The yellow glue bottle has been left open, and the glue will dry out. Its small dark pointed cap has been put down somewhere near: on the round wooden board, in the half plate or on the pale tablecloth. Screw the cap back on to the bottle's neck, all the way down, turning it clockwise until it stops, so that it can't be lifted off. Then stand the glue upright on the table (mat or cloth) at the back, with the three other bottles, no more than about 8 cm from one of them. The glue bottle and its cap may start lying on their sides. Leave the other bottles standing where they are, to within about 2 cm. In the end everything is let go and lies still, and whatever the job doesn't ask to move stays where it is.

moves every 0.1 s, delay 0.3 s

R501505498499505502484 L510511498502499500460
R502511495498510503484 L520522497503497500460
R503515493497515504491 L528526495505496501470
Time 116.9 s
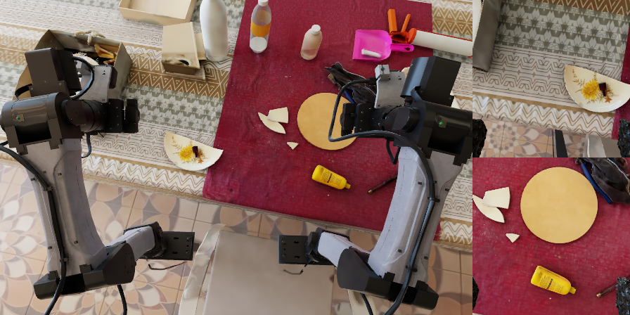C573 R571645318500588548600501500094 L436646320502588548600500497094

R504513492498518505500 L527520497510493502489
R505508491500519504500 L524517501513490502494
R505507491500520504500 L522517503513488502500
R505507492500520504500 L521518506514486502500
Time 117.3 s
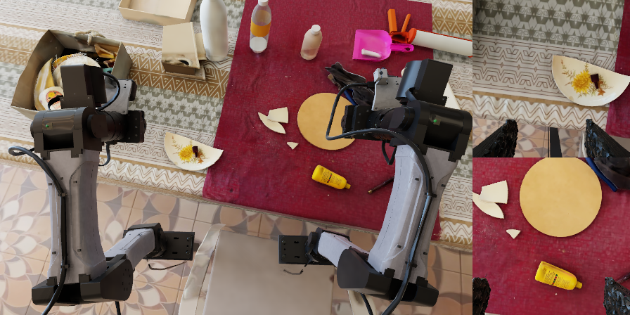C573 R571651316500590543599505490078 L445657317504589545600499494045

R505508493499521504500 L520519507515485502500
R505508493499520503500 L519519507515484501500
R504508492498520503500 L517519508516484500500
R504508491499520503500 L516519510516484500500
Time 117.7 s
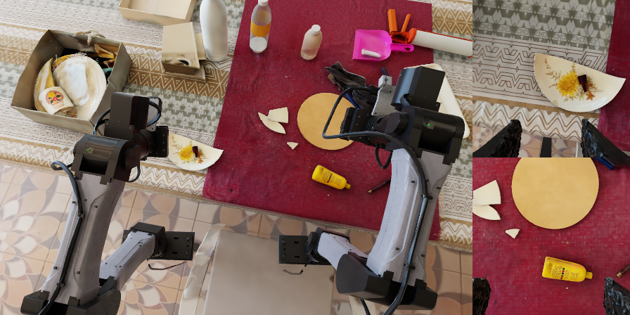C573 R572654315502591541597509475078 L455666314501587550600501496044

R504507491499520503500 L515520510516484500500
R504508491498521503500 L514520512516485499500
R504507492498520503500 L513522513516485499500
R504509492498520503500 L512525514515486499500
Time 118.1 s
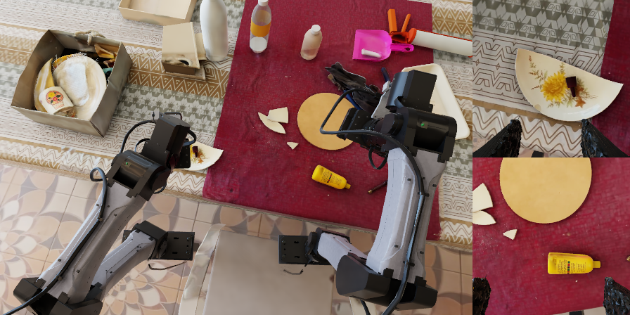C573 R572658313504593537590513459078 L463678313495583556600504503044

R505510491498521504500 L511528515514487499500
R505511491497522504500 L509529516513488499500
R505509491498520503500 L506524517513490498500
R505511490497523503500 L505521517512492498500
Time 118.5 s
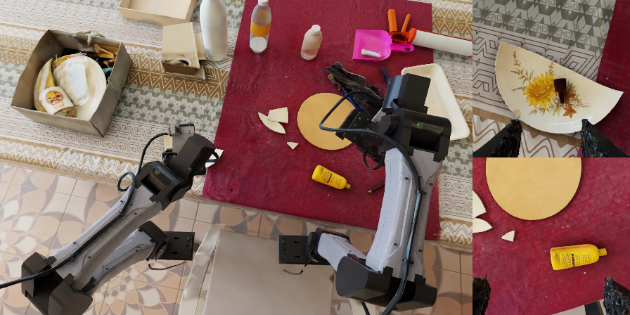C573 R572662311505595532580516441078 L469692313489578562599505511044

R506513489496525504500 L503519517511493498500
R507515489495528505500 L503515516509495498500
R507516489495529505500 L501512514508496499500
R507518489494529506500 L500503512507496499500
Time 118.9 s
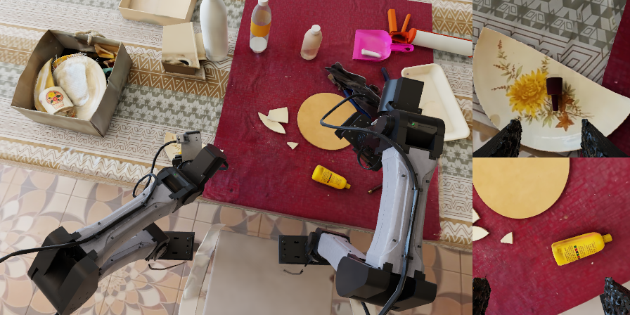C573 R572665310505596528568517429078 L471702315486576564599505516044

R508519488494530506500 L498498510507496500500
R507520489493530506500 L497495507506497500500
R506522489493530507500 L495495505505497501500
R505523490493529507500 L494496504504497502500
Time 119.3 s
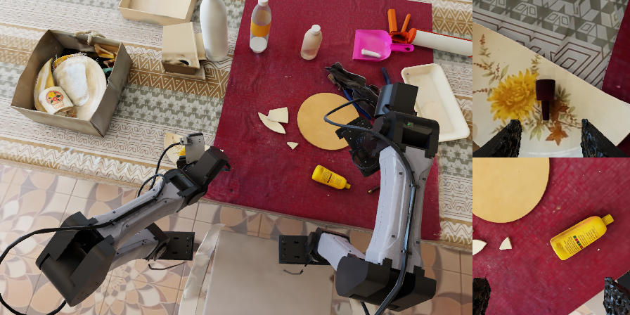C573 R573670308505597523548518414078 L472708317487574566598502517044

R504523489493529508500 L495495504503497502500
R502523490493529508500 L494496503503497502500
R500523490493529509500 L494496503503497502500
R499525491493529510500 L494496503503497502500
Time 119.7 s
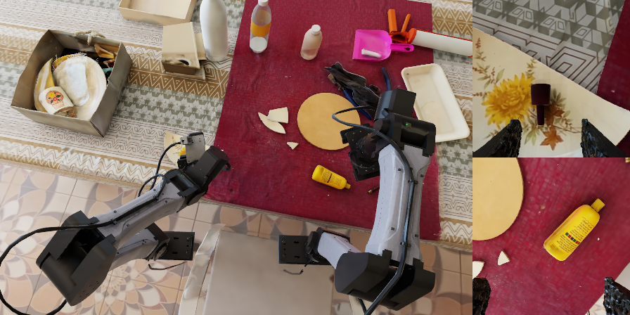C573 R575676306504599517523515404078 L473707318488573567598500517044

R499526490493529510500 L494496503503497502500
R499528491493529510500 L494496503503497502500
R498528490493529510500 L494496503503497502500
R497520493494522508500 L495496503503497502500
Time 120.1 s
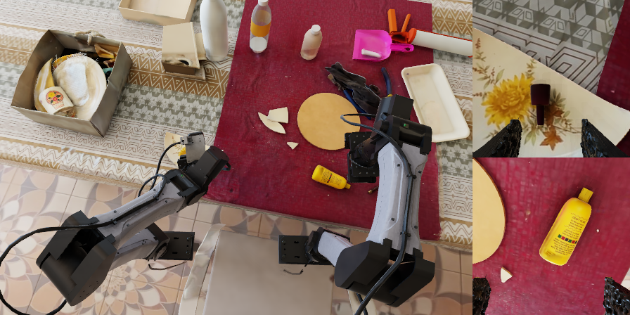C573 R576684304500599511492511401078 L473707318488573567598500517044

R496518494495517507500 L496497502502498501500
R496517495496513506500 L497498501
R496519492496511505500 L498499501
R496518492495510505500 L498499501
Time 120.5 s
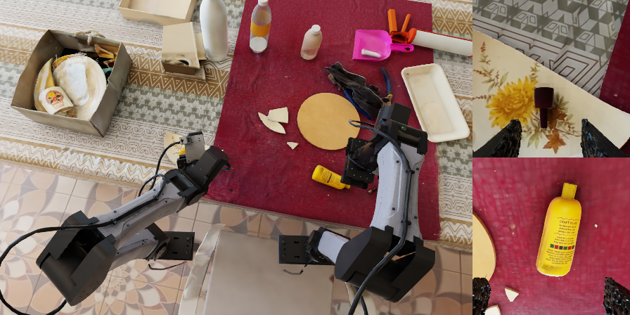C573 R577691303496600508471506404078 L472707319486572568598502519044

R497513493496508504500 L498499501
R497511494496506504500 L498499501
R497511493497504503500 L498499500
R496512492496503503500
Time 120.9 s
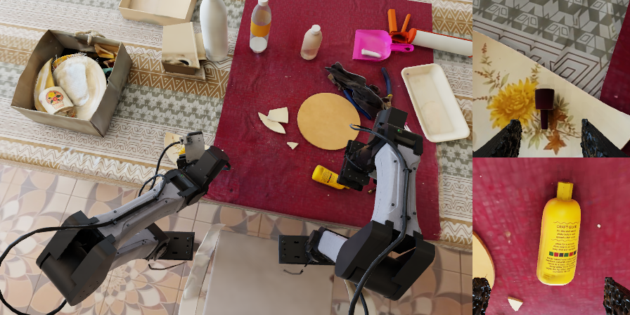C573 R577695303494600507464505407078 L472707319486572568598501519044

R496512492496503503500
R496510492496503503500
R496507492496503503500
R496505492496503503500
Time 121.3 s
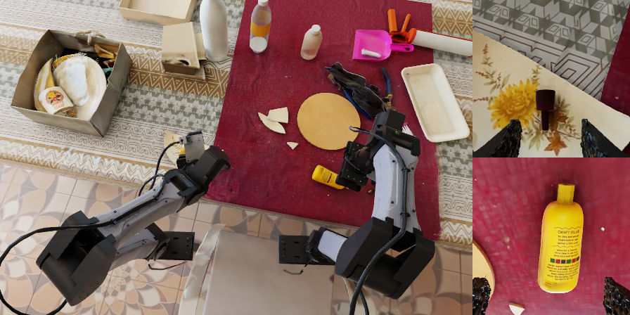C573 R577698303494600507463505407078 L472707319486571569598502519044

R495504492496503503500
R495504491496503503500
R495504490495503503500
R495504490495502503500
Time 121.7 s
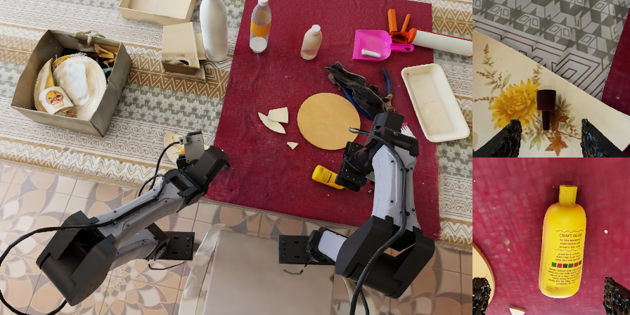C573 R577699303494600508462506407078 L472707319485571569598502519044

R495503491495502503500
R495503491495502503500
R495503491495502503500
R495503491495502503500
R495503491496502503500
R495503491496502503500
R496502491496502503500
R496502491496501502500
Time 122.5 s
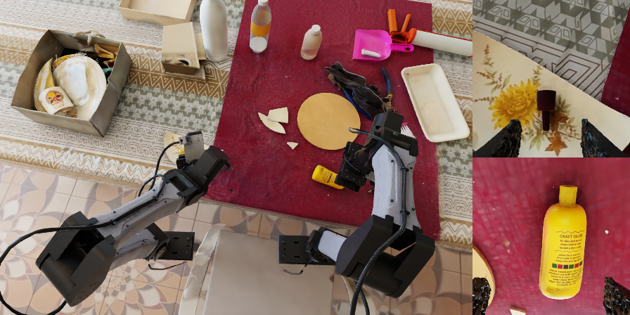C573 R577700303494600508462505408078 L472706319485571569598501520044

R496502491496501502500
R496502491496501502500
R496502491496501502500
R496502491496501502500
R496502491496501502500
R497501492496501502500
R497501493497501502500
R498500495
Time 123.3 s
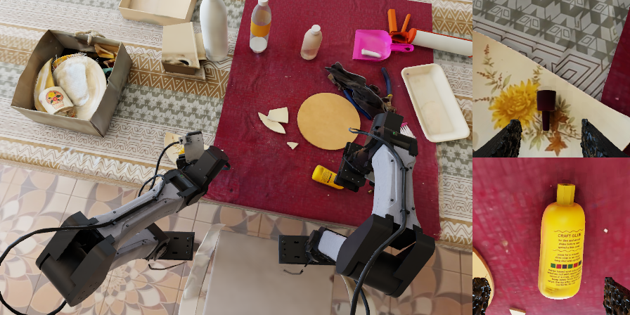C573 R576700303493600507461504408078 L472706319485571569598501520044

R499500497
R500500498
R500500498
R500500498
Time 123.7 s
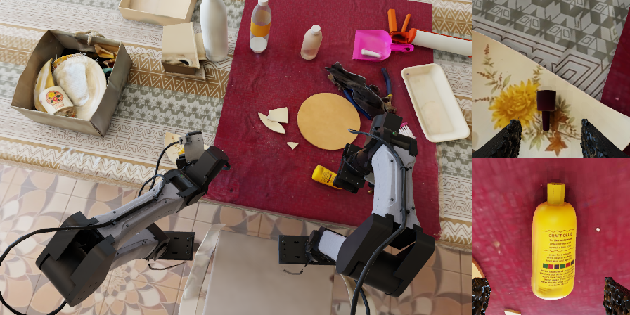C573 R576700302492600505460502408078 L472706319485571569598501520044

R500500498
R500500498
R500500498
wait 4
R498512500 L497509504501499501500
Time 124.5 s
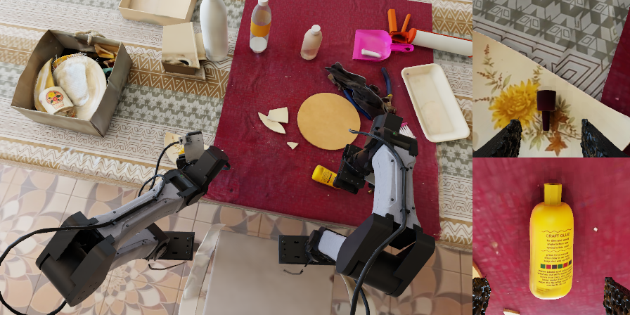C573 R576700301491600504460501408078 L472706319485571569598501520044

R497522500 L495516507
R498524502 L496518509502498501500
R500521509504500498500 L500516512
R502517514506500497500 L504510514503501499500
R502515514506500497500 L503507514504501499500
R501512514506499498500 L504506512503502499500
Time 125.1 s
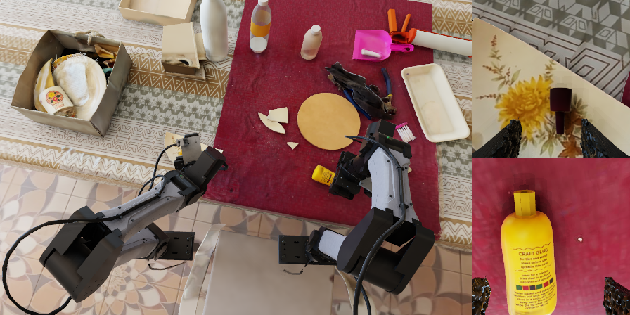C573 R574707297489599499459495409078 L469711319482572567597503523044

R501509514506499498500 L505506510502503500500
R501509513506499498500 L505506510501503500500
R500509513505498498500 L505507509501503500500
R500507512505498498500 L505507508501503500500
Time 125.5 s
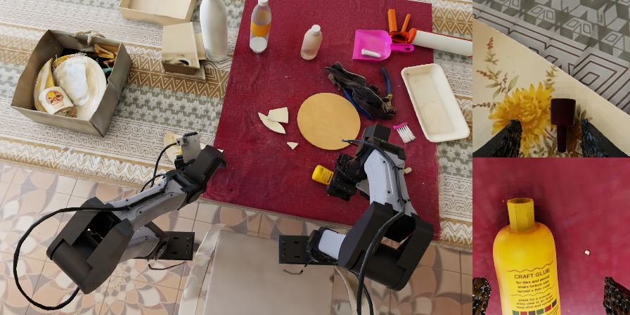C573 R574712298490599500458496409078 L468714322481570569597502525044

R500507512505498498500 L506507507501504500500
R500507511505499498500 L506507508500504500500
R500505511504499498500 L506506507500503500500
R501503511504499498500 L506505506500503499500
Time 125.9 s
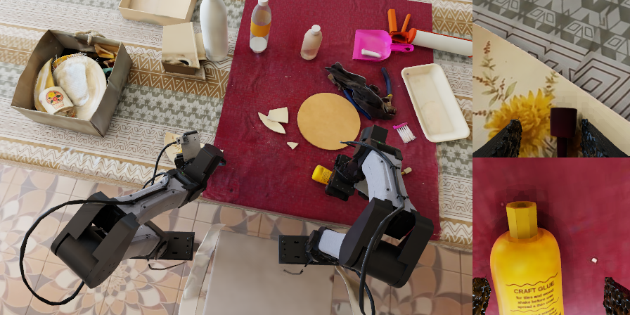C573 R574714298490599501458497409078 L468715323481570569597502525044

R501501511504499498500 L507504504500504499500
R501500511504498498500 L506504503499504500500
R501500510504498498500 L507504503499504500500
R501500510504498498500 L507504503499504500500
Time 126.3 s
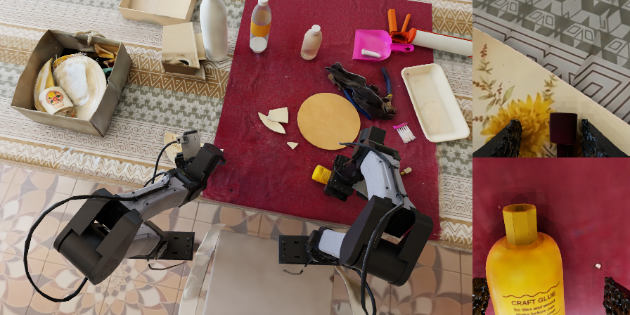C573 R574715299490599501458497409078 L467715324481569570597502525044

R501500510504498498500 L507504503499504499500
R501500510504498498500 L507504502499504499500
R501500510504498498500 L507504503499504499500
R501500508503499499500 L507504502499504499500
R501500506 L507504502499504499500
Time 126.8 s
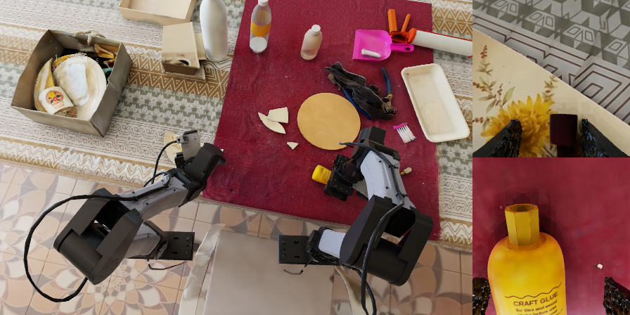C573 R574716299490600502458498409078 L467715324481569570597502525044

R500500503 L507504502499504499500
R500499502 L507505502499504499500
R500499502 L507504502499504499500
R500499502 L506504502499503499500
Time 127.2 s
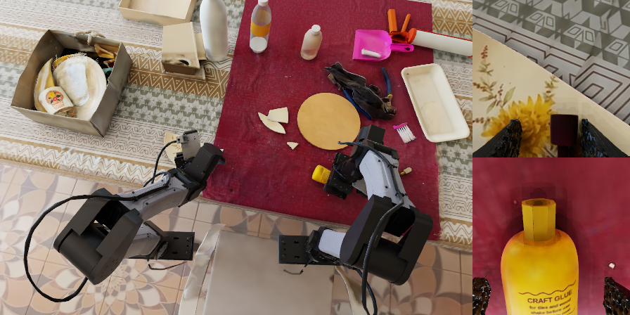C573 R574716301491600504459500409078 L467715324481569570597502525044

R500499502 L506504502499503499500
R500499502 L506504502499503499500
R500499502 L506504502499503499500
R501499502 L506504501
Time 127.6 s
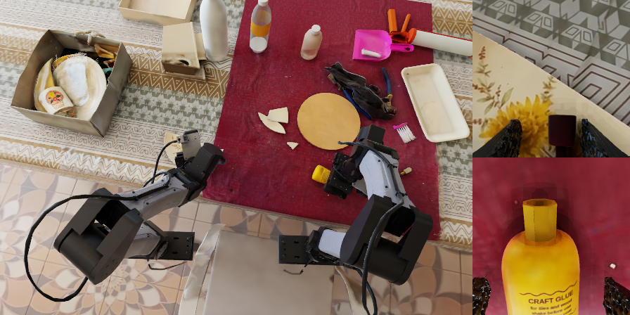C573 R574716301491600504459500409078 L468715325481569570597502524044

R501499501 L506504501
L505504500
L504504500
L504504500
L504504500
L504504500
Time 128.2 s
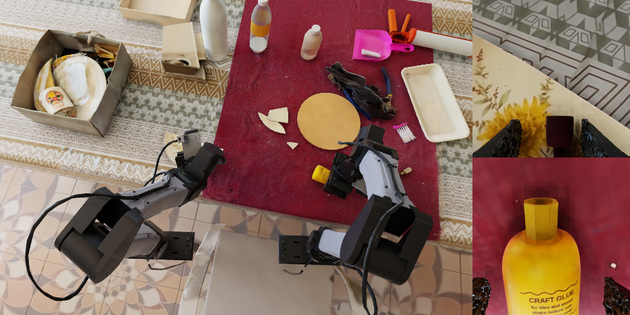C573 R574716301491600504459500409078 L468715325482568571597501524044

L504504500
L503504499
L503504498
L502504498
L502504497
L502504497
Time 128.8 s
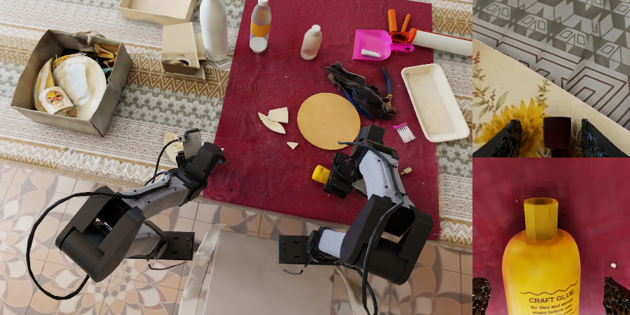C573 R574716301491600504459500409078 L469715325483568571597501523044

L502505497
L502505497
L502506496
L502506495
L501506495
L501507494497501501500
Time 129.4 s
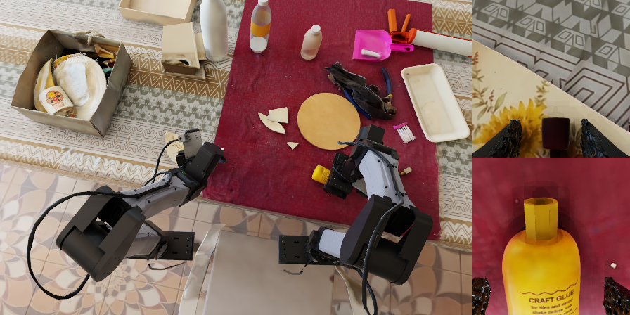C573 R574716301491600504459500409078 L469715326483568571597500523044

L501506494
L501506494497501501500
R500499501501500500493 L500507494497500501493
R500499501501500500493 L500506495497500501493
R500499501501500500486 L500506494497500501486
R500499501501499500486 L499506494497500501486
R500499501501499500486 L499506494497500501486
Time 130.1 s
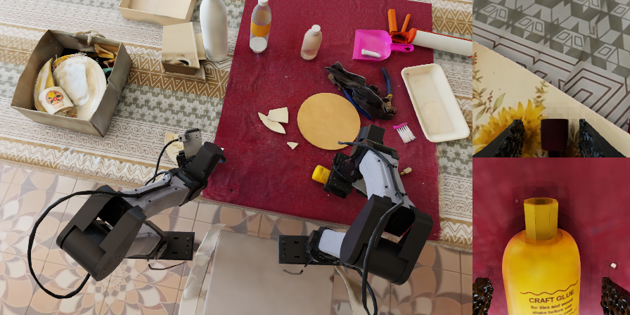C573 R574716301491600504459500409073 L469715326483568572597500523039

R500499501501500500486 L499506494497500501486
R500499501501499499486 L499506494497500501487
R500499501501499499486 L499506494497500501489
R500499501501500500486 L499506494497500501489
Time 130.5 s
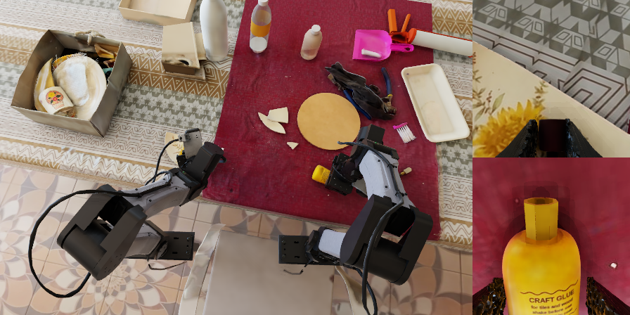C573 R574716301491600504459500409049 L469716326483568572597500523018

R500499500500500500486 L499506494497500501493
R500499500500500500493 L499505494497501501493
R500499500500500500493 L499505494497500501493
R500499500500500500493 L499505494497500501490
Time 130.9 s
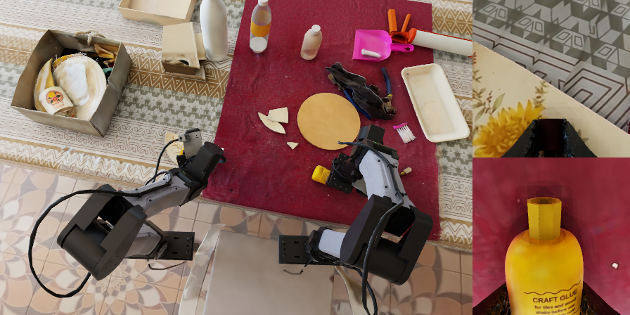C573 R574716301491600504459500409039 L469716326483568572597500523018

L499505494497500501490
L499505494497500501490
L499505494497500501490
L500505495
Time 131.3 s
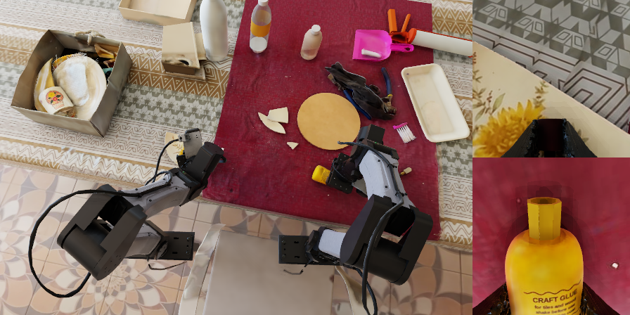C573 R574716301491600504459500409039 L469716326483568572597500523018

L500504495
L500504495
L499505496
L499504496
L499504496
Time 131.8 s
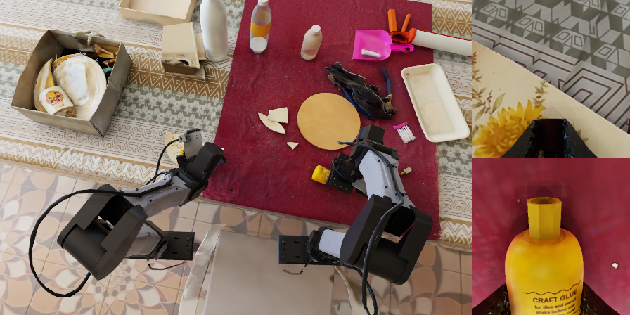C573 R574716301491600504459500409039 L469716326483567572597500523018

L499504496
L499504496497501500490
L499504496
L499504496
L499504496
R502489504506500498490 L501495498500501499490
R503478509512500496490 L502487501503501496490
R504466512518500493490 L504477503507501494490
R504461513520500492490 L506467506510500492490
R504463509519500493490 L506459511514499491490
R502466507517500494490 L507453515517499489490
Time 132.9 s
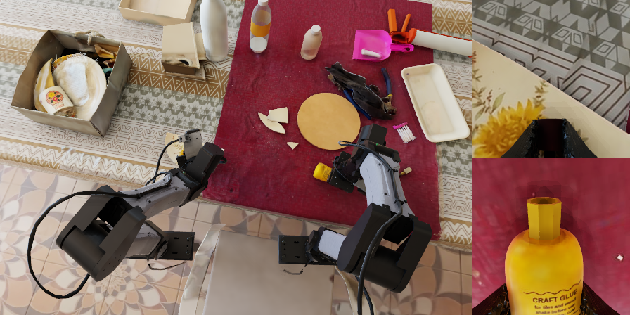C573 R575710304496599515459512409039 L469715324484569571598500522018

R501469505515500495490 L507452516518498489490
R501471505515500495490 L506453515518498489490
R501477515512493492490 L504454514515498490490
R501482526510486489490 L504454513513498489490
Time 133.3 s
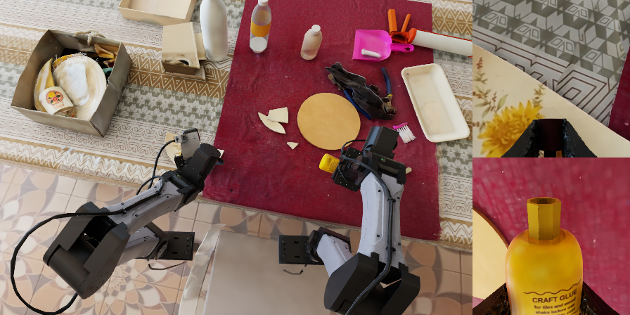C573 R576697306503594535461533414039 L471708325490565575597491521018

R499487536509480486490 L504451513506499487490
R501489544510478483490 L505444515500499485490
R502489548512477480490 L505441518496498483490
R503488550514477479490 L506446515492499482490
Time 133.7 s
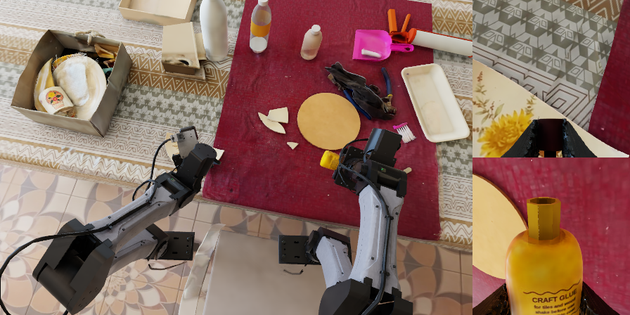C573 R574692308504591542471541413039 L471703324494564577597485519018

R502487551515477478490 L505458509489499483490
R500487552516477477490 L505465507487499483490
R497487553516477477490 L506469507486499483490
R496486553517478477490 L505470508487498483490
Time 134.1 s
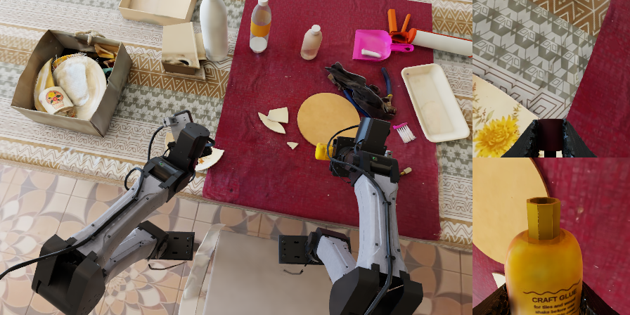C573 R571692316504589546494546412039 L473690328502571570594475523018

R494486552518478477490 L506469509488498482490
R492485552519479477490 L507469510488497482490
R489486551519479477490 L507470511489496482490
R486488549519479477490 L507470511489496482490
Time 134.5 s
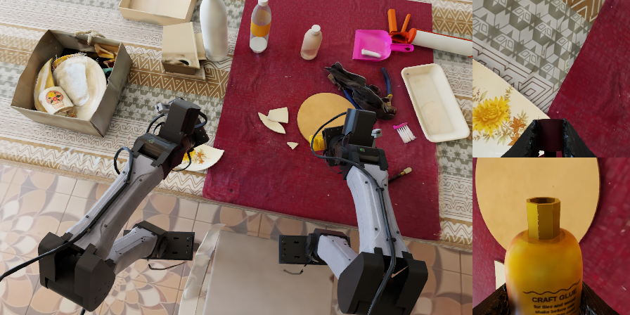C573 R567693326506584554522551417039 L474685329511583554589468531018

R484489547519480477490 L507471511489495482490
R482489545519480477490 L506471511490495482490
R480491542519481477490 L506472511490494483490
R478492539520482477490 L506473511490494483490
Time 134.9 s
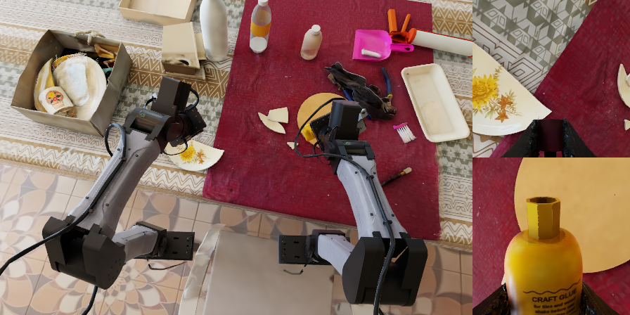C573 R561692338505576564552553433039 L475680330523590536581462544018

R476493536520482477490 L506474512490494483490
R475493534521483477490 L506475511490493482490
R473491532522483478490 L506476511490493482490
R471489530522484478490 L506476511489492482490
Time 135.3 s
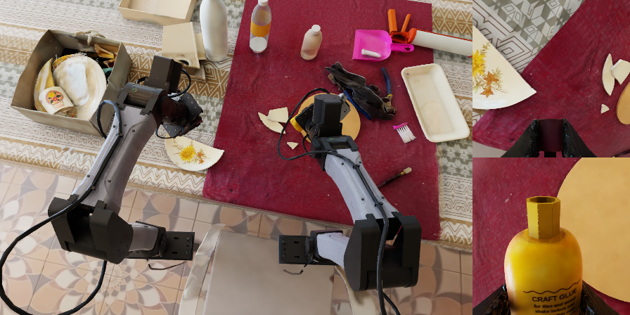C573 R552693346503569573574548453039 L477677332535591522572459556017

R469488527523484478490 L506477511490492482490
R467487525524485478490 L506477511490492483490
R466487521525485479490 L506478510490492483490
R465486519525486479490 L506478511490491482490
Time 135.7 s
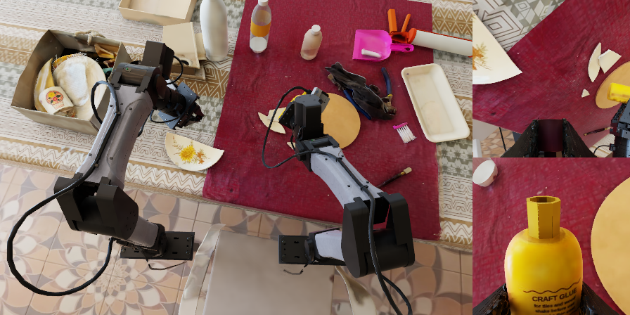C573 R543694352499561579588538472039 L478674334546588511562460567017

R465485515526487480490 L505479511489491482490
R463483513527488481490 L505480511489490482490
R463483508528488481490 L506480512490490482490
R463482504528489482490 L506480511490490482490
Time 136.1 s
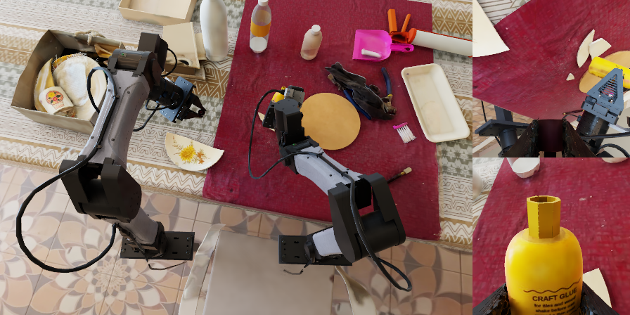C573 R530696355493552585597522495039 L480672336557582501551463578017

R463481499529490482490 L506481512490490482490
R463479496530490483490 L506481513490490481490
R463479491530491484490 L506483513490489481490
R467478488530493486490 L506483513491489482490
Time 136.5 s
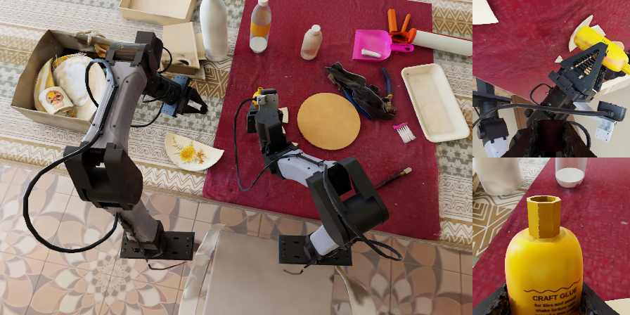C573 R514698356484539591599500517039 L482670338570571494536472589017

R479477490526496491490 L504484512494492486490
R485476490524498493490 L504488512495492486490
R490476490522500495490 L504492513495492487490
R492478490519501497490 L503493513496493488490
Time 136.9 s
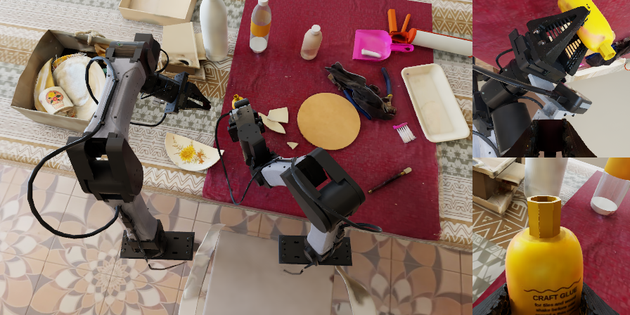C573 R500699352476526593593478530039 L484669339580559492524480595017

R493483489517500497490 L504497515498493489490
R497484490516501498490 L505501517499494490490
R500486492513502500490 L504500516501495492490
R503487494511503501490 L503500516504496494490
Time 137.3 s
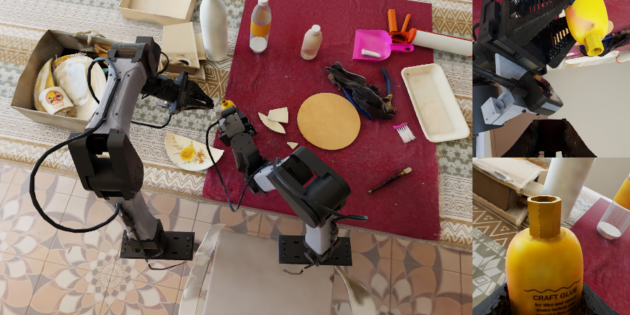C573 R496697350473518595590468531039 L486669340585552491518488598017

R505486496509503503490 L503500514505497495490
R507488497508503503490 L503501513506498496490
R507489497508503503490 L502498512507499497490
R507490497507503503490 L503499512507499497490
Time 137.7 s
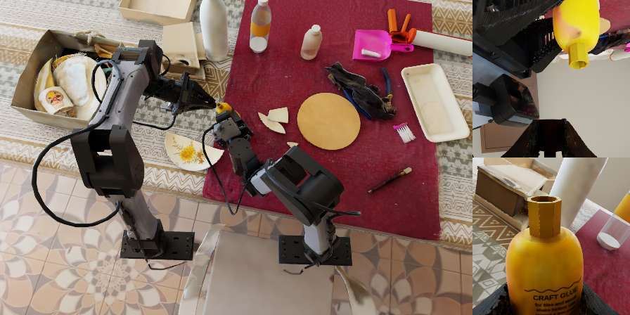C573 R493696348472513595588463531039 L487671342588547491514493599017

R507490497507503504490 L504501511506499497490
R507491497507503503490 L504501510506500497490
R507491497507503503490 L503498509506500497490
R507491497507503503490 L502495509506500497490
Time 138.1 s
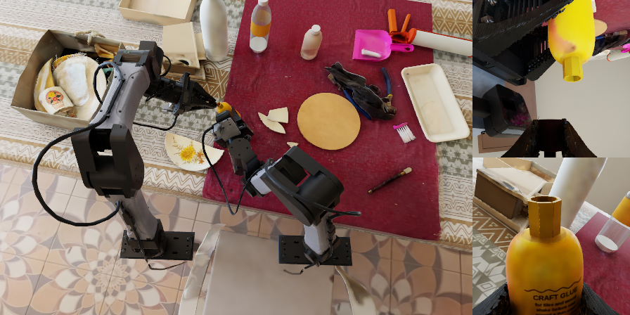C573 R493695349472512595587462531039 L487673343588547493512492599017

R507492497506503504490 L502494509506500497490
R507492497506503504490 L502494508506500497490
R507492497506503504490 L502494508506500497490
R507492497506503503490 L502494508506500497490
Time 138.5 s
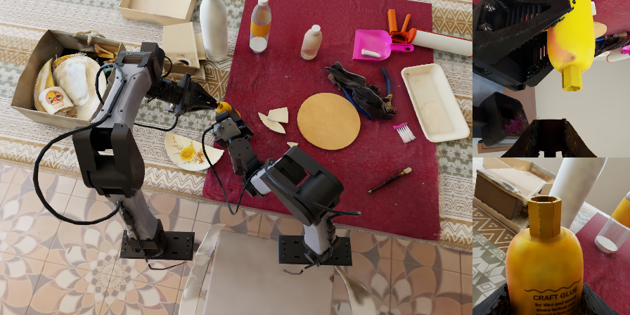C573 R493695349472512595587462530039 L488674343588547493512493599017

R507492497506503503490 L502494508506500497490
R507492497506503504490 L502494508506500497490
R507492497506503504490 L502495507506500498490
R507492496506503504490 L501496506504500498490
R507492497506503503490 L501497504
R507492497506503503490 L500497502
R507492497506503504490 L500498502
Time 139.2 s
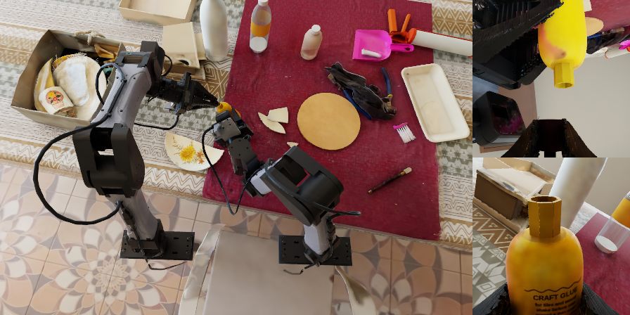C573 R493695349472512595587462530039 L488673344589545495512489599017

R507492497506503504490 L500498502
R507492497506503504490 L500498502
R507492497506503503490 L500499502
R507492497506503503490 L500498502
R507492497506503503490 L500498502
R507492497506503504490 L500498502
R507492497506503504490 L500499502
R506491497506503504490 L500498502
R504489498506502504490 L500498502
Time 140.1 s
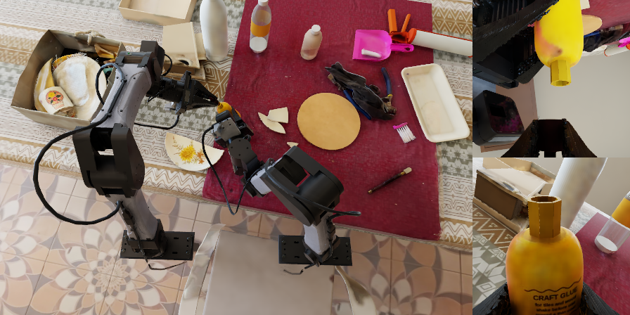C573 R494695348472512595587462530039 L488673344589545495512488599017

R504489498506502504490 L500499502
R503489497506502504490 L500499502
R503489497506502504490 L500499502
R503489497506502504490 L501499503500501499490
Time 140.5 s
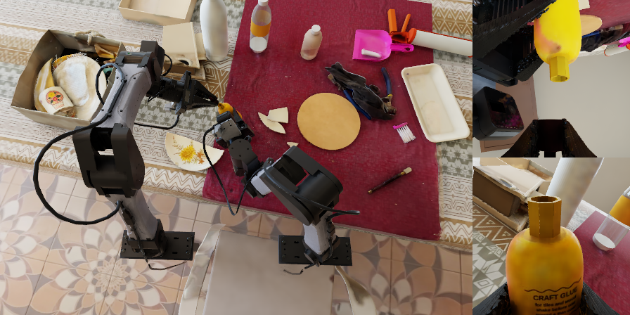C573 R494696348473512596588462529039 L488673344589545495512488599017

R503489498506501504490 L501500504498501498490
R503489498506501504490 L502501504498501498490
R503489498506501504490 L503501501
R503489498506501504490 L503498499
R503489498506501504490 L503498499
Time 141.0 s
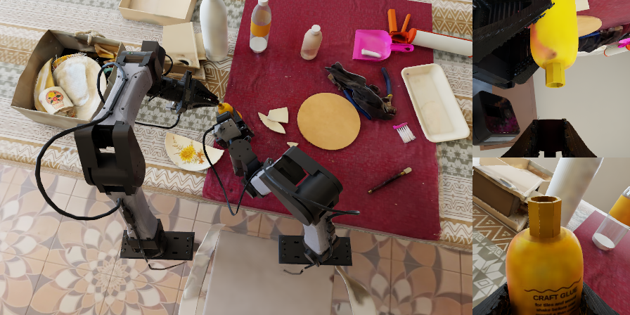C573 R494696348474512596588462529039 L489675346590543494512490599017

R503489498506501504490 L502500499
R502489499505501504490
R501489500505501504490
R500489500504501504490
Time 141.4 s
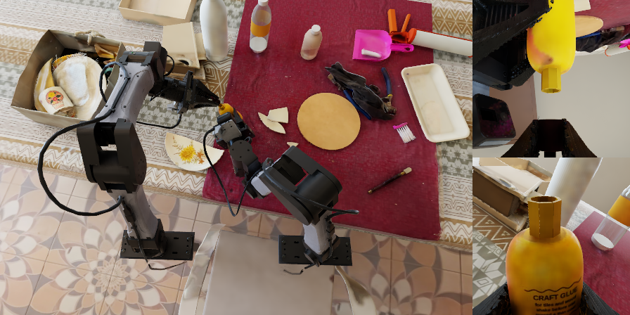C573 R495696348474511596588461528039 L489675346590543493512490599017

R500490500504501503490
R499491500503500503490
R499491500503500503490
R499491500503500503490
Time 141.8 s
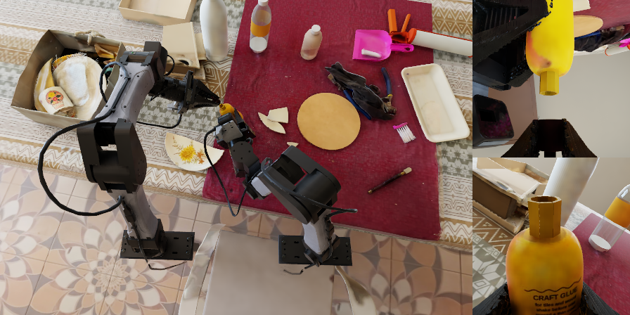C573 R495695348474509596588462527039 L489675346590543493512490599017

R499491500503500503490
R499491500503500503490
R499491500503500503490
R499492500503500503490
R499494500502500502490
R499496500
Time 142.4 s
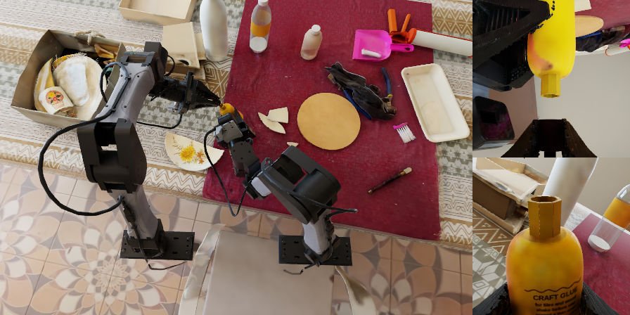C573 R495695348474508596589462527039 L490675346590543493512490599017

R500498500
hold
hold
hold
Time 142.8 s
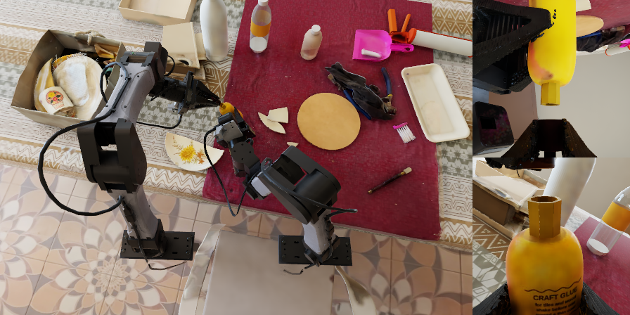C573 R495693348474506596589463526039 L490675346590543493512490599017

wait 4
L502500500
L504500500
L504499500
L504498500
L502497501
L501497501
L500496501
L500496500
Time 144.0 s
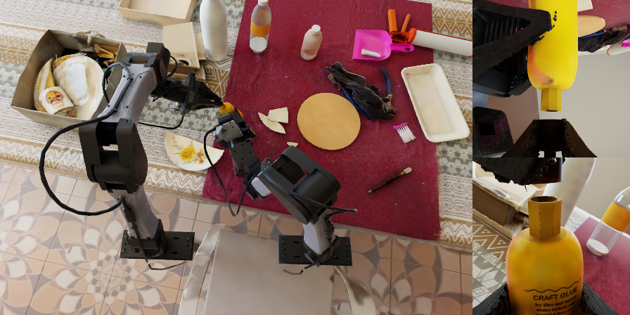C573 R495693348474506596589463526039 L491676345590543492513490599017

L500496500
L500496500
L500496500
L500496500
L500497500
L500496500
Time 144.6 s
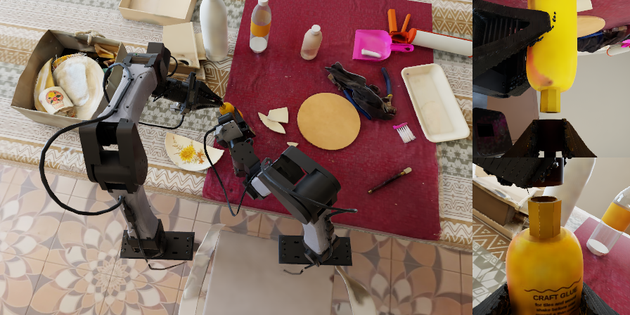C573 R495693348474506596589463526039 L491676346590543492513490599017

L500497500
L500497499
L500496499
L500496499
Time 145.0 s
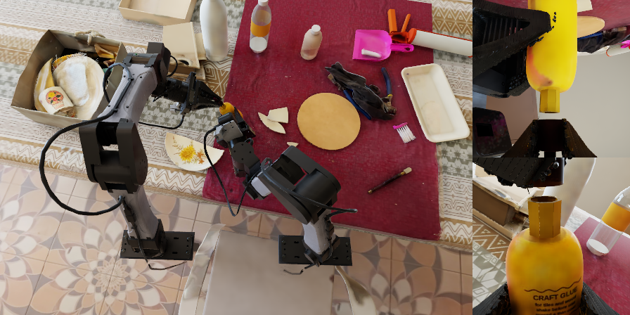C573 R495693348474506596589463526039 L491676346590543493513491599017

L500496500
L500496500
L501498500501500500505
L503500500
L504502500
L504502500
L503502501
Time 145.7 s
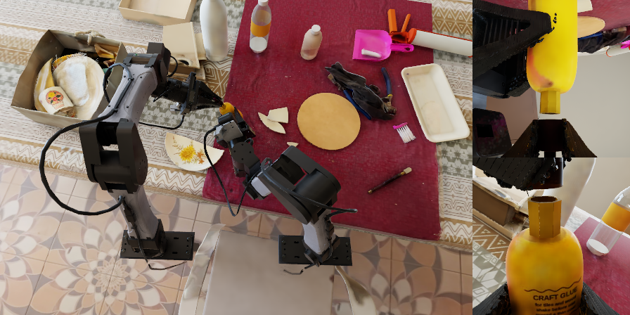C573 R495693348474506596589463526039 L491677346590543492513491599018

L502503501
L503503501
L503503501
L503503501
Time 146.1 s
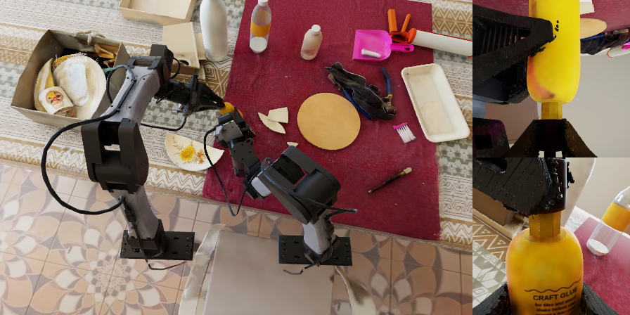C573 R495693348474506596589463526039 L492679345590543492513491599018

L503503501
L502503501
R498499499 L501502501
R497499499 L500502501
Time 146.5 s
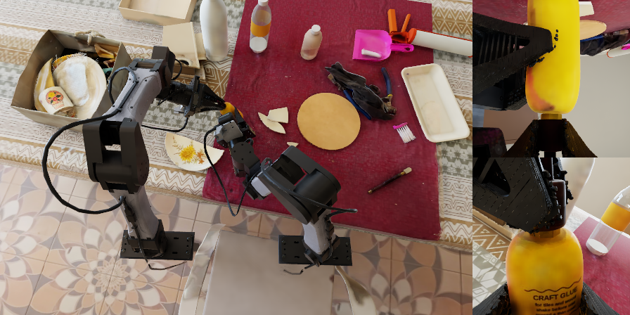C573 R495693348475506597589463526039 L493680346591542492513491599018

R497499499 L500502500
R497499499 L500502500
R497499499 L500502501
R497499499 L500502501
R497499499 L500502500
R497499499 L500502500
R497499499 L500502501
R498499499 L500502500
R498499500 L500502500
L500502501
R498499500 L500502500501500503523
R498499500 L500502500501500503523
L500502501501500503514
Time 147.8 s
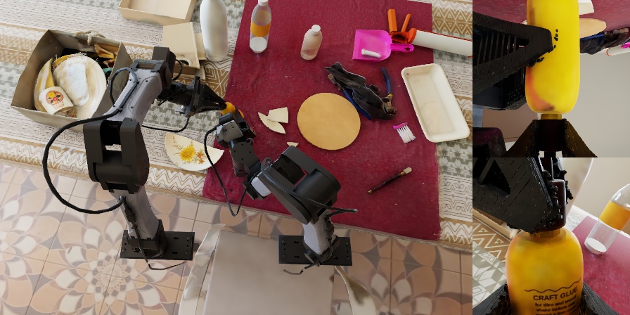C573 R496694348476506597589463525039 L494680346591541493512491599018

L499502501
L498502501
L498502501
L496499501500498510500
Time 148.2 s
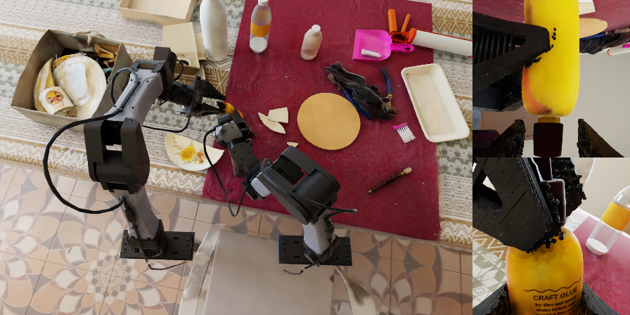C573 R495693347474506596589463526039 L494680346591541492513491599039

R501499501 L495496501499495517500
R501499501 L494493501499493523500
L494488501500492527500
R501499501 L492486503501491528500
R501499501 L490489503500490529500
L488493502498489530495
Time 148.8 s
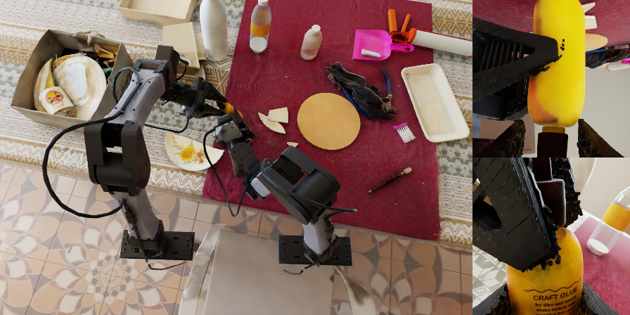C573 R495693347474506596589463526039 L495681345584554493511495599039

L487495501497489531495
L487494501497488531492
L485494500498488531495
L484496499497488531500
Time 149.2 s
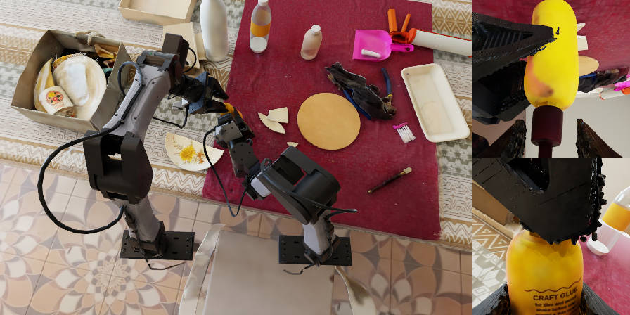C573 R495693347474506596589463526039 L496679346570572498506497600035

L483497499497487532500
L482500500497490525500
L481507501497492518500
L480513501496493513500
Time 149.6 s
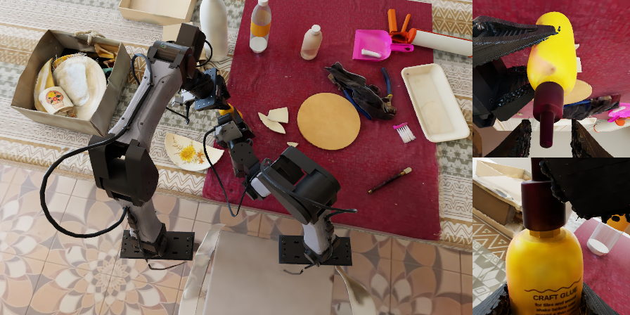C573 R495693347474506596589463526039 L496676345553585502501497600031

L482511503497495511500
L485510503498496509500
L486509503498497508500
L487508503498497508500
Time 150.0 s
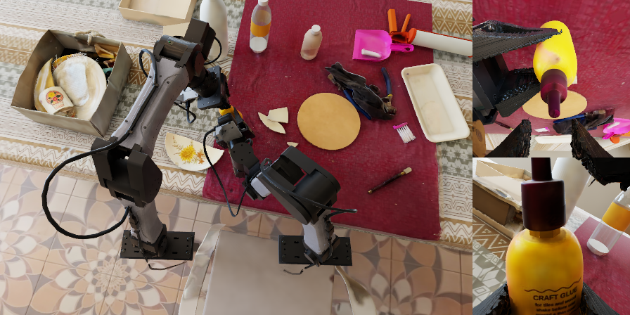C573 R495693347474506596589463526039 L495675345543590504496497600031

L487508503498497507500
L487507503498497507500
L487507504499497507500
L487507504499497507500
L487507504499497507500
L487507504499497507500
L487507504499497507500
L489506503499498506500
L493503502499498505500
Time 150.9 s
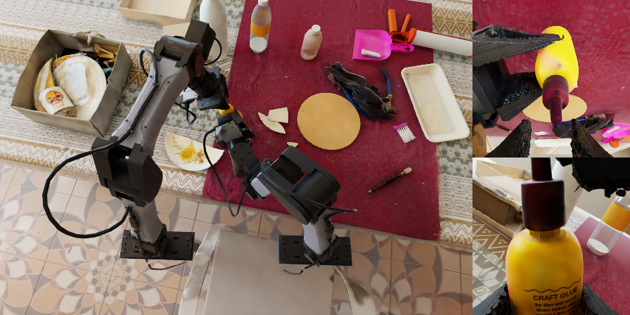C573 R495693347474506596589463526039 L495675345542591504495498600031

L495499502
L497497502
L497498502
L498499501
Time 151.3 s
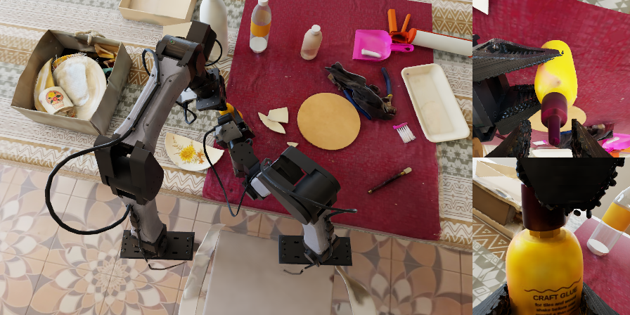C573 R495693347474506596589463526039 L493677345537593503494499600031

L498499501
L499499501
L498499501
L498499501
L498499501
L499499501
L498499501
L499499501
L498499501
R500500500500500500506 L496502501
L494505501
L495508501
L496510501
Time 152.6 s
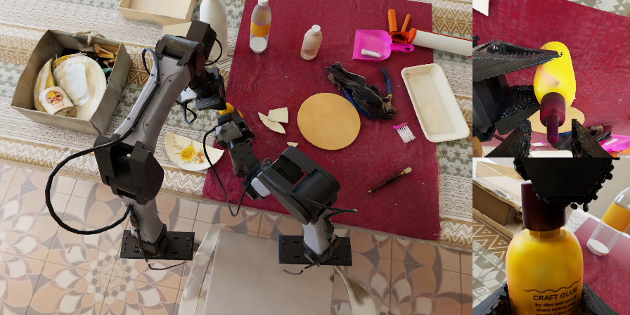C573 R495693347474506596589463526039 L493677345537593503493499600031

L497509503
L499506505503501499500
L499504506504501499500
L499502505504501499500
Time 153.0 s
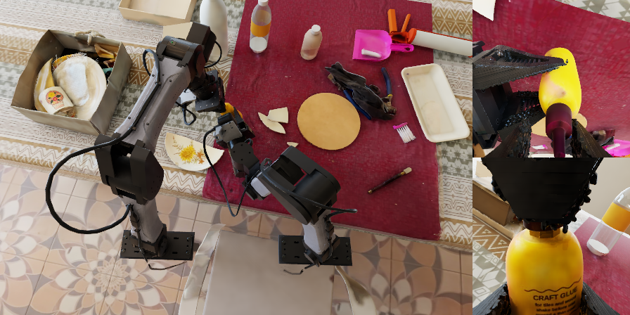C573 R495693347474506596589463526039 L492680344536593501493502600031

L499500505504501499500
L499498505504501499500
L499498505504501499495
L498498505504500499495
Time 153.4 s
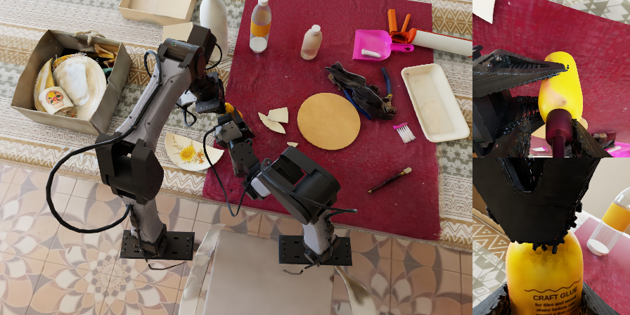C573 R495693347474506596589463526039 L492681344536593501493502600031

L498498505504501499492
L498498503503501499492
L498498502503501500492
L499498501502501500492
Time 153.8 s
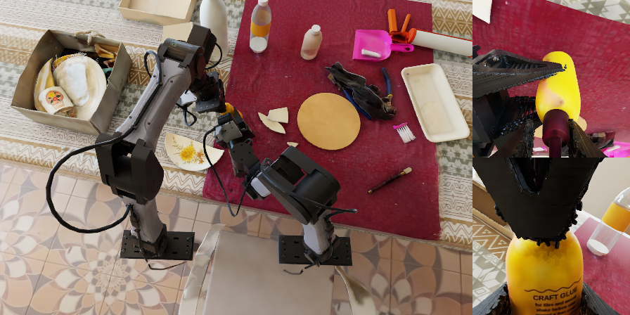C573 R495693347474506596589463526039 L492681345536593502493501600024

L499499500502501500492
L499498500502501500495
L499498500502501500495
R499496500502499502500 L499499500502501500506
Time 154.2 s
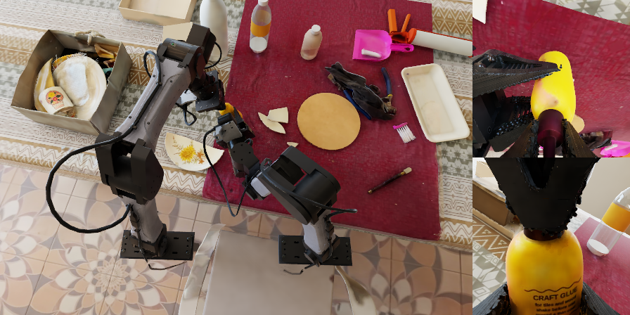C573 R495693347474506596589463526039 L492681345536593503493500600018

R498491500503499504500 L500500500
R498491500503499503500 L499500500509521501500
R498491500503499503500 L499500500517540503500
R499491500503499503500 L499500500524557504500
R498492500503499503500 L500500500527566504500
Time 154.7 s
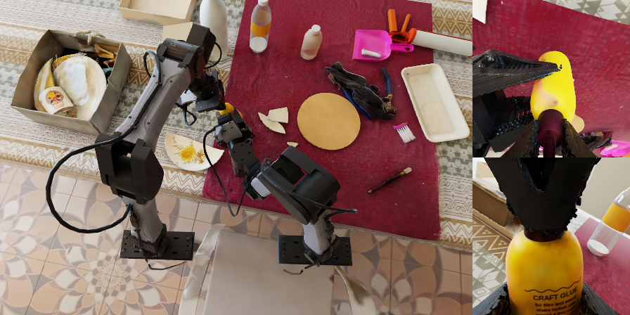C573 R495693347474506596589463526039 L492681345536593503494500600018

R498492500503499503500 L499500500529571505500
R498492499503499503500 L499500501530573505500
R498492500503499503500 L500500501531574505500
R499492500503499503500 L500500501531575505500
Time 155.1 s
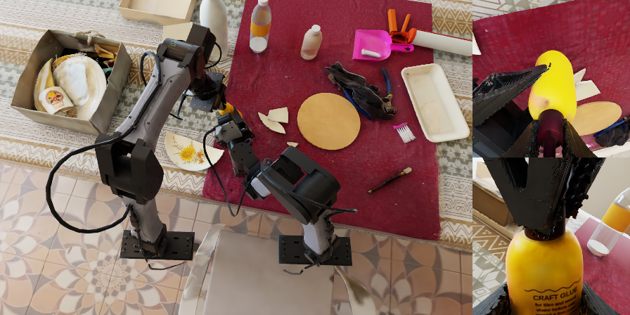C573 R495693347474506596589463526039 L492681345535593503547479586018

R499492500503499503500 L500500501532577505500
R498492499503499503500 L500500501533578505500
R498496499502499502500 L500500501532576505500
R499499500500499501500 L500500502530570505500
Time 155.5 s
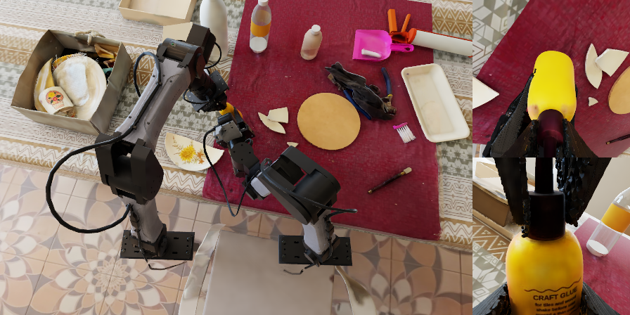C573 R495693348475506597589463526039 L493681344536593504588465533019

R500502500500500500500 L500500502526560504500
L499500503519544503500
R499502499 L499500503514529502500
L500500503509518501514
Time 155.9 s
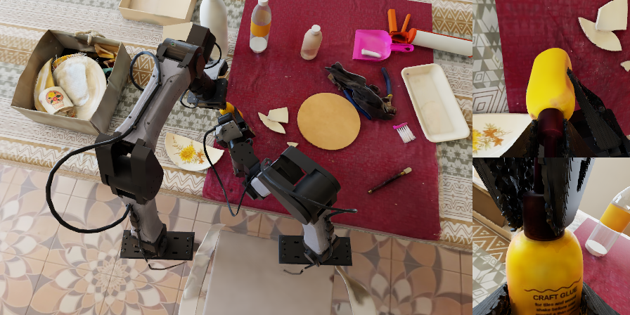C573 R495693348475506597589463525039 L492681343536593505591466475019

L500500503507512500511
L500500503505508500506
R500503500 L500500503504506499500
R500503500 L501500502504504499500
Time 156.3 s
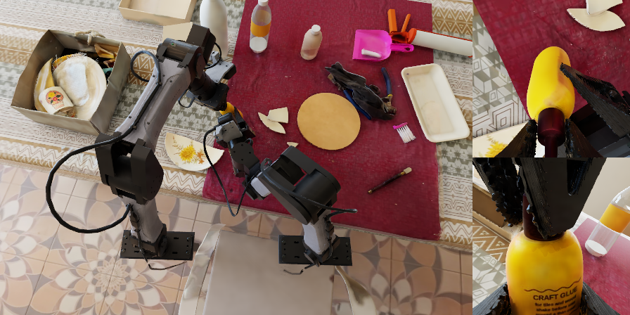C573 R495693348475505597589463525039 L492681343536593505581472449030

R500503500 L501500502503504499500
R499504499 L501500502503503499500
R499504499 L501499503504503499500
R500504500 L501499503504503499495
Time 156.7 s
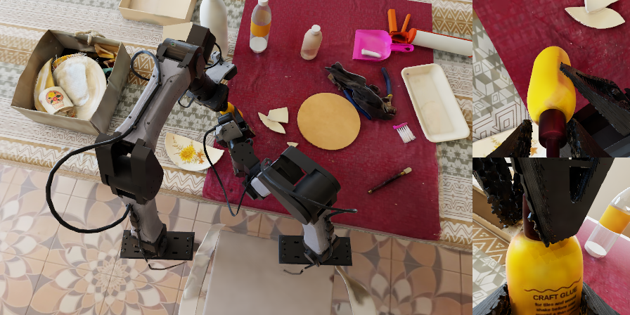C573 R495692348475505597589463525039 L492681343536593505580472447029

R500504500 L501499503504503499495
R500504500 L501498503503503499492
R500504500 L501498502503503499492
R500504500 L501498502503503499492
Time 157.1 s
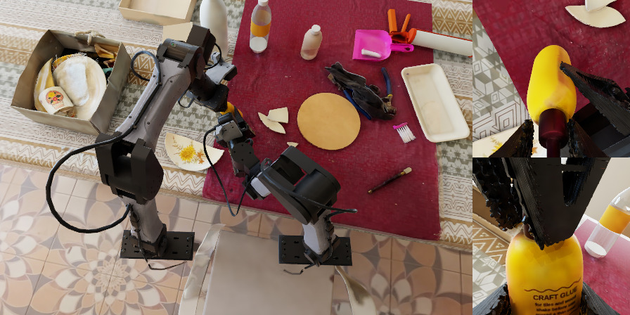C573 R495692348475505597589463525039 L492681343536593505580472447025

R500504500 L501498503503503499492
R500504500 L500498503503502500492
R500504500 L500498503503502500495
R500504500 L501498503503502500506
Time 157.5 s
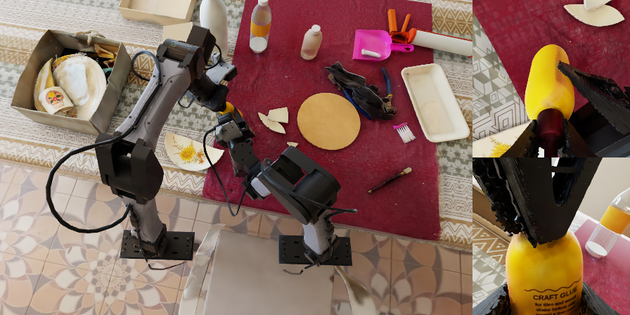C573 R495692348475505597589463525039 L492681343536593504579472446018

R499501500500500500500 L500498503511522501500
R499499499501499501500 L500498504519541502500
R499498500 L500498504526559503500
L501498503529569504500
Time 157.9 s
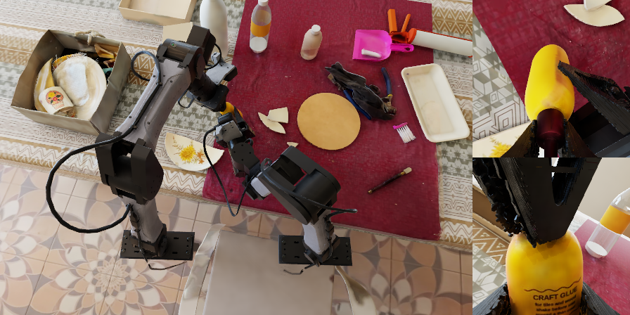C573 R495692348475505597589463525039 L492681343536593504579472445018

R498499499 L502498503531574504500
R498499499 L503497502531576503500
R499502499499499502500 L503497502532577503500
R499504499498499501500 L503497502532579503500
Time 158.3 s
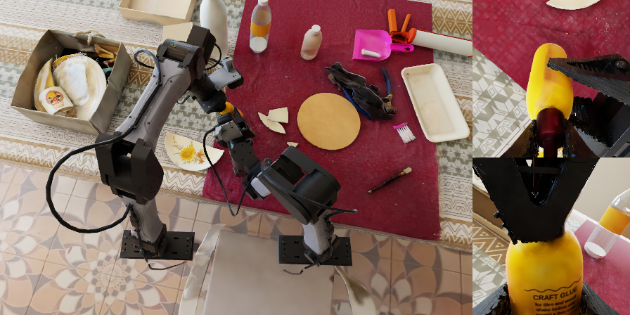C573 R495692348475505597589462525039 L491682343535593505540490409019

R499504499 L504497501524559501500
R499504499 L504497500516539500500
R499505499 L504497499509524499500
R498505499 L504497498506515498500
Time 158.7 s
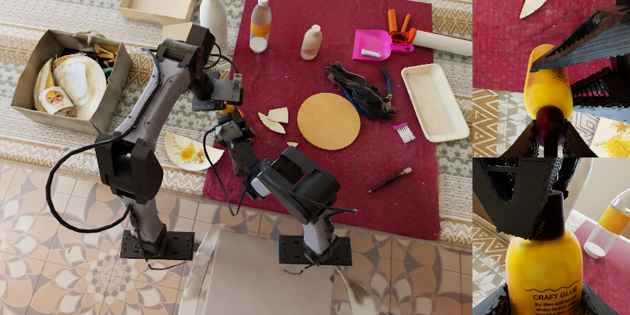C573 R495692348475504597589462525039 L490682344536593506477515404019

R498504499 L504497497504511498500
R498505499 L504497497502508498500
R499505499 L504497497502507498500
R499505499 L504497497501506497500
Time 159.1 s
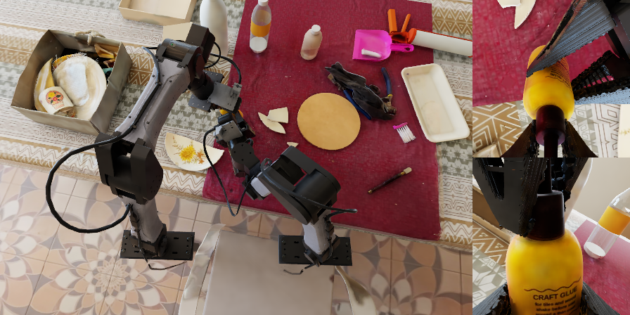C573 R495692348475504597589462525039 L490682345536593507463521409018

R499505499 L504497497501505497500
R498505499 L504497497501505497500
R498505499 L504497497501505498500
R498504499 L504497496501505497500
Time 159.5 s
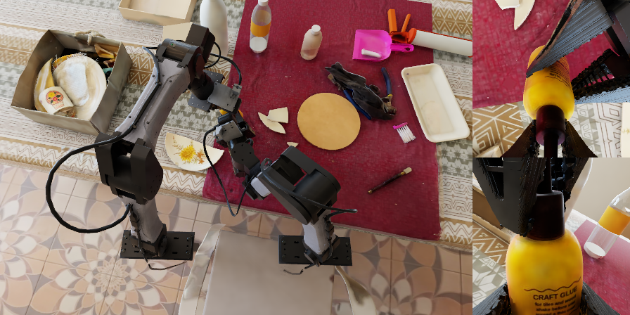C573 R495692348475504597589462525039 L490682345536593507462521410018

R499504499 L504497496501505497500
R498505499498499500490 L504497496501505497524
R498504499 L504497497501505497524
R499505499 L504497497501504497515
R500505500 L504497497500502497500
R501504500 L504497497500502497500
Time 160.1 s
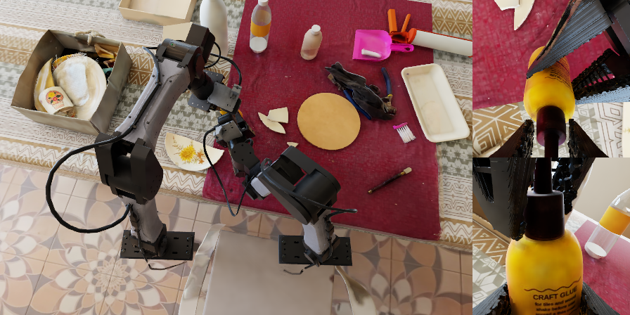C573 R495692348474504597589463526039 L489682345536593506459522411040

R501504500 L504496497500501497500
R501504500 L498483495
R501504500 L492469493499499497500
R501504500 L490462492499499497500
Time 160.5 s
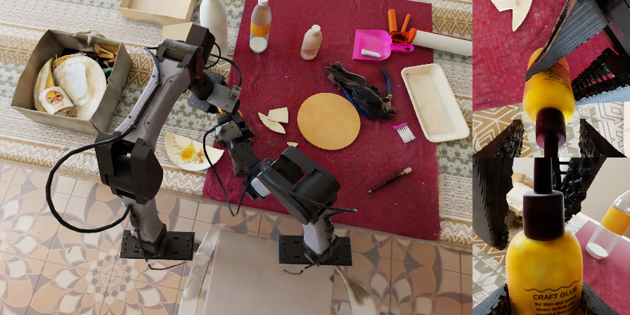C573 R495692348474504596589463526039 L489682345536593506458522412042

R501504500 L483457488499496496500
R500504499 L478460480496494496500
R500503499 L478465476495493497500
R501502500 L479472471496491496500
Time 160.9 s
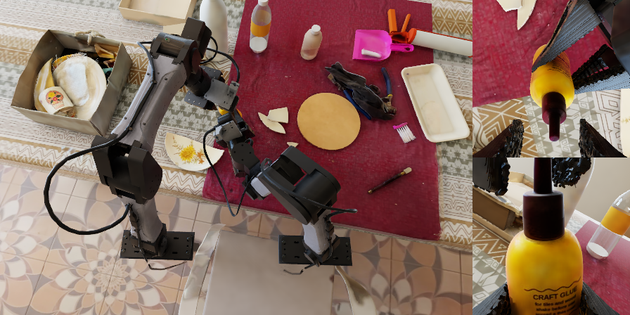C573 R495692348474505596589463526039 L487675345536593508460523411042

R502502501 L481482465496489495500
R507501514499503502490 L485493466496490495500
R513501528499505504490 L491499475497491496500
R517501540498506505490 L497502486499492496500
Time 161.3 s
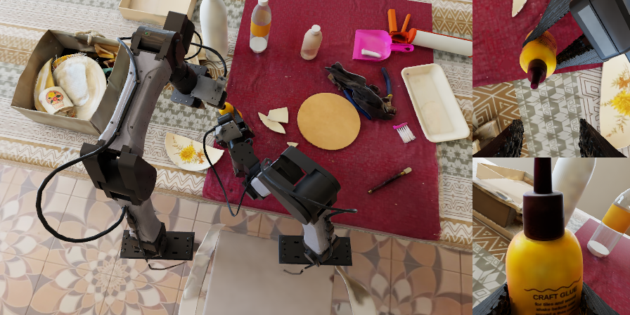C573 R495693348474506596589463526039 L479671339536593505466518408042

R514507531498505503490 L500499495501494496500
R514516528495503502490 L501494500503495496500
R515521529494503501490 L502489504504496495500
R518519536494503502490 L503489502504496496500
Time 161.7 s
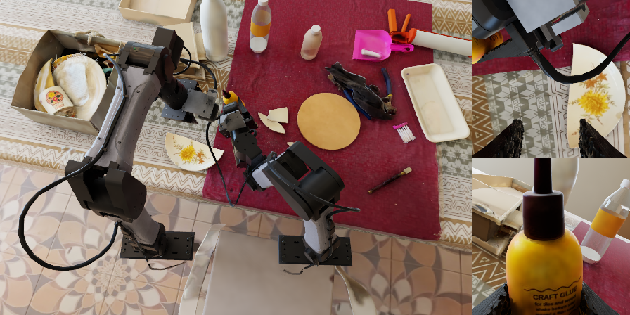C573 R499688356479502598593468520039 L475673331535594502471512405042

R516516529495503502490 L503489501504497496500
R518517527495503502490 L503489501503497496500
R518519527495503502490 L503489500503497496500
R521518533495503503490 L503489500503497496500
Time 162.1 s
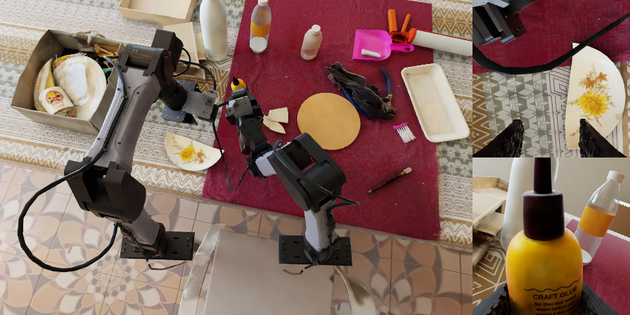C573 R506688367485502599595474515039 L475674332535594502473513405042

R519518526495503502490 L503490500503497496500
R522518525495503503490 L503490500503497496500
R522519525495503503490 L503489500503497496500
R526519531495503504490 L503489500503497496500
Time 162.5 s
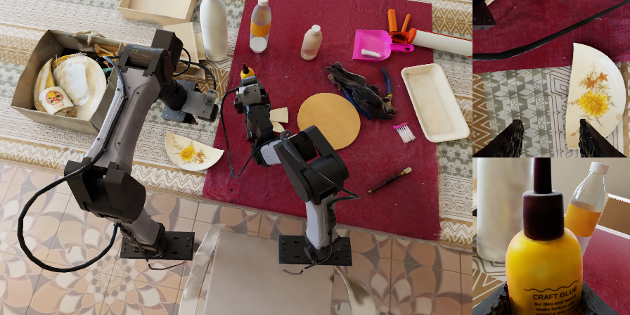C573 R513688376489502599597478511039 L475674332535594503473513405042

R522519524495503502490 L503489500503497496500
R524520523495503503490 L503489500503497496500
R524521523495503503490 L503489500503497496500
R529521527496503504490 L502491500503498496500
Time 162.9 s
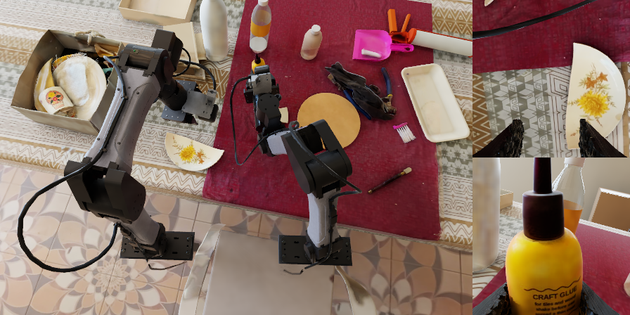C573 R521688384493503600598483507039 L475674332535594502473513405042

R524520521496503503490 L502494501502498497500
R528520520496503503490
R527521520496503503490 L501501501
R532521525496503504490
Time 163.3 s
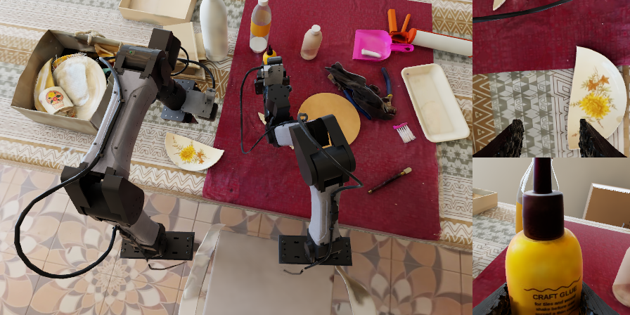C573 R530688391498503600599488503039 L475671331538592506475516405042

R526521519496502503490
R529523518496503503490
R529524517496502504490
R534525521496503504490
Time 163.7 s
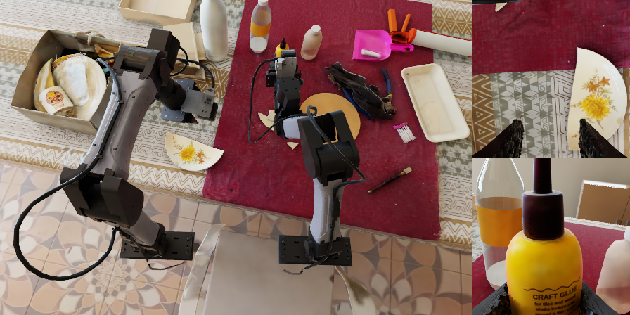C573 R540689397502503600600492499039 L476671331538592506476516404042

R528524515496502503490
R529526514497503503490
R524527513497502503490
R524527514497502503490
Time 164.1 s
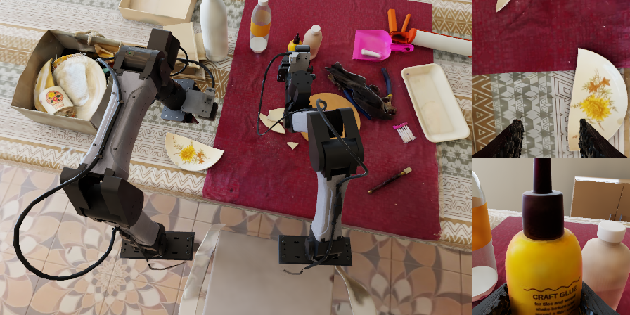C573 R550691402505504600600496495039 L476671332538592506476516404042

R518524510497501502490
R512526506497501501490
R505529505
R501532504
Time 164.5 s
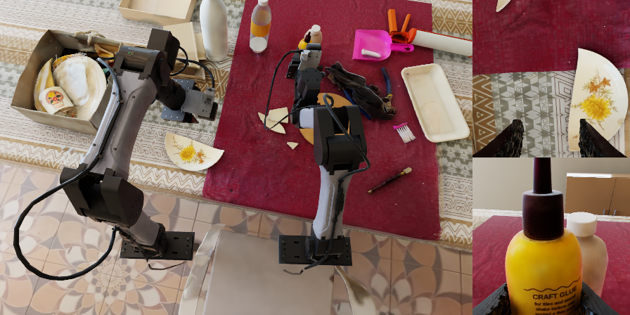C573 R556694404507504600600499493039 L476671332539592506476516404042

R501529503
R501523503
R502517503
R502515504
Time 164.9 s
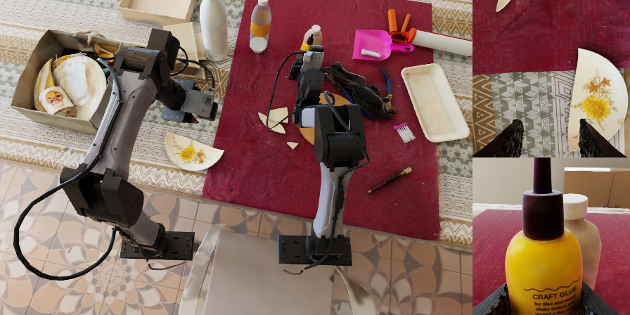C573 R558700405508508599600500492039 L476671332539592506476516404042

R502514503
R502515503
R502515502
R502512502
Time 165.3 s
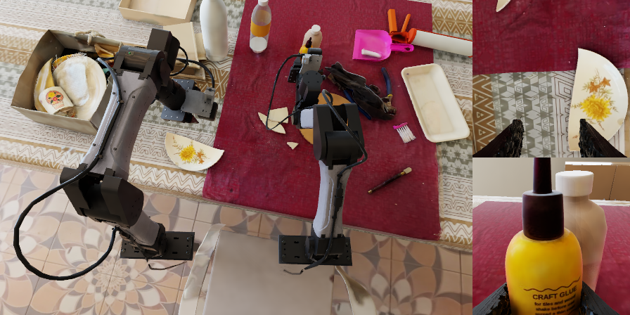C573 R558702406508509599600500492039 L476671332539592506476516404042

R502510502
R502508502
R502507502
R502508501
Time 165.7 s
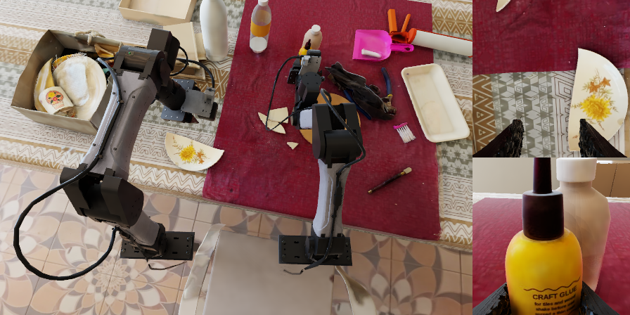C573 R558705406508509599600500492039 L476671332539592506476516404042

R502509501
R502509500
R502507500
R502507500
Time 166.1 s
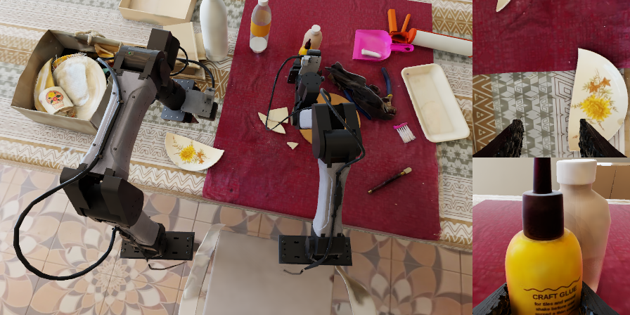C573 R558705406508508599600500492039 L476671332539592506476516404042

R502507500
R502507500
R502507500
R502507500
R502507500
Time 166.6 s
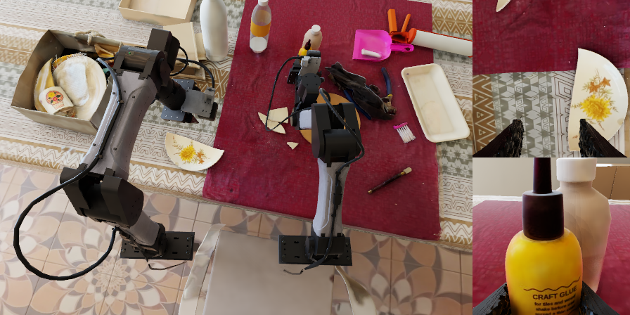C573 R558705406508506600600500492039 L476671332539592506476516404042

R502507500
R502507499
R501507499
R501507499498500500532
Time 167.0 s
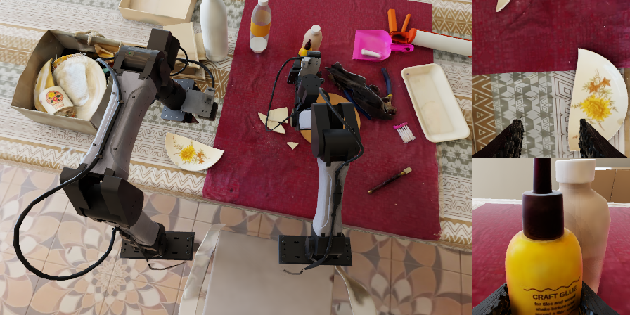C573 R558705407508505600600500492039 L476671332539592506476516404042

R501507499498500500532
R501507499498500500520
R501509499497500500500
R501510499496500500500
R501510499496500500500
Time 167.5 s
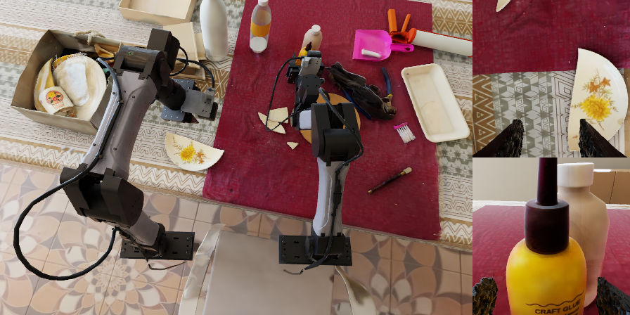C573 R558704407508503600600501492069 L476671332539592506476516404042

R500500499498500500500
R500490498500500500500
R500478496502500500500
R499465493505500500500
R499456482503500500500
R498448472501500500500
R497449463498500500500
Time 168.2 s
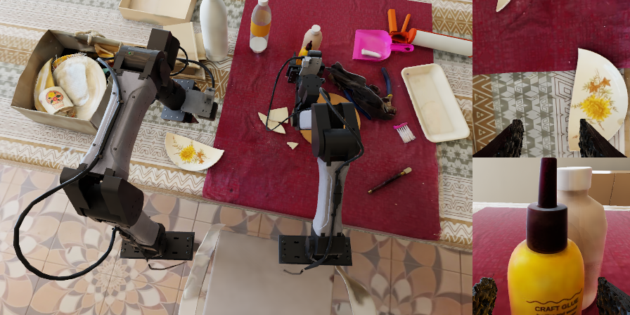C573 R559703407508503600600501492069 L476671332539592506476516404042

R496456460496500500500
R497477465493500500500
R498494472491501499500
R496506479490500499500
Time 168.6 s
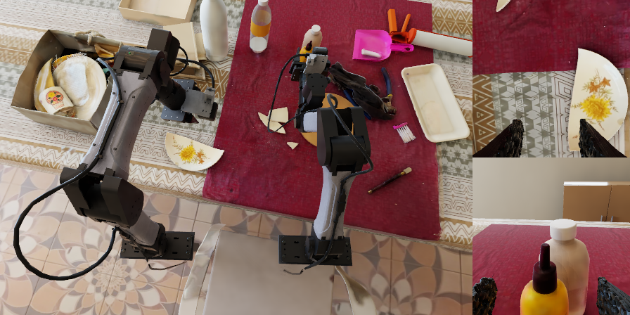C573 R559689400508498600600501492069 L476671332539592506476516404042

R496510481490500499500
R495506483491500499500
R495501484493500500500
R495499484494500500500
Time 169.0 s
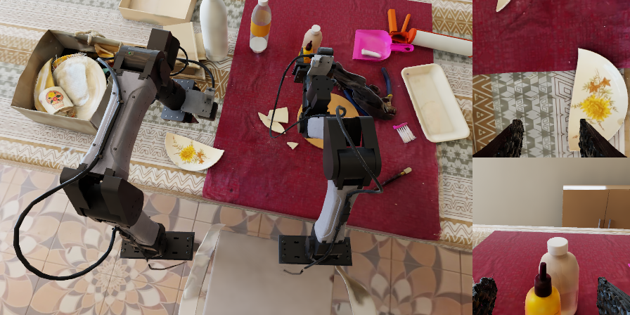C573 R559683393508500600600501492069 L476671332539592506476516404042

R495499483494500500500
R494501483494500500500
R494503486494500500500
R494504488494500500500
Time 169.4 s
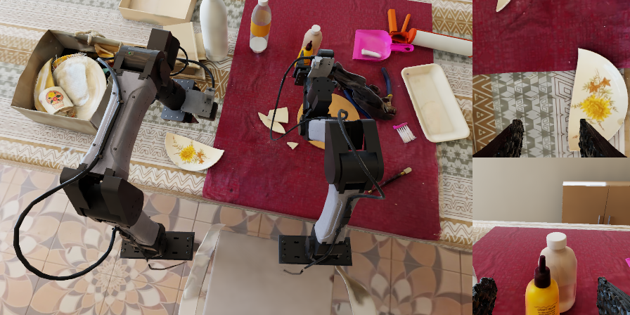C573 R559682391508501600600501492069 L476671332539592506476516404042

R496505490494500500500
R496505490494501500500
R496504490494501500500
R496504490494501500500
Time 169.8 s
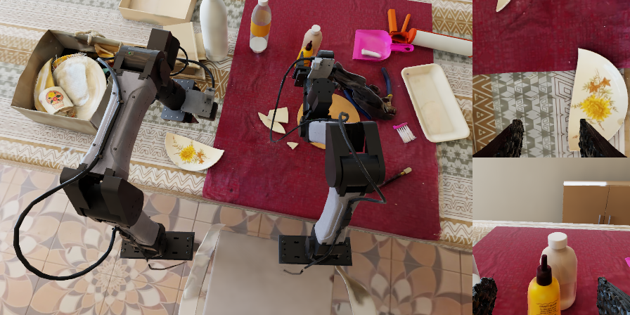C573 R559682390507502600600501493069 L476671332539592506476516404042

R496504490495501500500
R496503490495501500500
R496503490495501500500
R497503490495501500500
R497503490495501500500
R497503490495501500500
R497503490495501500500
R497503490495501500500
R498502492496501500500
R500503495497501499500
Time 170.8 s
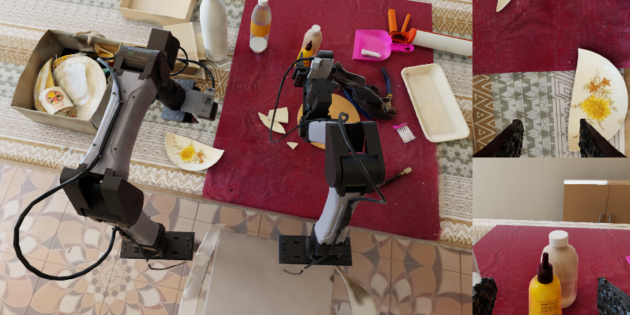C573 R558682389507503600600501493069 L476671332539592506476516404042

R502505497497502499500
R503506498497502499500
R502505498
R502503498
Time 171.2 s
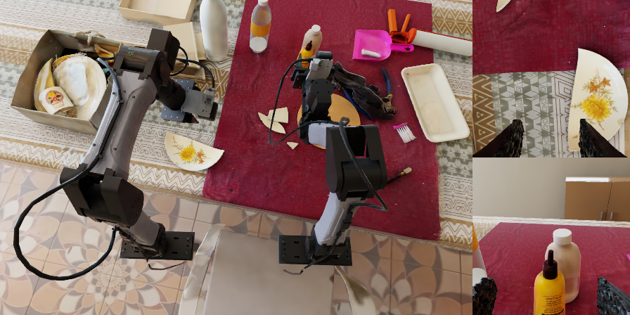C573 R557681387506504600600501494069 L476671332539592506476516404042

R502502498
R501502498
R501502499
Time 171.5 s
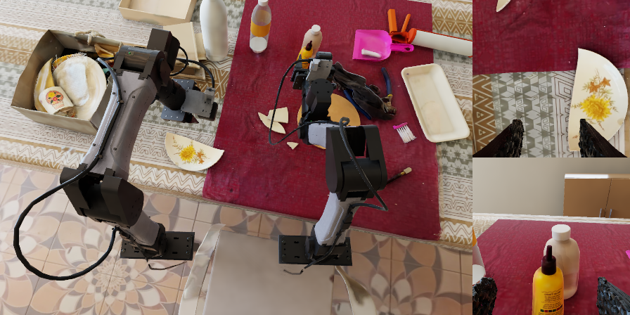C573 R557682387507506600600501493069 L476671332539592506476516404042

done
